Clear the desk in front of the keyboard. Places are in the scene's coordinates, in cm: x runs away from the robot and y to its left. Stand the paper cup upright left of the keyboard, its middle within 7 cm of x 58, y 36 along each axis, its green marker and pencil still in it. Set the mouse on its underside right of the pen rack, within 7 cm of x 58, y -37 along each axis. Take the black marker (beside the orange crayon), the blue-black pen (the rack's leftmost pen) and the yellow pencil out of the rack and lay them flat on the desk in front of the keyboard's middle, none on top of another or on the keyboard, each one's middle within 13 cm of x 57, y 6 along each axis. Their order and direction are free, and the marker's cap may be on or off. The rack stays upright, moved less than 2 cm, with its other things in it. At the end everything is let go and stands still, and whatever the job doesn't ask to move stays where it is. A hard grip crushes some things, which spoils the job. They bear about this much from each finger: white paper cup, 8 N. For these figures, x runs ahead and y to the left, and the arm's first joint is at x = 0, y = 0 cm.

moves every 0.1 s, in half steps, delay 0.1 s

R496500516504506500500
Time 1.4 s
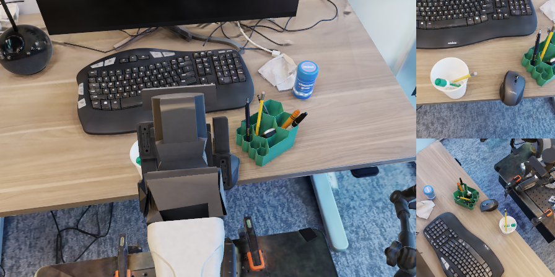C552 R489636340497567574600497507074

R488500532509512500500
R468500557512518500460
R457504578512526500460
R441536594503530498471
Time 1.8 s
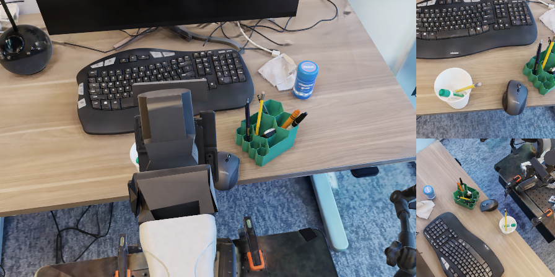C552 R483634345498563578600497505038

R435560597498536497493
R431580592493538495509
R432586587490538494500
R437588580489538493500
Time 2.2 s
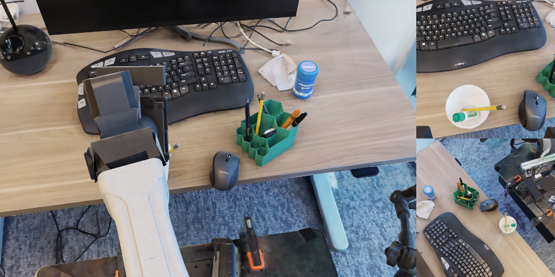C552 R471643358507565575600495496029

R439588574488536491500
R443586565489532488500
R448586555486530487500
R468574532486524487500
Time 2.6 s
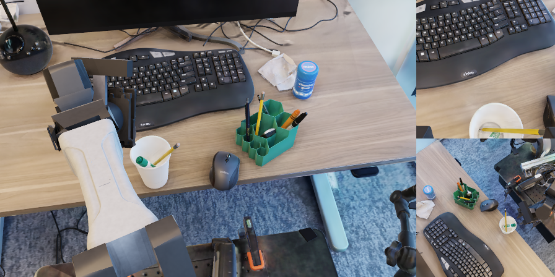C552 R457653373517567573598493484029

R483562519487518489500
R506564494483514487500
R515570482480510486500
R517566477480508486500
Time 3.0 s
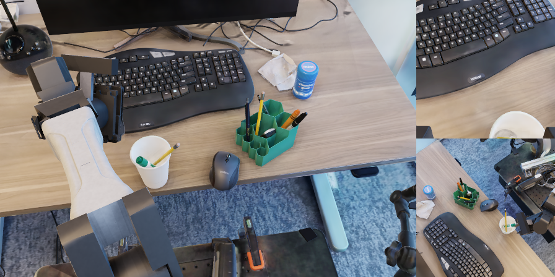C552 R451658378522567571597491478029

R515562478481506488500
R513554479484504488500
R511552480484504488500
R511552480484504488500
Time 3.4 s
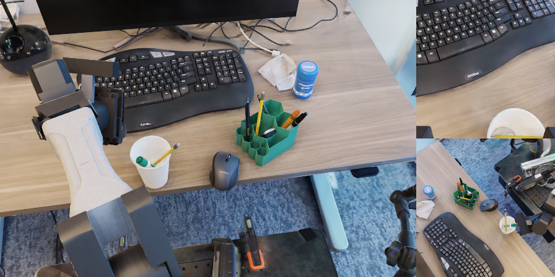C552 R452660378523568570597490477029

R511552480484504488500
R511546482485504490500
R510532485489502493500
R506514490495502496500
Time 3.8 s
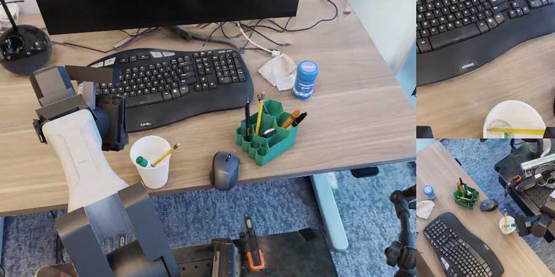C552 R453665376527571565596485477029

R504502495
hold
hold
hold
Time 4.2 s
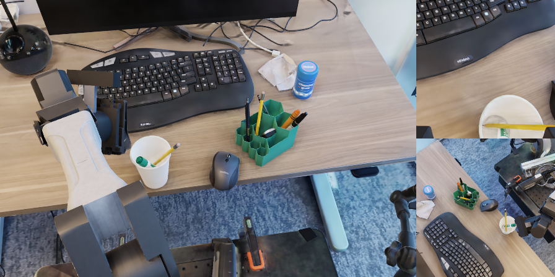C552 R454667375529572564596483476029

R498496501
R497494502
R498494504
R498492504
R498492504
R495486531508498507500
R492480558515496510500
R500500585517496509500
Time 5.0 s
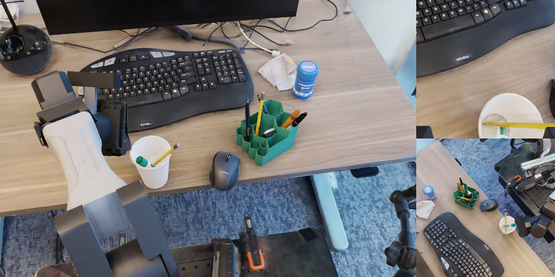C552 R453667375529571564596483476029

R506524607515496510500
R519566586505498504500
R525594552496496500500
R517586525493494499500
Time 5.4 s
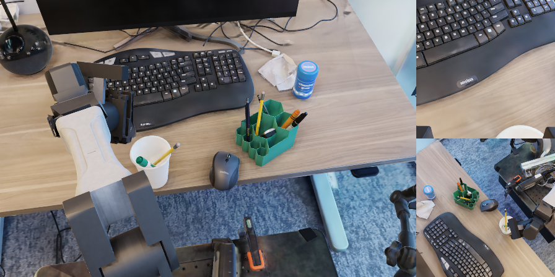C552 R456673386529569567595486473029

R503572514496492500500
R500552509496492500500
R505542504494494501500
R505532504494494501500
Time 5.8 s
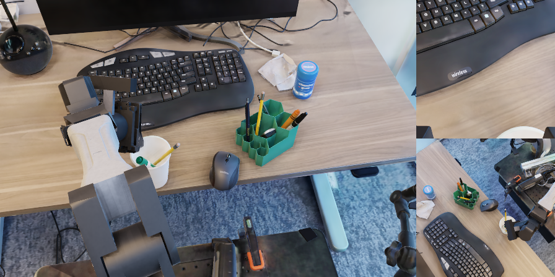C552 R457679386529570565595485474029

R503528505494494501500
R504526507496494500500
R504526507496494500500
R504526507496496500500
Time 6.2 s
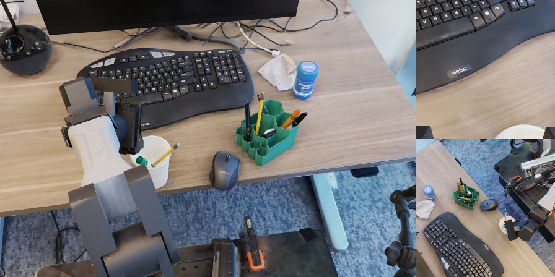C552 R457680386529570565595484475029

R504524507496496500500
R504522507
R503514505
R500504504
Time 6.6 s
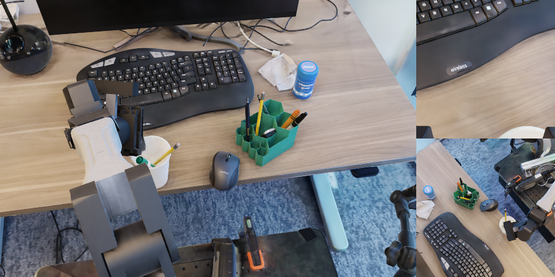C552 R458684386528572564596483476029

R498496504
R496494505
R497496502
R497496502
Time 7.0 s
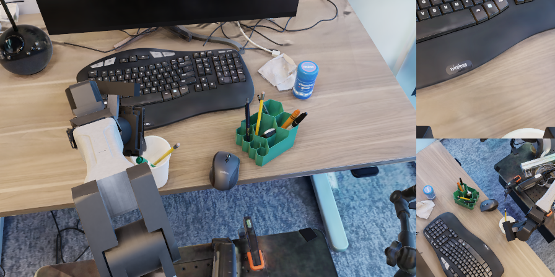C552 R458684386528572564596484477029

R498496501
R498496501
R498496501
R499496503
R498496501
R498496501501500502478
R498496501501500502478
R498496501501500502490
R498496501
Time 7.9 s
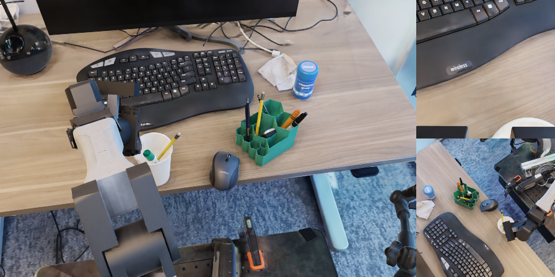C552 R458684386528572564596484477005

R498496501
R498496501
R498458504509500504500
R497420506516500507500
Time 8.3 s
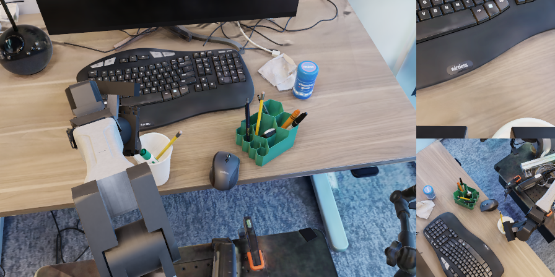C552 R458684386527572564596484477005

R498408508518500508500
R498396508521500509500
R499430505515500505500
R499472503505500501500
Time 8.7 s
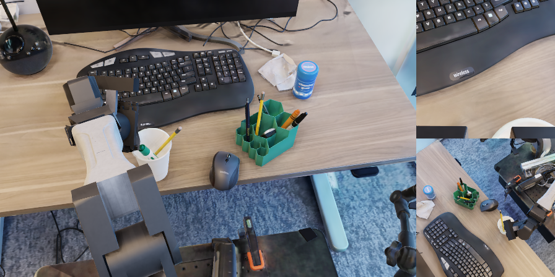C552 R457679387526570567596487477005

R500492500
R502494499
R502494499
R502494499
R502494499
R502494499
R502494499
R502494499
R502494499
R502494499
R502494499
R502494499
R502494499
R485494502503494501500
R467494503503488501500
R443494500503476501500
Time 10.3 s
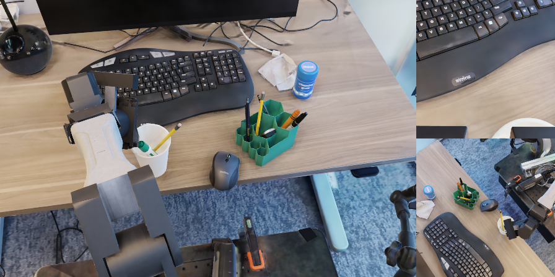C552 R457677387526569568596487477005

R423494498503466501500
R388478502508454502500
R363464507512446505500
R357466503511444503500
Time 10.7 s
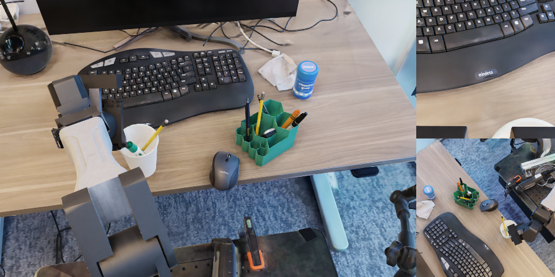C552 R448677386516569570599486491005

R358476501508442502500
R369502487501444497500
R379532477493444492500
R382548471490442490500
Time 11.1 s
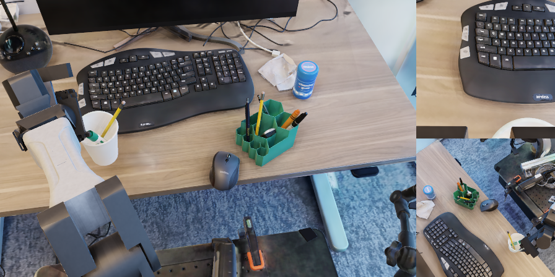C552 R426668385494565576598488518005

R382552466487442489500
R383546465489442488500
R384542462489442488500
R394540464490448490500
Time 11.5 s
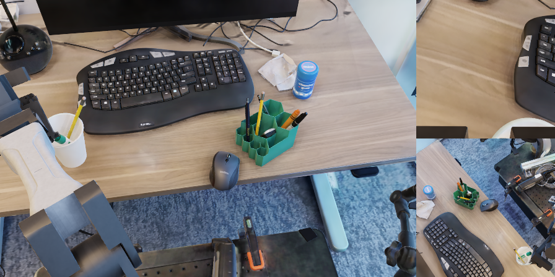C552 R408670383475566571589486544005

R402542466492452491500
R425552478494464494500
R443560489497474495500
R472588488492484493500
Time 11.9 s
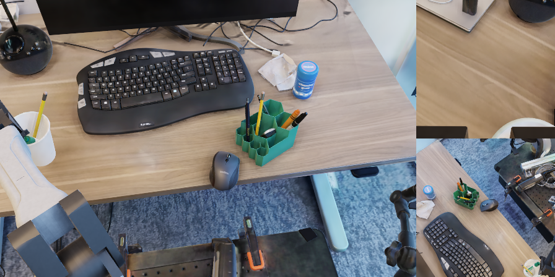C552 R391670380460564565577485562005

R493608483489492488500
R503598482487496489500
R507588480487496489500
R503568485491496492500
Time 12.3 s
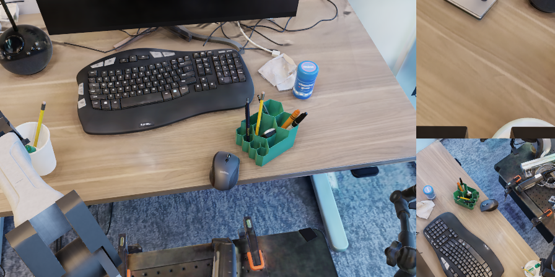C552 R392677379461568562575484564005

R500556488493496495500
R497550490494496494500
R497548490495496496500
R495546491495498496500
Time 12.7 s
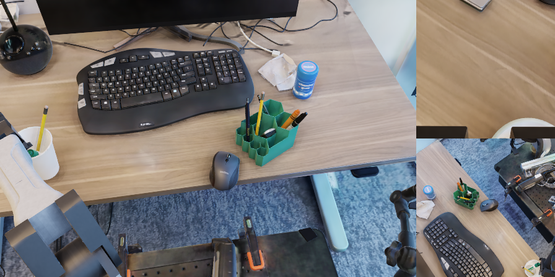C552 R392679378462569561575484565005

R495546491495498496500
R496540493495498496500
R496534493
R496524493
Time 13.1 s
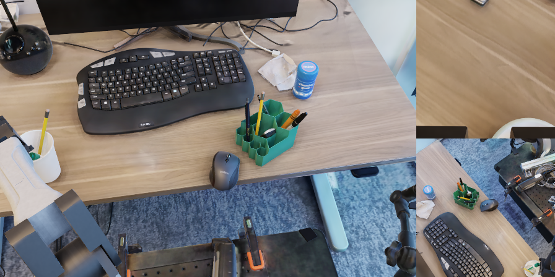C552 R392682378463571560574484565005

R498510497
R499504498
R502504499
R502504499
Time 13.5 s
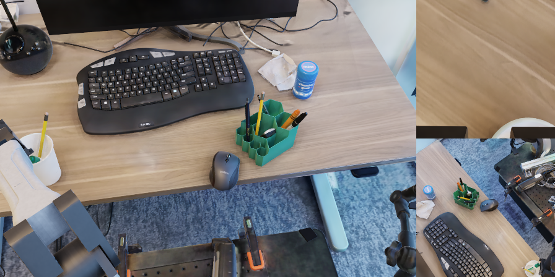C552 R392684377462571560574484566005

R502504499
R502504499
hold
R502504499
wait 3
R502504499498500501526
R502504499498500501526
R500502500498500501515
R499496503
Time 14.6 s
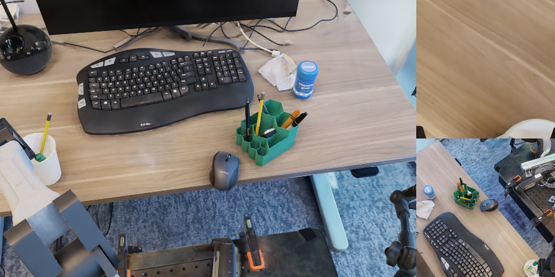C552 R392685377462572558573484566033

R500490504
R500486504
R498484504
R497484502
R496440505508500507500
R495394507514500513500
R493362508519500517500
R493328508524500521500
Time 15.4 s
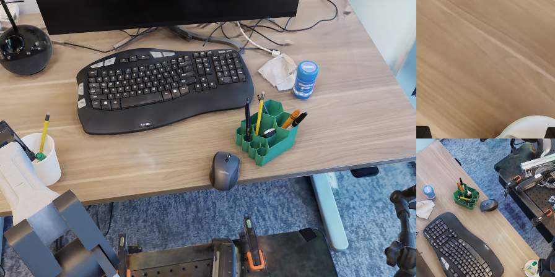C552 R392685377462572558573485566030

R493290508531502526500
R495272507533502530500
R526296508529510527500
R553330509524516526500
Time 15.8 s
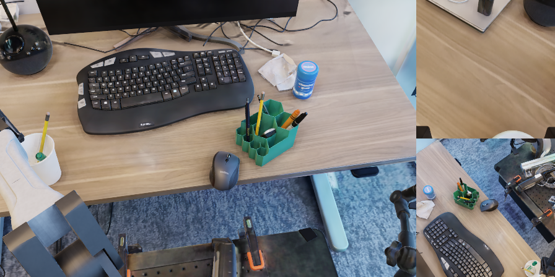C552 R390662378455561566575485565030

R593376502514526520500
R632412505506536515500
R656440510502542512500
R663452511502544512500
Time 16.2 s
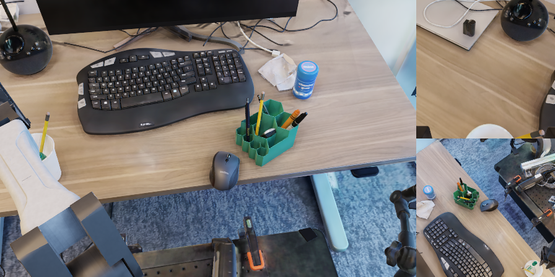C552 R405652376460559570582489556030

R659464508505544513500
R653470505507542512500
R647480504507542512540
R645484505507542512540
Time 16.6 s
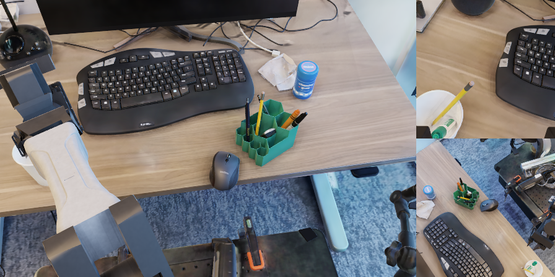C552 R430656376473562574591492540044

R647490504509540511531
R647494504508540509509
R647498504508540509500
R644500506509538508500
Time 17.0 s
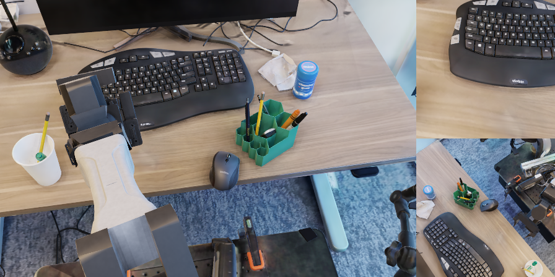C552 R451662375484565575597495524074

R642504502509538508500
R641506500508536507500
R640528499503536505500
R640552499498534504500
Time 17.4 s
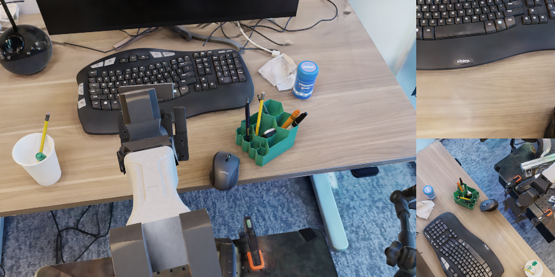C552 R477672374500568574600497503074

R631548496498532504500
R624546496498530504500
R594538495498524504500
R568532494498518504500
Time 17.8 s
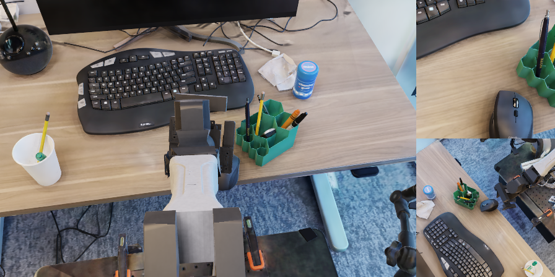C552 R499679374513570570599497485074

R536524491498510504500
R521520488496506505500
R511516487496504505500
R507514489497504502500
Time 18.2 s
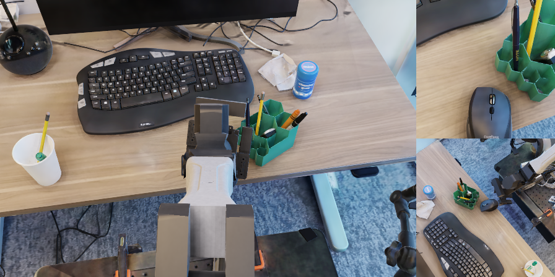C552 R503681373515571569598498482074

R507514489
R506514490
R506512490
R506512490
R506510490
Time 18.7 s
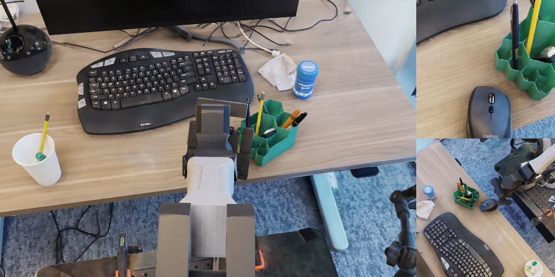C552 R503681373514571568598498481074

R505508493
R505502497
R504498502
R502496503
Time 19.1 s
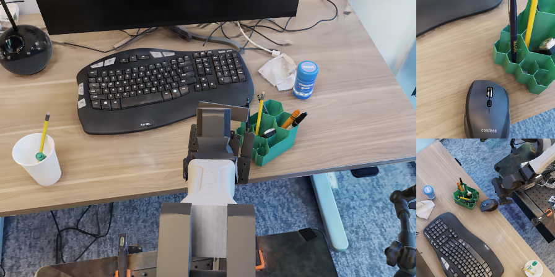C552 R504683371515573567598498480074

R501496502
R499496503
R499496503
R499496503
R499496503
R499496503
R499496503
R503492526513500499500
R508488551524500498500
R515502574532500496500
R521522585534500492500
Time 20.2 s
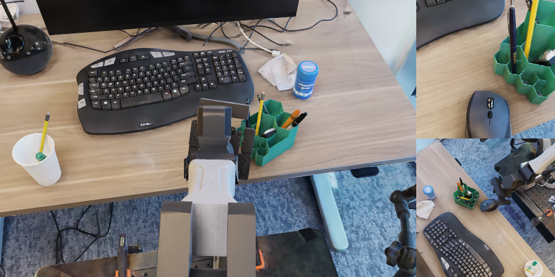C552 R504682377515566573598500480074

R522528591534500492500
R521520597536500491500
R516532560523500492500
R511542528509500492500
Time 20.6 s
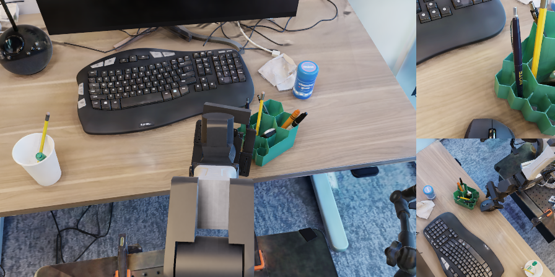C552 R506692386516559579598501479074

R510536513505500493500
R511538507503500494500
R510540497497500495500
R509542488492500493500
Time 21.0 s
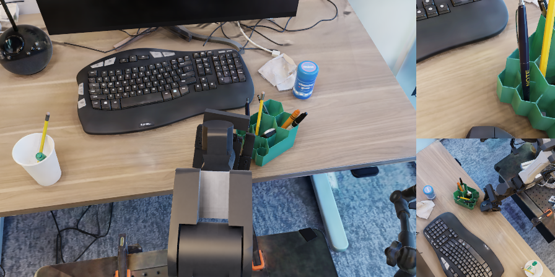C552 R506698388516557581598502479074

R508530486492500493500
R507520489494500494500
R508514491496500493500
R508512491496500493500
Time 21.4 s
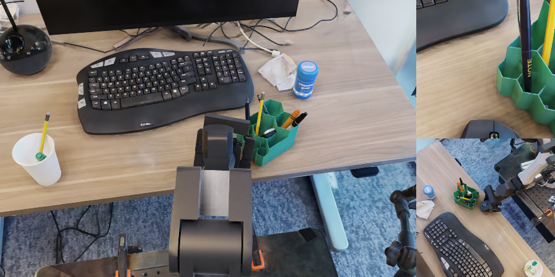C552 R506701388516558580598501479074

R509512492496500493500
R509512492496500493500
R508510493497500495500
R508510493
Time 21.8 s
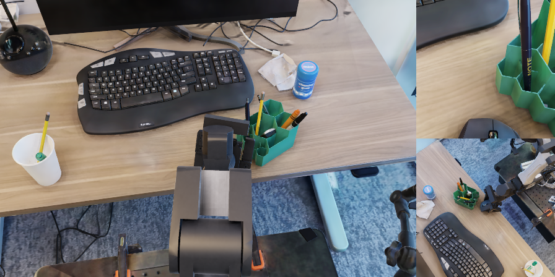C552 R507702387517558580598500479074

R505506497
R504502500
hold
R499496503
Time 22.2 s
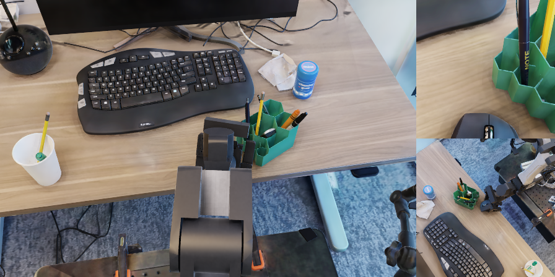C552 R507703386518559579598498479074

hold
hold
R498498501500500500460
R498498501500500500460
R500498500500500500460
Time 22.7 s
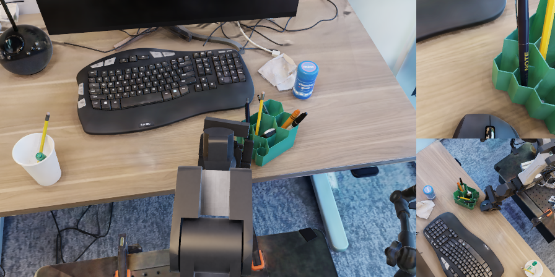C552 R507703387518559579598498479063

R498498501500500500460
R498498501500500500460
hold
R500460509507500501490
R500422516516500500490
R500394521522500499490
R500364525527500499490
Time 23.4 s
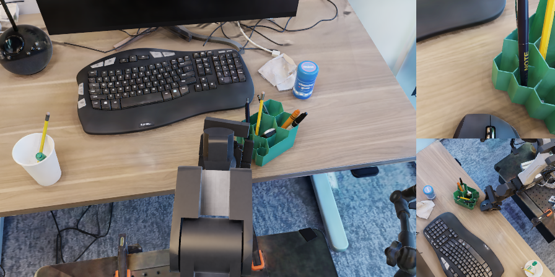C552 R507702387518559579598498479062

R500358528530500499490
R500366528530500499490
R500426516516500500490
R499476507504500500490
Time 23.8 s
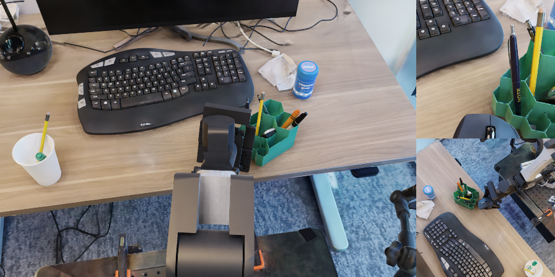C552 R508690389518551584598500479062

R499484507
R499484507
R499484507
R499484507
R499484507
R499484507
R499484507
R499484507
R499482507
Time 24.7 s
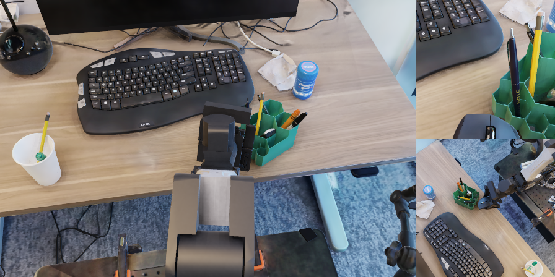C552 R508689389518551584598499479062

R499484507
R499486505
R499488503
R499490503
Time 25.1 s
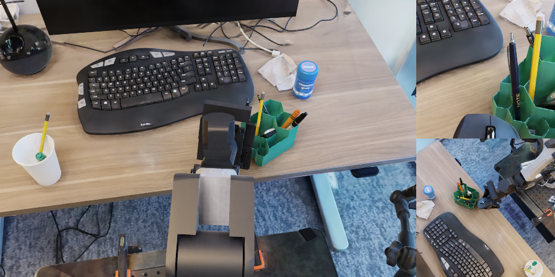C552 R508688390518550584598500479062

R499490503
R499492503
R499492503
R498492501
R498492501
R498494501
R498494501
R500494500
R500494500
R500494500
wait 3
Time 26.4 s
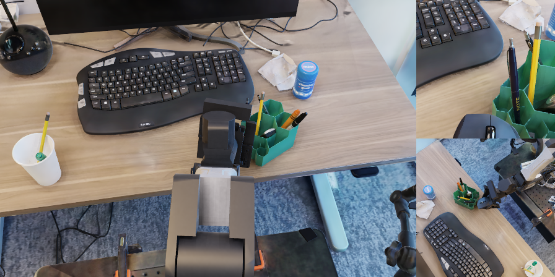C552 R508687390518550585598500479062

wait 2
R507458508504498500490
R514412517510498501490
R541386516507498501490
R567374512503500501490
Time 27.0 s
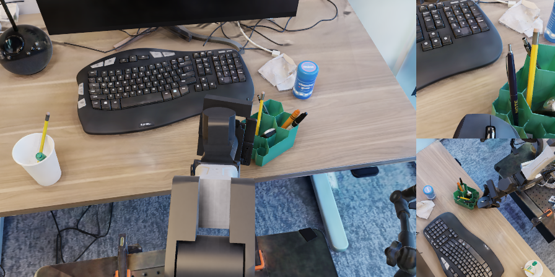C552 R509679392519548586598500478062

R589380502497502499490
R594402490488502500490
R600458489477500504490
R603502494469500506490
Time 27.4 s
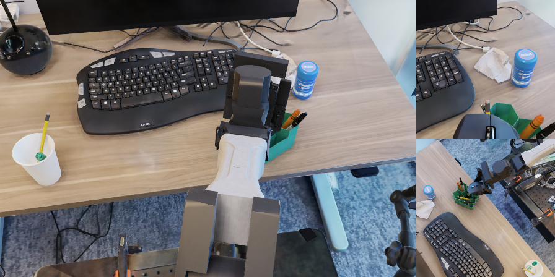C552 R525656395525542587596500472062

R616528501468502509490
R628556507468504509490
R633588507465506511490
R635600506466506513490
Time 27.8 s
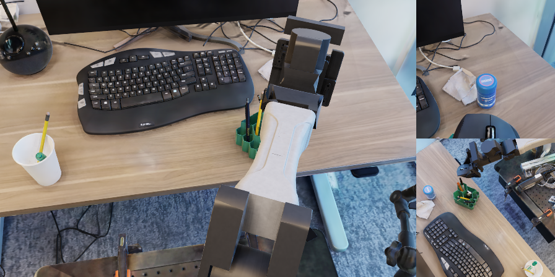C552 R547644397532544584594499465062

R631606520475506509490
R628606531485506506490
R601638539489504504490
R575668542491500505490
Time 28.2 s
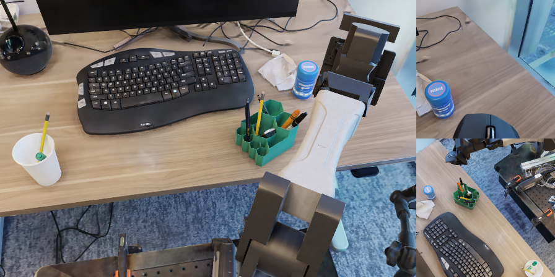C552 R572649401540547579590497456062

R545702539488498507490
R534712540491498505490
R529696539495496503490
R531670535498498501490
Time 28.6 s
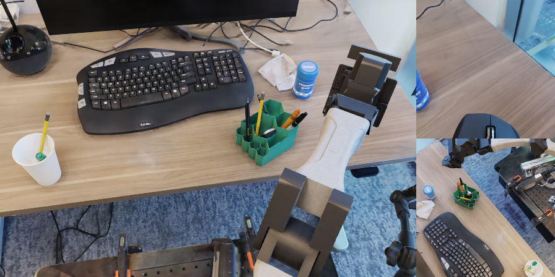C552 R579679405539555574589497454062

R524642521498498501490
R515626505499498503490
R507598496498498504490
R505586493496498505490
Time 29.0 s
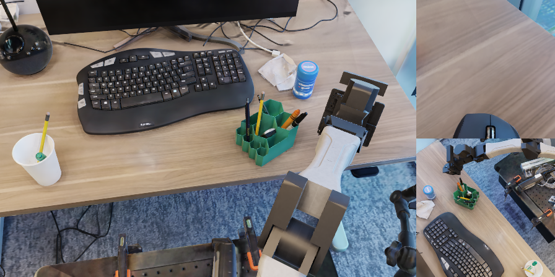C552 R581693407539557573589497454062

R504584491494498506490
R503586489494498506490
R503586489494498506490
R503584489494498506490
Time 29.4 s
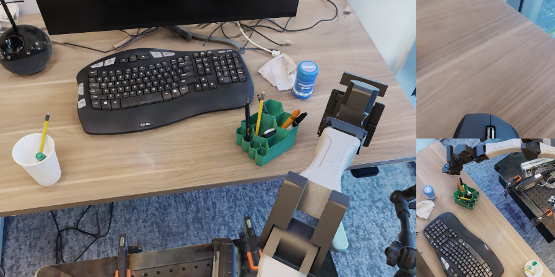C552 R581693407539556573589497454062

R500584488492498507490
R502586487492498507490
R499582487492498507490
R496562489491496505490
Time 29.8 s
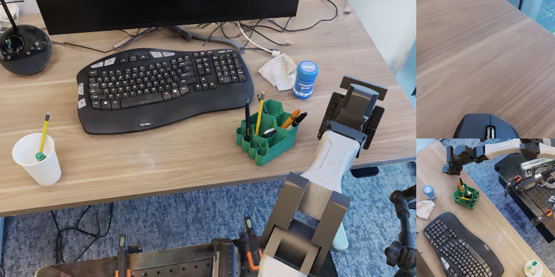C552 R582697407539557572589498454062

R494530494495496503490
R495500503
R495500503
R495500503
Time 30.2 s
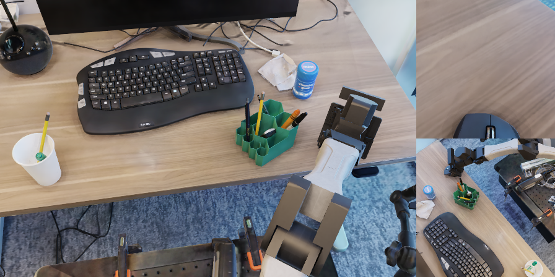C552 R582703405538559571589498455063

R497500502
R497500502
R497500502
hold
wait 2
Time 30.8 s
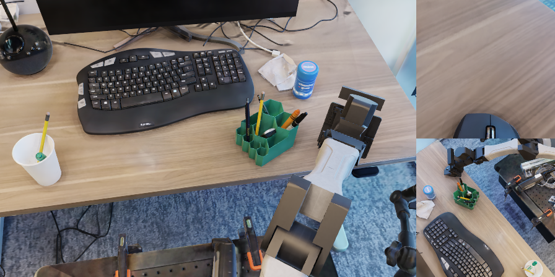C552 R582703406537559572590498455062

hold
hold
hold
R498500497500502500514
R499500498500502500513
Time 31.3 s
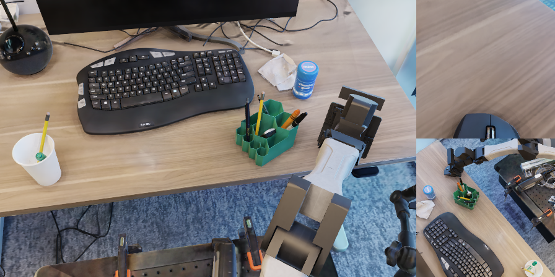C552 R582703406537559572590498456063

R501500497500502500513
hold
hold
hold
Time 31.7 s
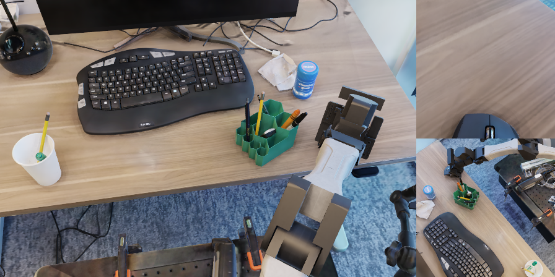C552 R582703406537559572590498456075

hold
R502462503505500497500
R507422512512500493500
R511376519520500491500
R513336523527500487500
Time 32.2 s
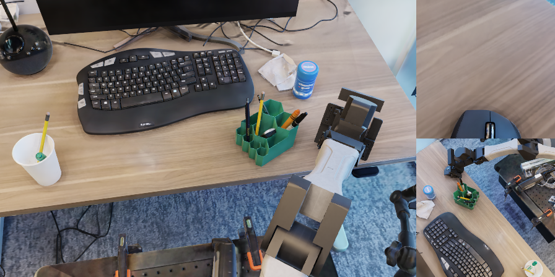C552 R581704405537560571590498455075

R502292524534502487500
R492264526541502488500
R470260512547502494500
R452270500548504500500
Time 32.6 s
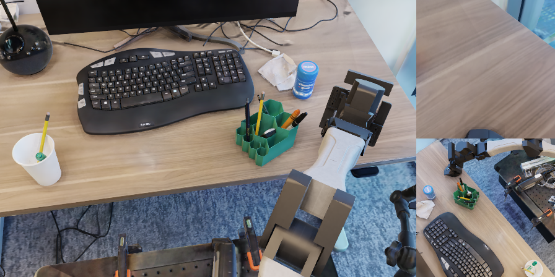C552 R581685406539552576589499454075

R433312488548504507500
R425346485550502511500
R420392477549504513470
R420422472550504515470
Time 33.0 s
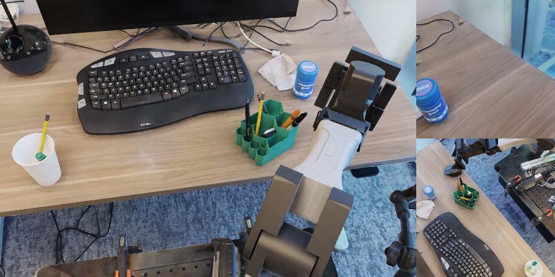C552 R572663401540540582588510453068

R418440469553506516484
R415444468556506517505
R414446466557506516500
R415446463557508516500
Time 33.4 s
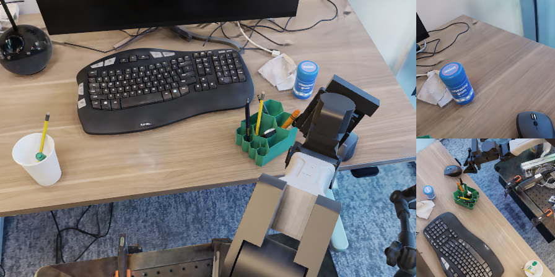C552 R554670391536534587584528454043

R435446470549508513500
R451446479540508509500
R477462492526508506500
R488484495515506505500
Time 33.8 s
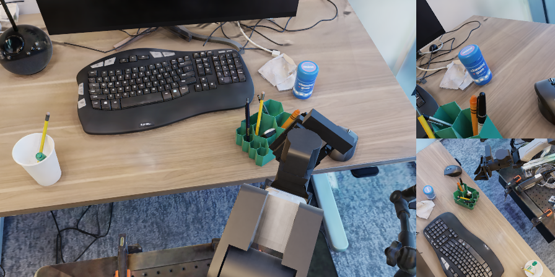C552 R543675384535528589580540456043

R498478501511506503500
R499476503510506501500
R502474503509504500500
R500472504509504500500
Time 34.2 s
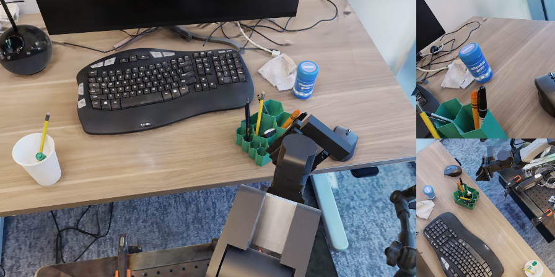C552 R543675383536528589579541455043

R500472504509504500500
R503472505509504500500
R502474503509502500500
R502476503508502498500
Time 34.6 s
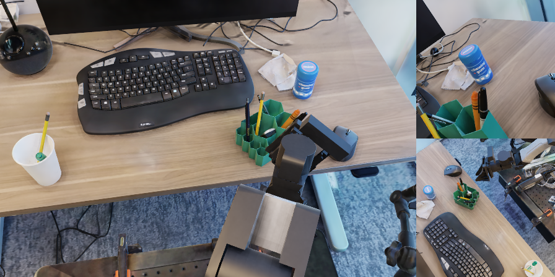C552 R543675384537527589579542455043

R501480502506502499500
R501484502
R501486502
R500494500
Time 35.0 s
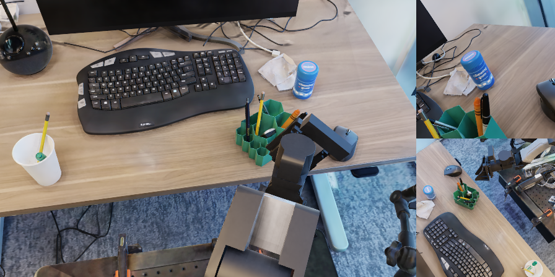C552 R543673384538525589579543455043

hold
hold
hold
R510474522510496494500
R519446545524492489500
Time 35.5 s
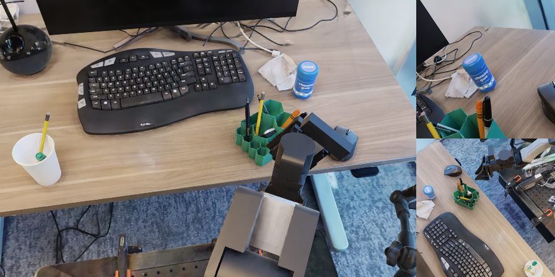C552 R543671384538524589579543455043

R532452572532486484500
R540468595536480479500
R547514598530478480500
R550552587521480484500
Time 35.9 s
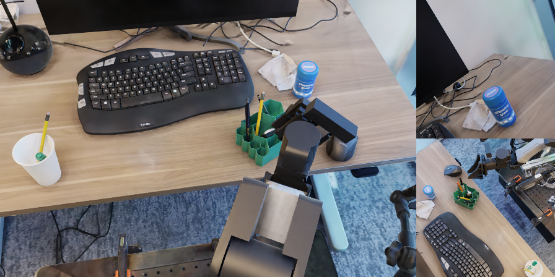C552 R547662397534503594584544468043

R534562568511484487500
R516554553507486489500
R498562524499488494500
R489578509489492497500
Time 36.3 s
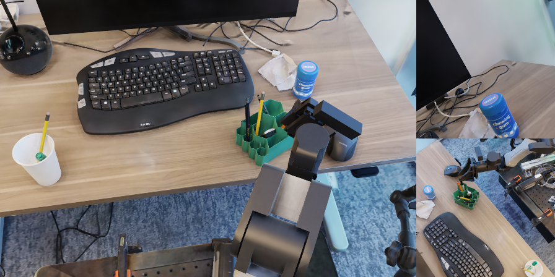C552 R552670405530497595586544474043

R489572501487494498500
R493566499487494498500
R497562499488494500500
R497560499488494500500
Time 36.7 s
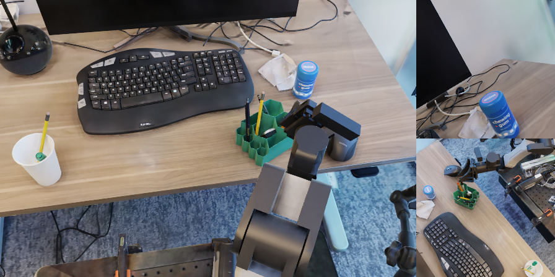C552 R552671405530498595586544474043

R497560499488494500500
R496560500488494500500
R496554500490496499500
R497532502493496499500
R499506503
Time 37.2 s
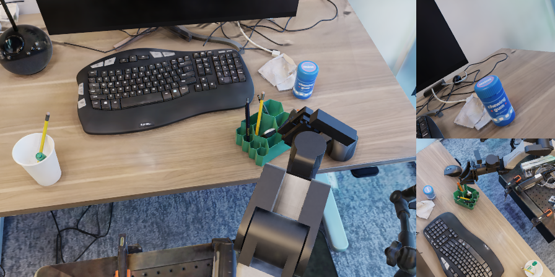C552 R550679405528502596586543474043

R502490503
R502490503
R502490503
R502490503
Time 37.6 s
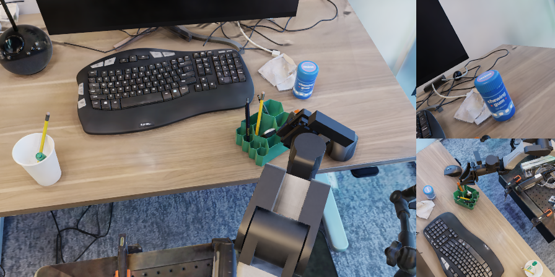C552 R550680405527503596587542475043

R501494502
R503496501
hold
hold
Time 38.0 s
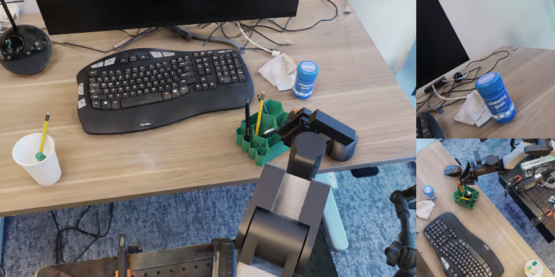C552 R550679405527503596587542475043

R502496499
R500494500502502499460
R502494499502502499460
R502494499502502499471
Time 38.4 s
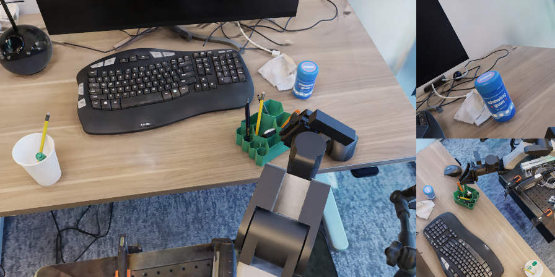C552 R550680405527503596587542475021

R502494499502500499490
R500494500502500499490
R500494500502500499490
R507450501505500497490
R515406503509500495490
R520364502509500495490
R527330503511500496490
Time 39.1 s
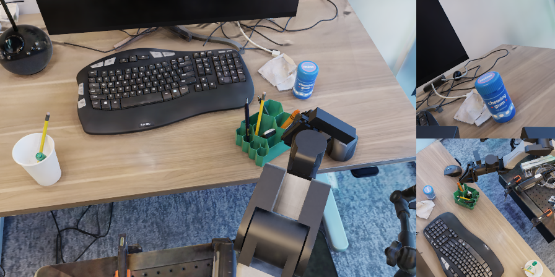C552 R550675405527504596587542474011

R529310498511500496490
R525318491508500498490
R518360487502500499490
R512400489500500500490
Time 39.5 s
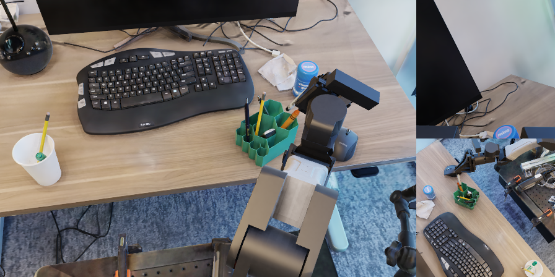C552 R555643406528493596589540477011

R507498492488498507490
R507580492476498511490
R507590492476498511490
R508578493483500510490
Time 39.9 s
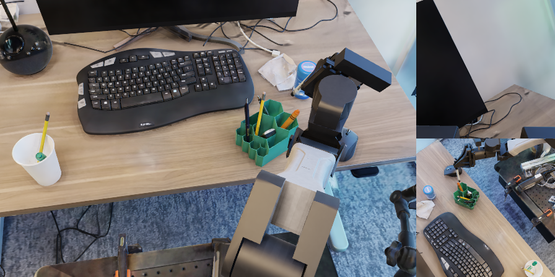C552 R555639406528494596588541477011

R506570494484500509490
R506566494486500508490
R506566494486500508490
R506564494488500507490
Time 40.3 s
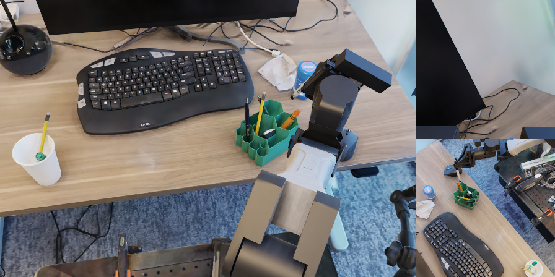C552 R555640405528496596588541476011

R504558495488500507490
R503546498491500505490
R502524499
hold
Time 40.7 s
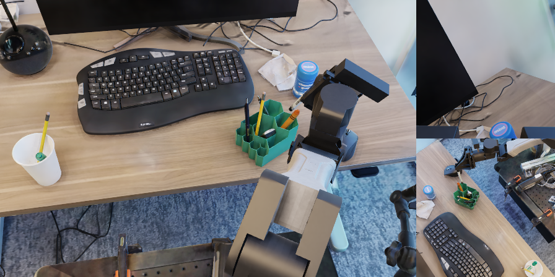C552 R556650405528504596587542473011

R498488501
R500488500
R500488500
R500488500
R500488500
R500488500
R500488500
R500488500
R500488500
R483476494498500504490
R465462488491500508490
R429464488478498517490
R401464488467498523490
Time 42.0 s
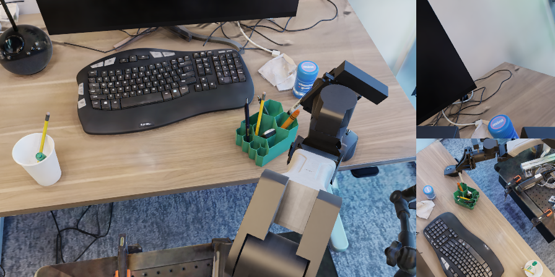C552 R555650404527507596586543472011

R368490490457496529490
R353524489450496533490
R359584484437498536490
R369632476428500539490
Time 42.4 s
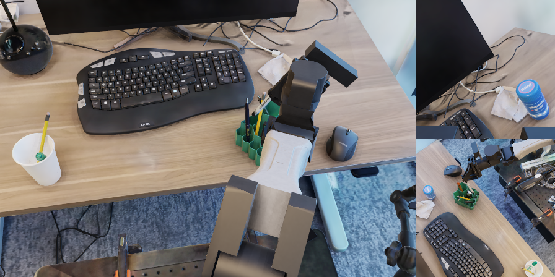C552 R531652404517531593581549469011

R376634472427502537490
R377628474430502535490
R372630469429500533490
R366624463429498533490
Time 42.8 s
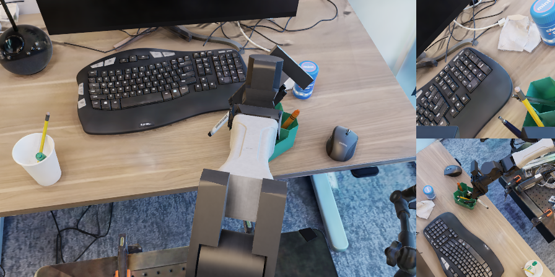C552 R513665403507556582575552458011

R368616462431498532490
R368612458431498532490
R367608456433496531490
R362606456434494533490
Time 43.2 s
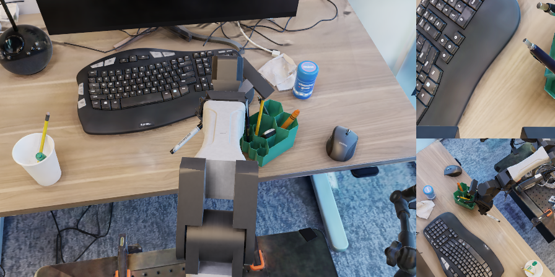C552 R493681401495578563569549446011

R375594467445494529490
R390584480457494525490
R427580473465496515490
R460582465473498509490
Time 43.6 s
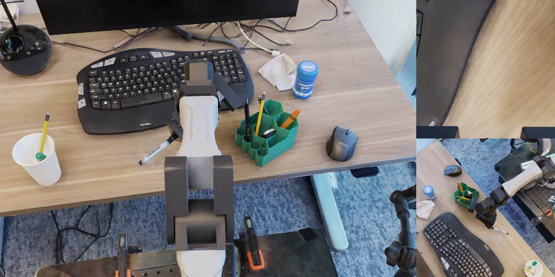C552 R474696401480588543565545438011

R481564463477498504490
R490548471484500500490
R492536477487500501490
R493532479488500500490
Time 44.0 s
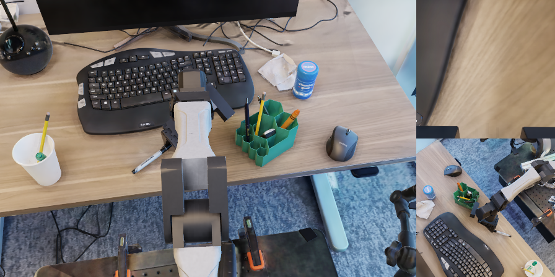C552 R472701398479590539565542437011

R492528482488500500490
R491528480488500500490
R492528482488500500490
R492528482488500500490
R494526481490498499490
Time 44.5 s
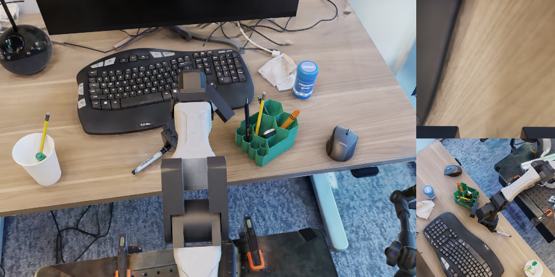C552 R472702398479590538564542436011

R495514487493498499490
R498506492
R498506492
R498506492
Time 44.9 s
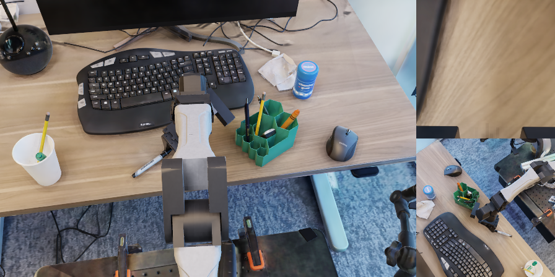C552 R472704397479591536564540435011

R498506492
R498506492
R498506492
R499506494
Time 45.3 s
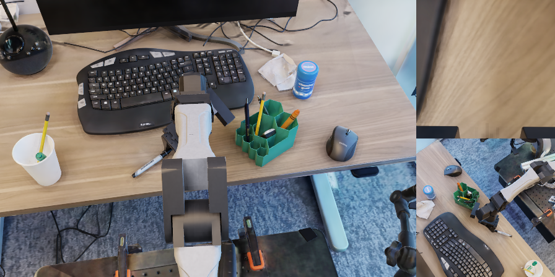C552 R472704397479591536564540435011

R499506494
R499506494
R499506494
R499506494
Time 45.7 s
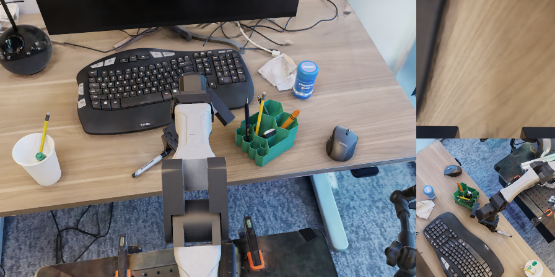C552 R472704397479591535564540434011

R499506494497500499514
R499506494497500499514
R499506494498500501514
R503510489
R505510488
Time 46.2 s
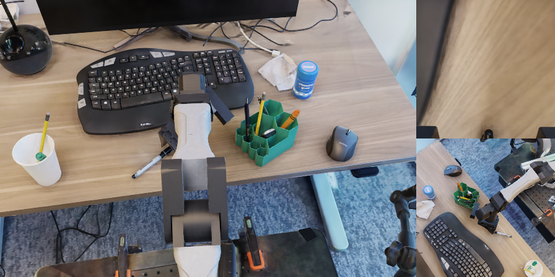C552 R471703398478590536564542435025

R505510488
R506478494501502497500
R504446500506500499500
R504408516519500496500
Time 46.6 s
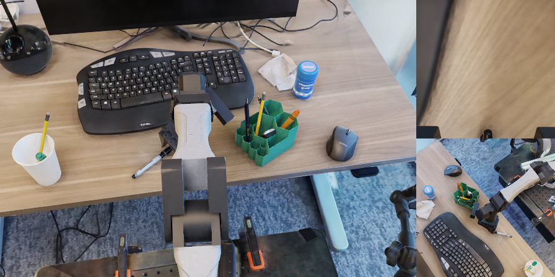C552 R471703397478591536564542435024

R506372535532498496500
R530352549548494484500
R550334568567492471500
R574322577582488458507
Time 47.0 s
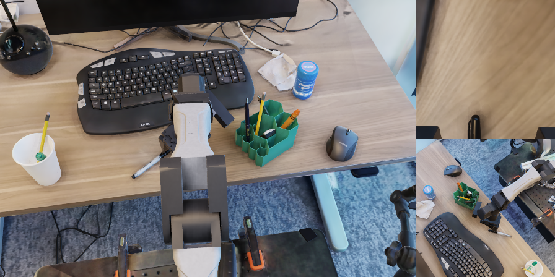C552 R473702391482593532568535436024

R591316591598484449507
R599318593602482444500
R605320592603482439500
R612320591603484439500
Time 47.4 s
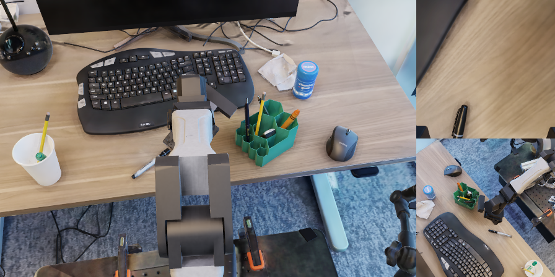C552 R482694389496586551584530454031

R614316587603484439500
R612306583603484439500
R612298579604484436500
R606292573604482436500
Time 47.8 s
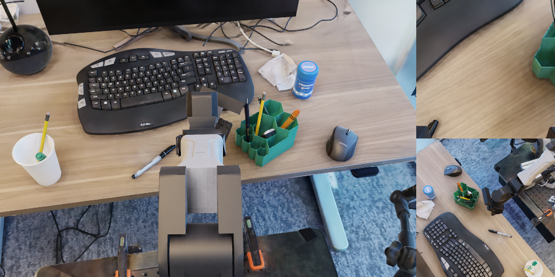C552 R496690387509571570595516472031

R603290563604482436500
R599298556597484440500
R594304548593484445500
R574346545575486457500
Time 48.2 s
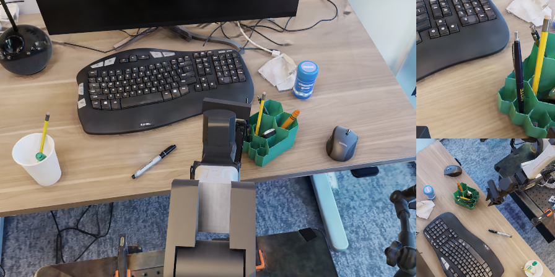C552 R509685387516550585599496484031

R558384541560488468500
R535384542552492477500
R523382540547494485500
R518386540541496491500
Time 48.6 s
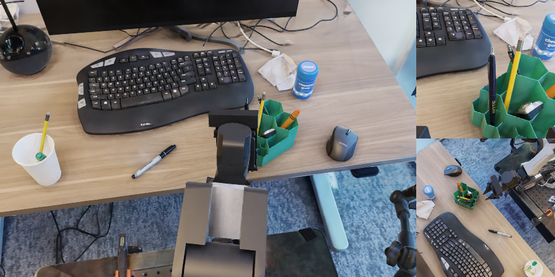C552 R515684386517541590598487487031

R516390539540496493500
R515392538538496494500
R517392538538498494500
R517392538538498494500
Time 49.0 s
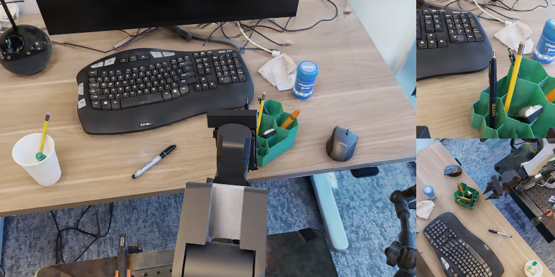C552 R515683386517540590598486488031

R517392538539498496500
R515396535536498495500
R510404533533500497500
R502414529529498498500
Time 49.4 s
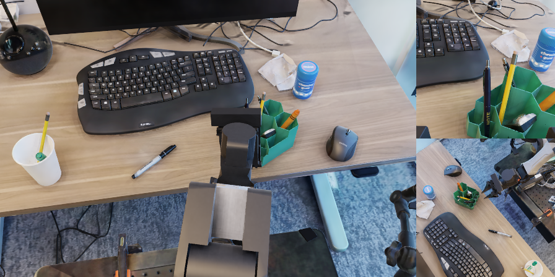C552 R517680388517535592598486488031

R500432525523498496500
R501456518515500498500
R500482509506500499500
hold
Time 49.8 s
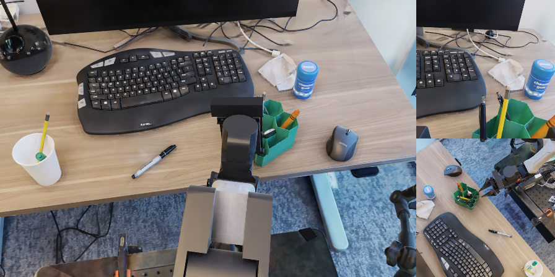C552 R517670391516524596598486487031

R499508498
R499508498
R499508498
R499508498
R499508498
R499508498
R499508498
R499508498
R499508498
R503482521509500500500
R506458547521502497500
R506470575527500494500
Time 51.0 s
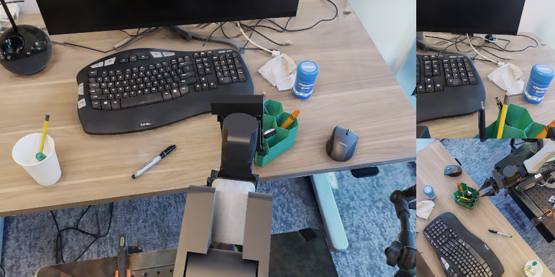C552 R517667393516521596598486486031

R507504593527500494500
R508550595519500494500
R506576591513500495500
R505572569510500497500
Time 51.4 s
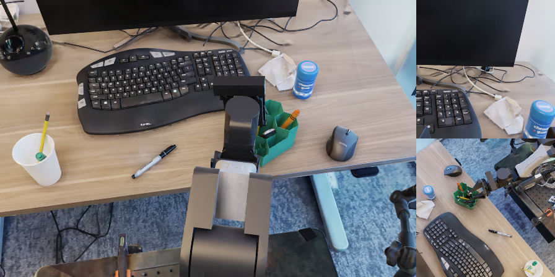C552 R520666410517507598598485485031

R504556548510500497500
R502562515502502499500
R499576494493502499500
R499572489491502500500
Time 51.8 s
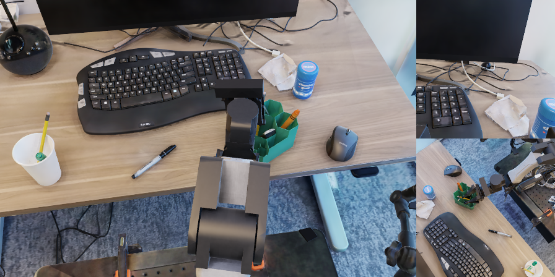C552 R520671415517506598598485484031

R499564489491502500500
R499560489494502501500
R499556489494502501500
R499556489494502501500
R499558489494500501500
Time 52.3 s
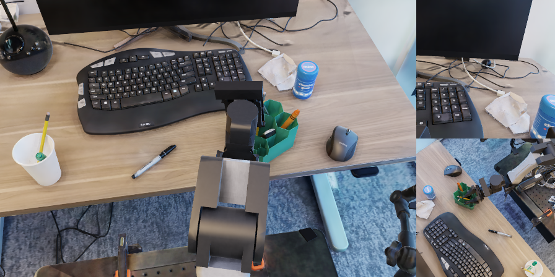C552 R520673415517506598598485485031

R499554489491502500500
R499540489494502501500
R499514494
R500494500
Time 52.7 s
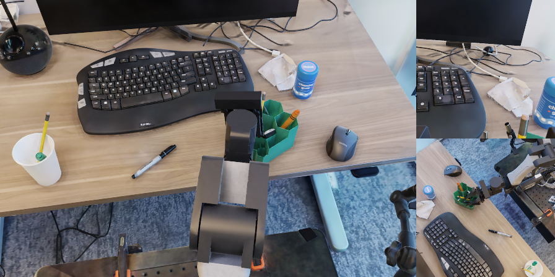C552 R520681413517511598598485485031

R499488503
R499490503
R499492503
R501494502
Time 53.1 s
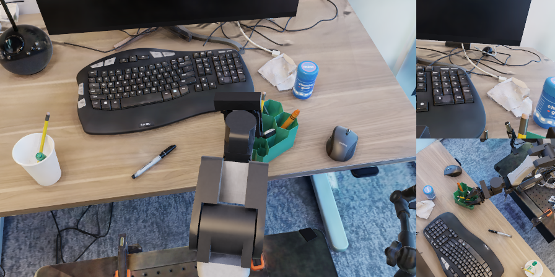C552 R520681413517510598598485484031

R501494502
R501494502
R501494502
R501494502
R501494502
R501494502500498500470
R501494502500500500470
R500494500500498500484
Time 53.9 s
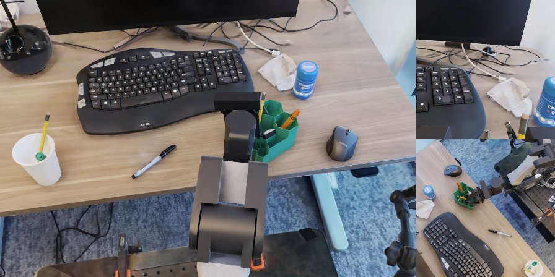C552 R520681413517510598598485484007

R501494502500498500495
R501494502500500500495
R498494501500498500495
R498452504509498500495
R497410506515500498495
R493380504521500497495
R493354504526500497495
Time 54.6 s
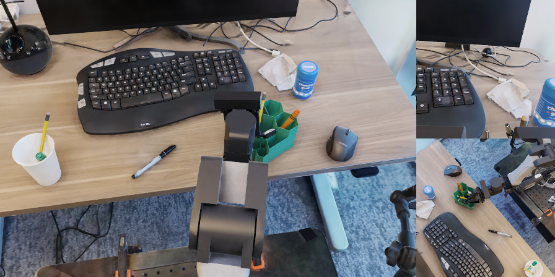C552 R520677413517508598597485484007

R491342500528500496495
R488350495528500496494
R489374497523500496495
R491396496520500498495
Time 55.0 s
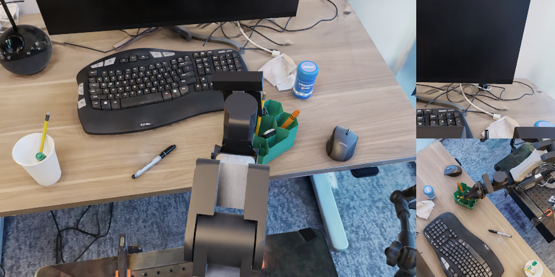C552 R519658414517496598597485483007

R496458500506500499495
R497508502498500501495
R497514502
R497512502
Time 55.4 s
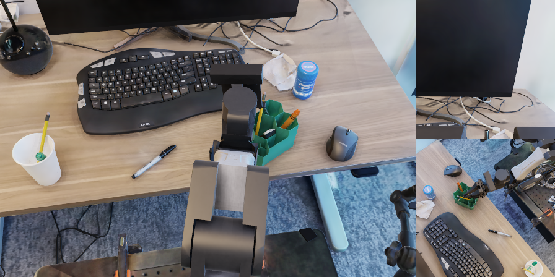C552 R519653414516493598597485483007

R498512501
R498512501
R497512502
R497512502
R498512501
R498512501
R498512501
R498512501
R498510501
R501512502
R503510501
R503508501
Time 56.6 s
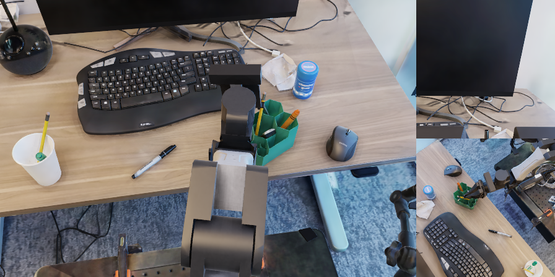C552 R518654414516493598597485483007

hold
hold
hold
R499486494497506506495
R497476486492510514495
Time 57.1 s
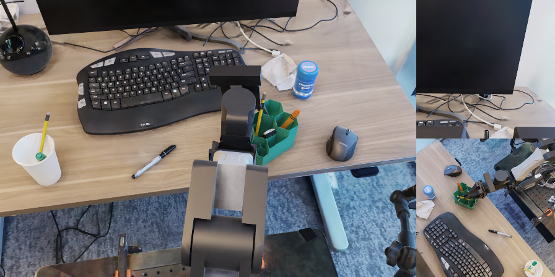C552 R519655414517494598597485482007

R483484487481516527495
R471482486475518537495
R458490478468522546495
R453502469463524549495
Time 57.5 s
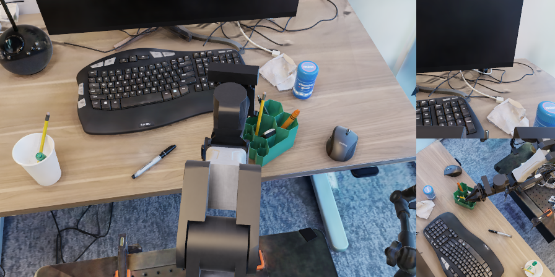C552 R515662413523511597597494477007

R451554459451528551495
R451602454440528553495
R452610449437528552495
R451612447437528552495
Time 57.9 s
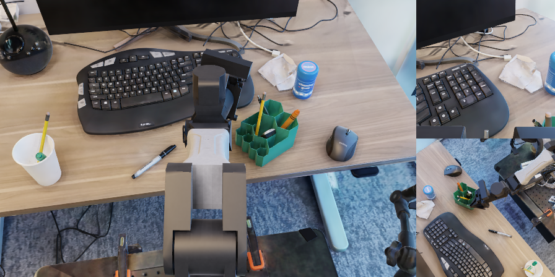C552 R506668410528538588594510466007

R447616440435528551495
R443614436434526554495
R441606437436526553495
R438598439437526555495
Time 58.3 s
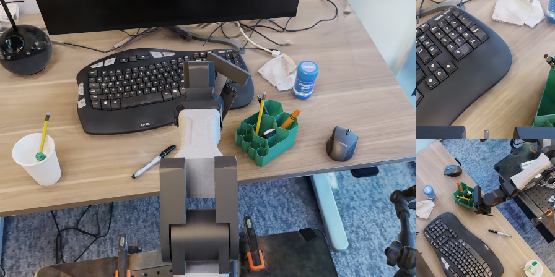C552 R499682406526566570584520450007

R440588451446522551495
R442582464455518546495
R457582465466510533495
R470584467475504521495
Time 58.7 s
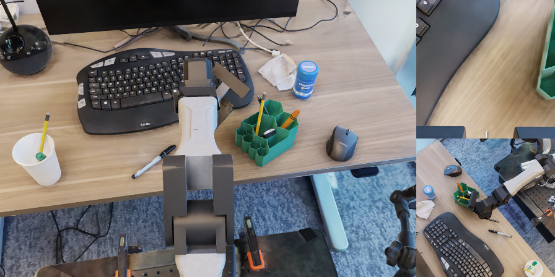C552 R493696403517585549572523435007

R479564468483502514494
R484542479490500510495
R485526486493500508495
R486522487495498507495
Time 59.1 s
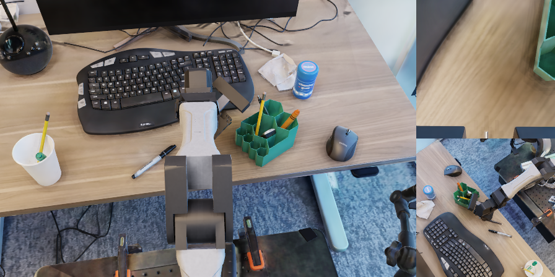C552 R492702401516588544571521433007

R486522487495498507495
R486522487495498507495
R486522487495498507495
R486522487495498507495
R488518491497498506495
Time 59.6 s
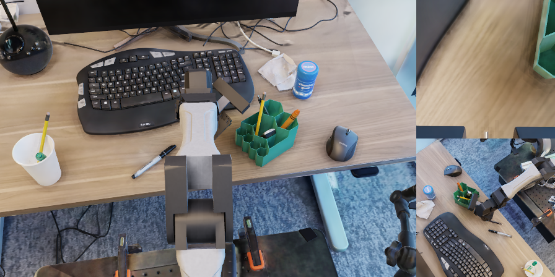C552 R491703399515589543570521432007

R491510496
R494502501
R495502503
R495502503
R495502503
R495502503
R497502502
R495502503
R495502503
R497502502
R495502503
R495502503501498502519
R495502503501498502518
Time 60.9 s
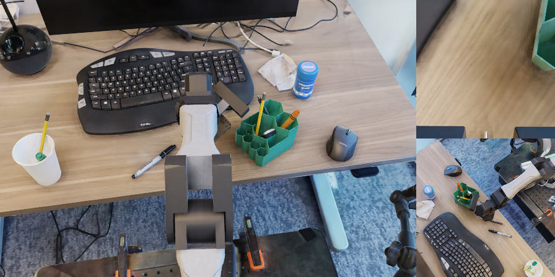C552 R491704399514590542570521432007

R495502503501498502517
R505506493
R507506492
R507506492
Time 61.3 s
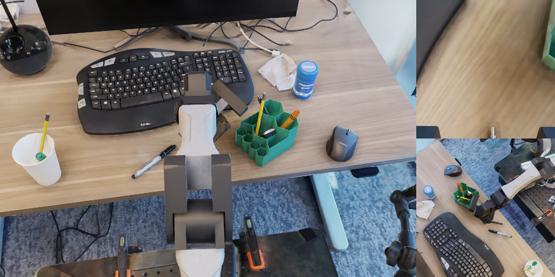C552 R489704400511589544570524433024

R507506492
R507506492
R506466499503500498500
R505424504511500499500
R504388519521500500500
R505352534532498500500
R518330547545492495500
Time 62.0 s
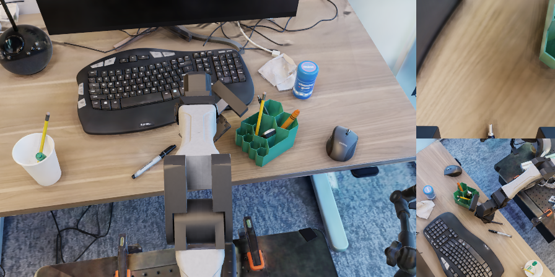C552 R489703399511589544570524433024

R532316553556488489500
R552324551567478480500
R570334550572472473500
R589344539576468468507
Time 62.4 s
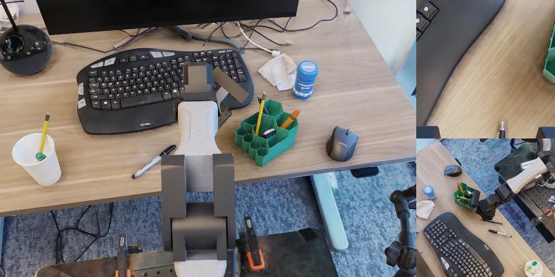C552 R491691400511582556576529442024

R600342538579466464507
R601332532583462460500
R598320531588458457500
R598316527590456456500
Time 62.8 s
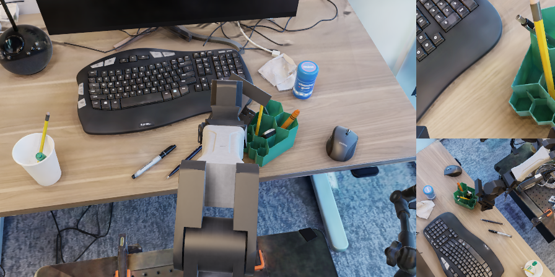C552 R505685397510567574587530461031

R597316521589454454500
R593328514582458453500
R586340506575462455500
R567386505558470465500
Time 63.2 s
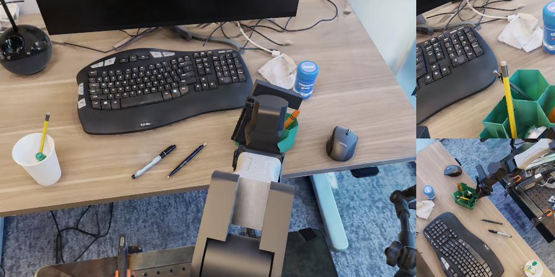C552 R523676395501541591596524488031

R550428504541476474500
R532440507530484480500
R520450507522490485500
R514458508516494488500
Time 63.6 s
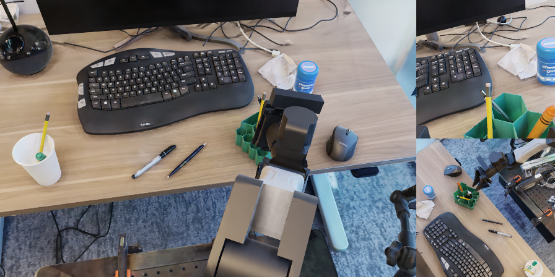C552 R529672394496531595598519498031

R513464506513498490500
R516466507513500490500
R516466507514500492500
R516464507514500492500
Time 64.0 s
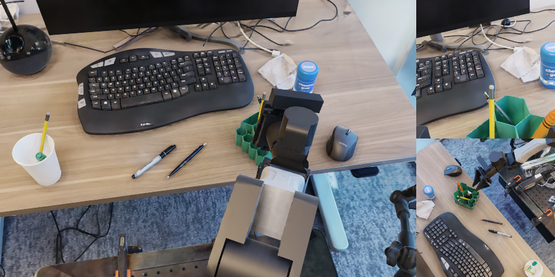C552 R528672394495530595598518500031

R516466507512500493500
R515470505509500492500
R512474505509500495500
R506478503507500496500
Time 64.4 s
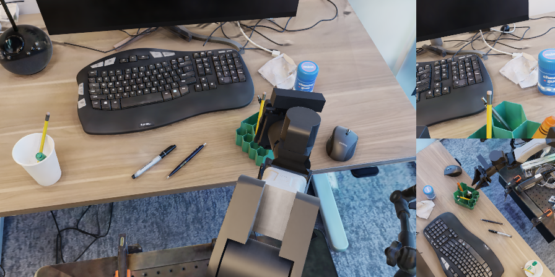C552 R530670394495527596599516500031

R502480503
R499484503
R498488501
R500488500
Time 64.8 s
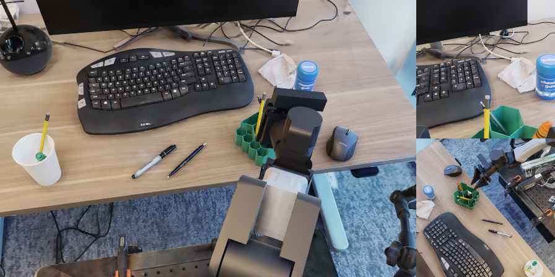C552 R530669395496525597599515501031

R500488500
R498488501
R498490501
R500490500
R500490500
R498490501
R500490500
R500492500
R500492500
R500496500
hold
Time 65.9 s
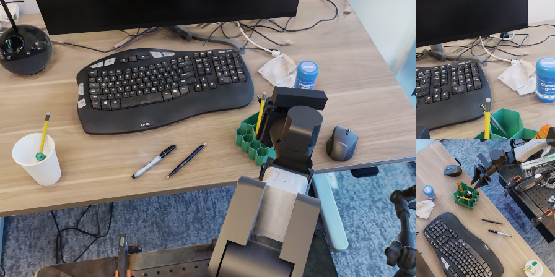C552 R530668395496524597599514501031

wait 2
R500480525509500500500
R500458548517500497500
R499468579522500499500
R502498600523500503500
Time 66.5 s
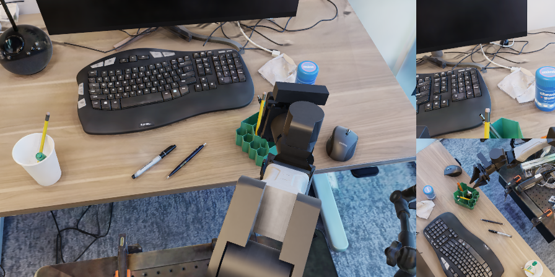C552 R531662398496519598599512502031

R492552608516498507500
R486596605505498513500
R486604580498500513500
R489586557499502510500
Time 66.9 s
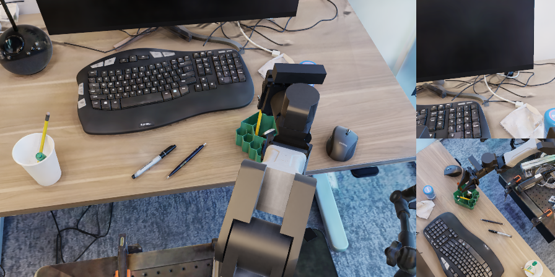C552 R531662414493507600599511506031

R491584524493504508500
R493592504487504510500
R496584500487504510500
R497582499487506510500
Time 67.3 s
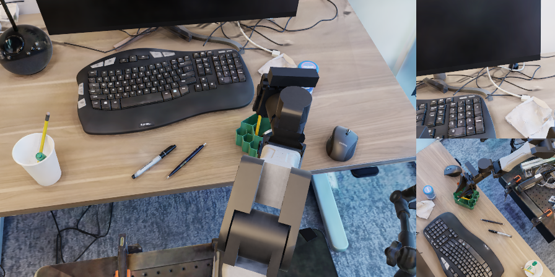C552 R529668418492508599599513507031

R497578499488506507500
R497574499488504507500
R497574499488504507500
R497574499488504507500
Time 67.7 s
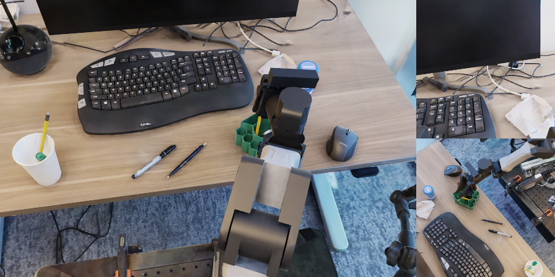C552 R530669418492508599599514507031

R496568498488504507500
R495546499491504505500
R495518499
hold
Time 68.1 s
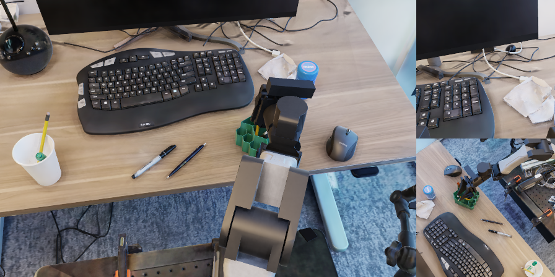C552 R529678418494513599598517504031

hold
R503498498
R503498498
R502496499
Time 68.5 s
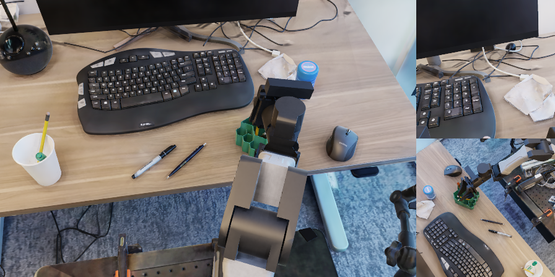C552 R529678417494514599598517504031

R502496499
R502496499
R503494501
R500494500
R500494500
R500494500502500499470
R500494500502500499470
R500494500502500499484
R501492502
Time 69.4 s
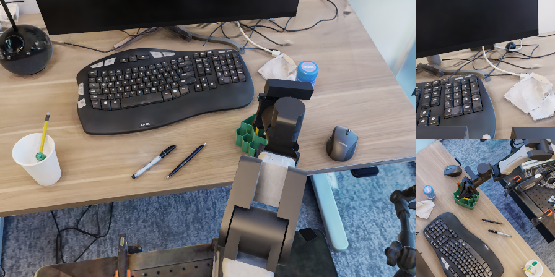C552 R529679417494514599598517504005

R501494502
R501494502
R501446502510500497496
R502398503518498495496
R503364501524498493496
R500334500529498490496
R497318495531498489496
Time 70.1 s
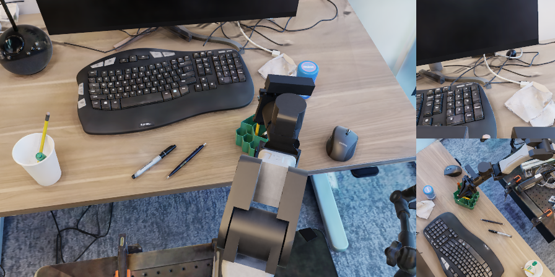C552 R529669418494508599599515505005

R496320489531498489496
R497338490529498490496
R498354492526498492496
R499444498510498497496
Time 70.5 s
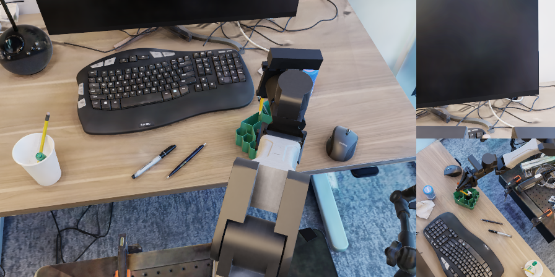C552 R528645417494494600599510506005

R501518502496498500496
R502528503494498501496
R502526503494498501496
R502526503494498501496
R502526503494498501496
R502526503494498501496
R502526503494498501496
R502526503494498501496
R502524503
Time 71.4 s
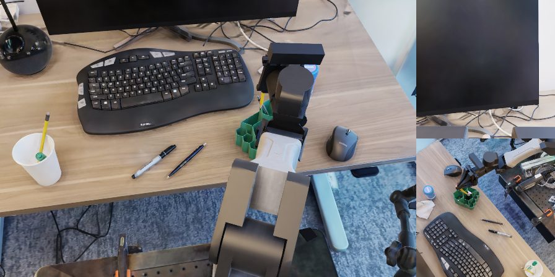C552 R528645417494494600599510506005

R503516501
R503506501
hold
R500494500
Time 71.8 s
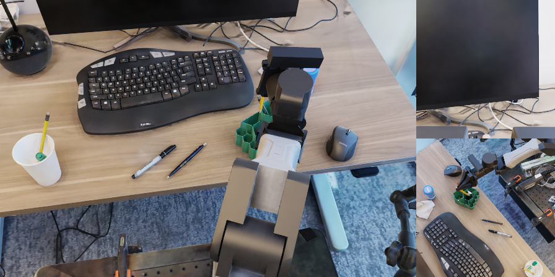C552 R529648417494496600599511506005

R500494500
R500492500
R501492502
R501490502
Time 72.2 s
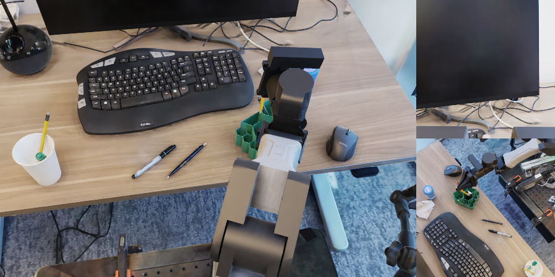C552 R529648417494497600599511507005

R500492500
hold
hold
hold
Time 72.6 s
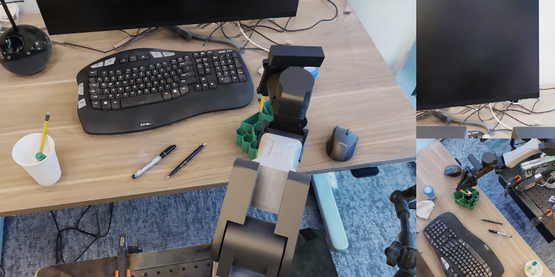C552 R529647417494496600599511507005

R489484493498506504496
R479470487493510508496
R449500479477516520496
R426524471464524530496
R392532472458526535496
R376538476454526540496
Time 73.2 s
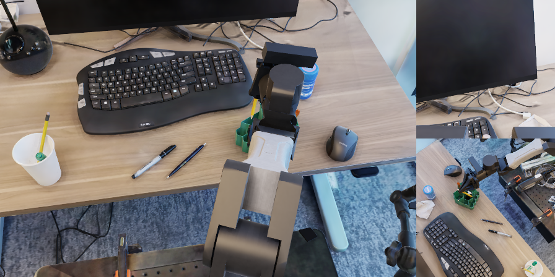C552 R520651416500510599598521498005

R376592469440530541496
R386638461430534542496
R392636456427536542496
R393626458431536540496
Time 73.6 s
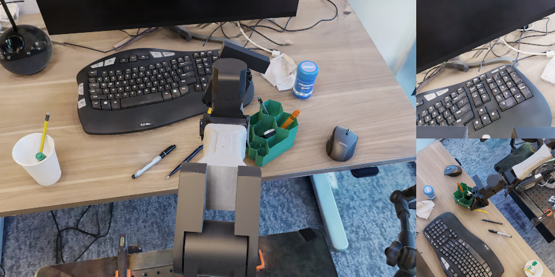C552 R497666412503540592591536482005

R390628452430534538496
R386632445427534537496
R382630443429532536496
R379624442429532536496
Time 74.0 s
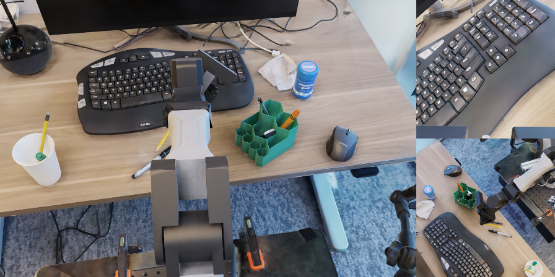C552 R480678409502563577582544463005

R392608456442526531496
R403594470453522527496
R441592469465516515496
R468594468474510508496
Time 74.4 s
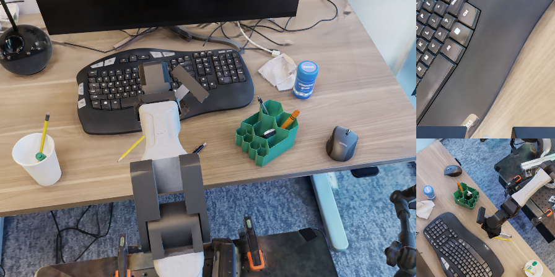C552 R461694406497581558570543443005

R487576466480506502496
R495558475488504500496
R495544480490504499496
R495538482493502499496
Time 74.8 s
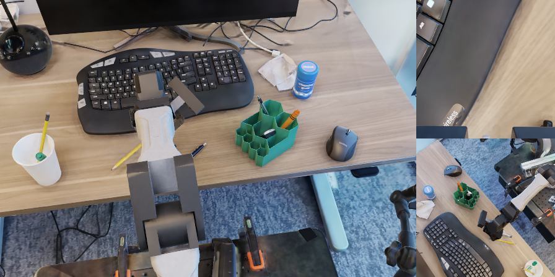C552 R460700404497584554569540440005

R494530485495502499496
R494530485495502499496
R493530488
R493528488
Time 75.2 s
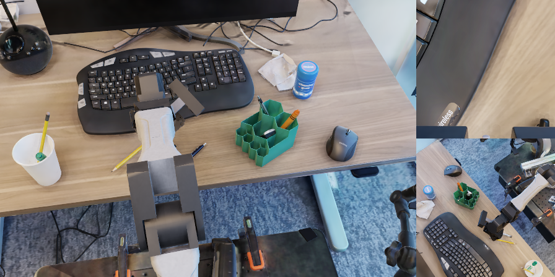C552 R460701403497585553569540439005

R495524491
R499520494
R497512499
R498504504
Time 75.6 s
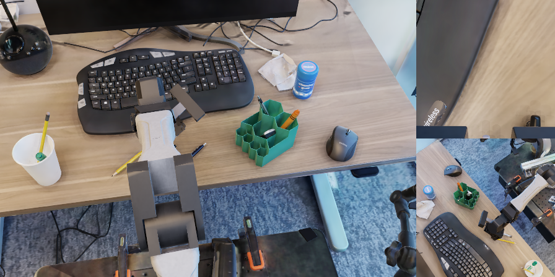C552 R461704401498586550568538437005

R498502504
R498502504
R498502504
R498502504
R498502504
R498502504
R498502504
R498502504
R498502504
R498502504502500499520
R498502504502500499520
R498502504502500499518
R508510493
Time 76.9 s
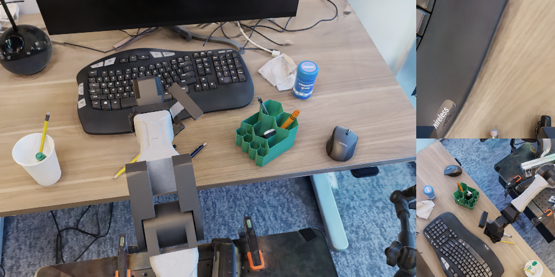C552 R459703403497585553568541439026

R509510492
R509510492
R508510493
R508508493
R507466501503500501500
R504424507510500501500
R498386517520500502500
R494346526528498505500
R500328516533500506540
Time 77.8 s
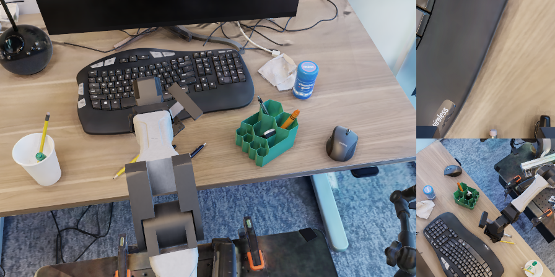C552 R459703403497585553568540438024

R503314505536500507540
R510326473533498506537
R515342457532498507515
R521362433526498506500
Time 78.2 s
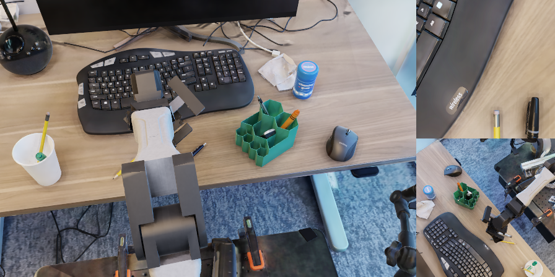C552 R461691397497583556567543440073

R525372423524498505500
R522380441525498504500
R518386462526498506500
R512424489521498504500
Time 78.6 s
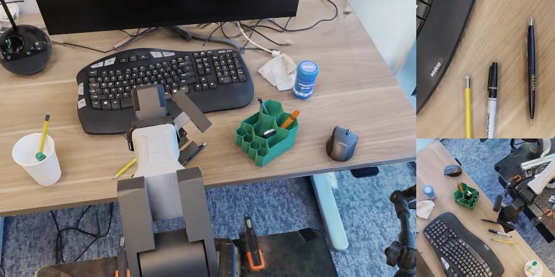C552 R465684380497583555567542439075

R511464496511498503500
R507470505508498502500
R505464509511498503500
R503458514513498502500
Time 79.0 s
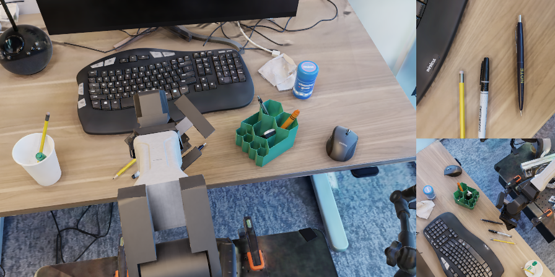C552 R466684377498583555567542439075

R503458514513498502500
R502456515513498502500
R502456515513498502500
R502456515513498502500
R502458515511498503500
R500458512511498503500
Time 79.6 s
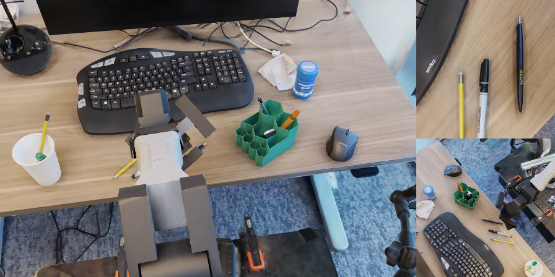C552 R466684377498583556567542439075

R497464511509498504500
R493474508506498503500
R494488506
R495500503
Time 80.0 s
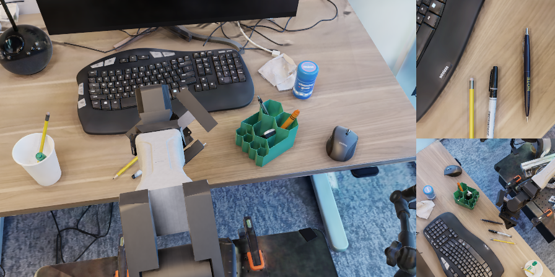C552 R467679378497580560567545442075

R496500500
R496500500
R497502499
R497504499
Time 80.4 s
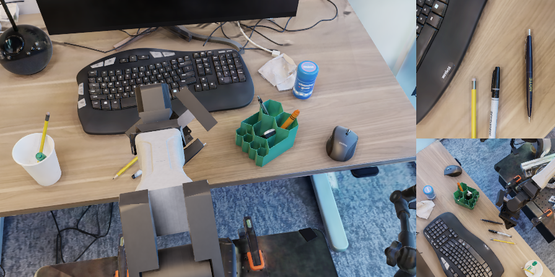C552 R467678379497580560567546442075

R498506497
R500508496
R500510496
R500510496
R500510496
R500510496
R500510496
R500508496
R500510496
R500508496
R500508496
R501508497
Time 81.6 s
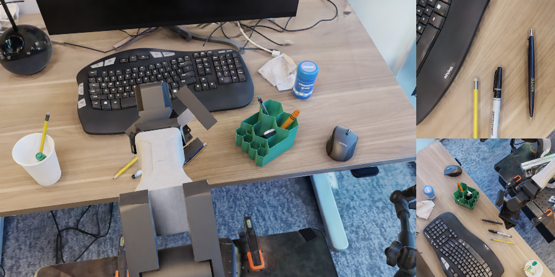C552 R466678379497580560567546442075

R499506498
R499506498
R499506498
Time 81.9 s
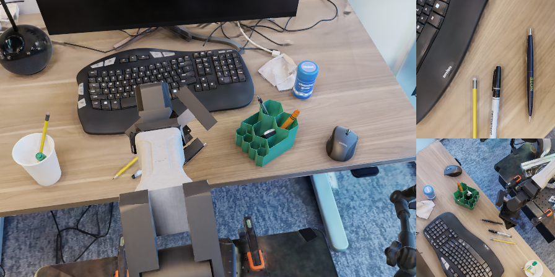C552 R467678379497580560567546442075

done
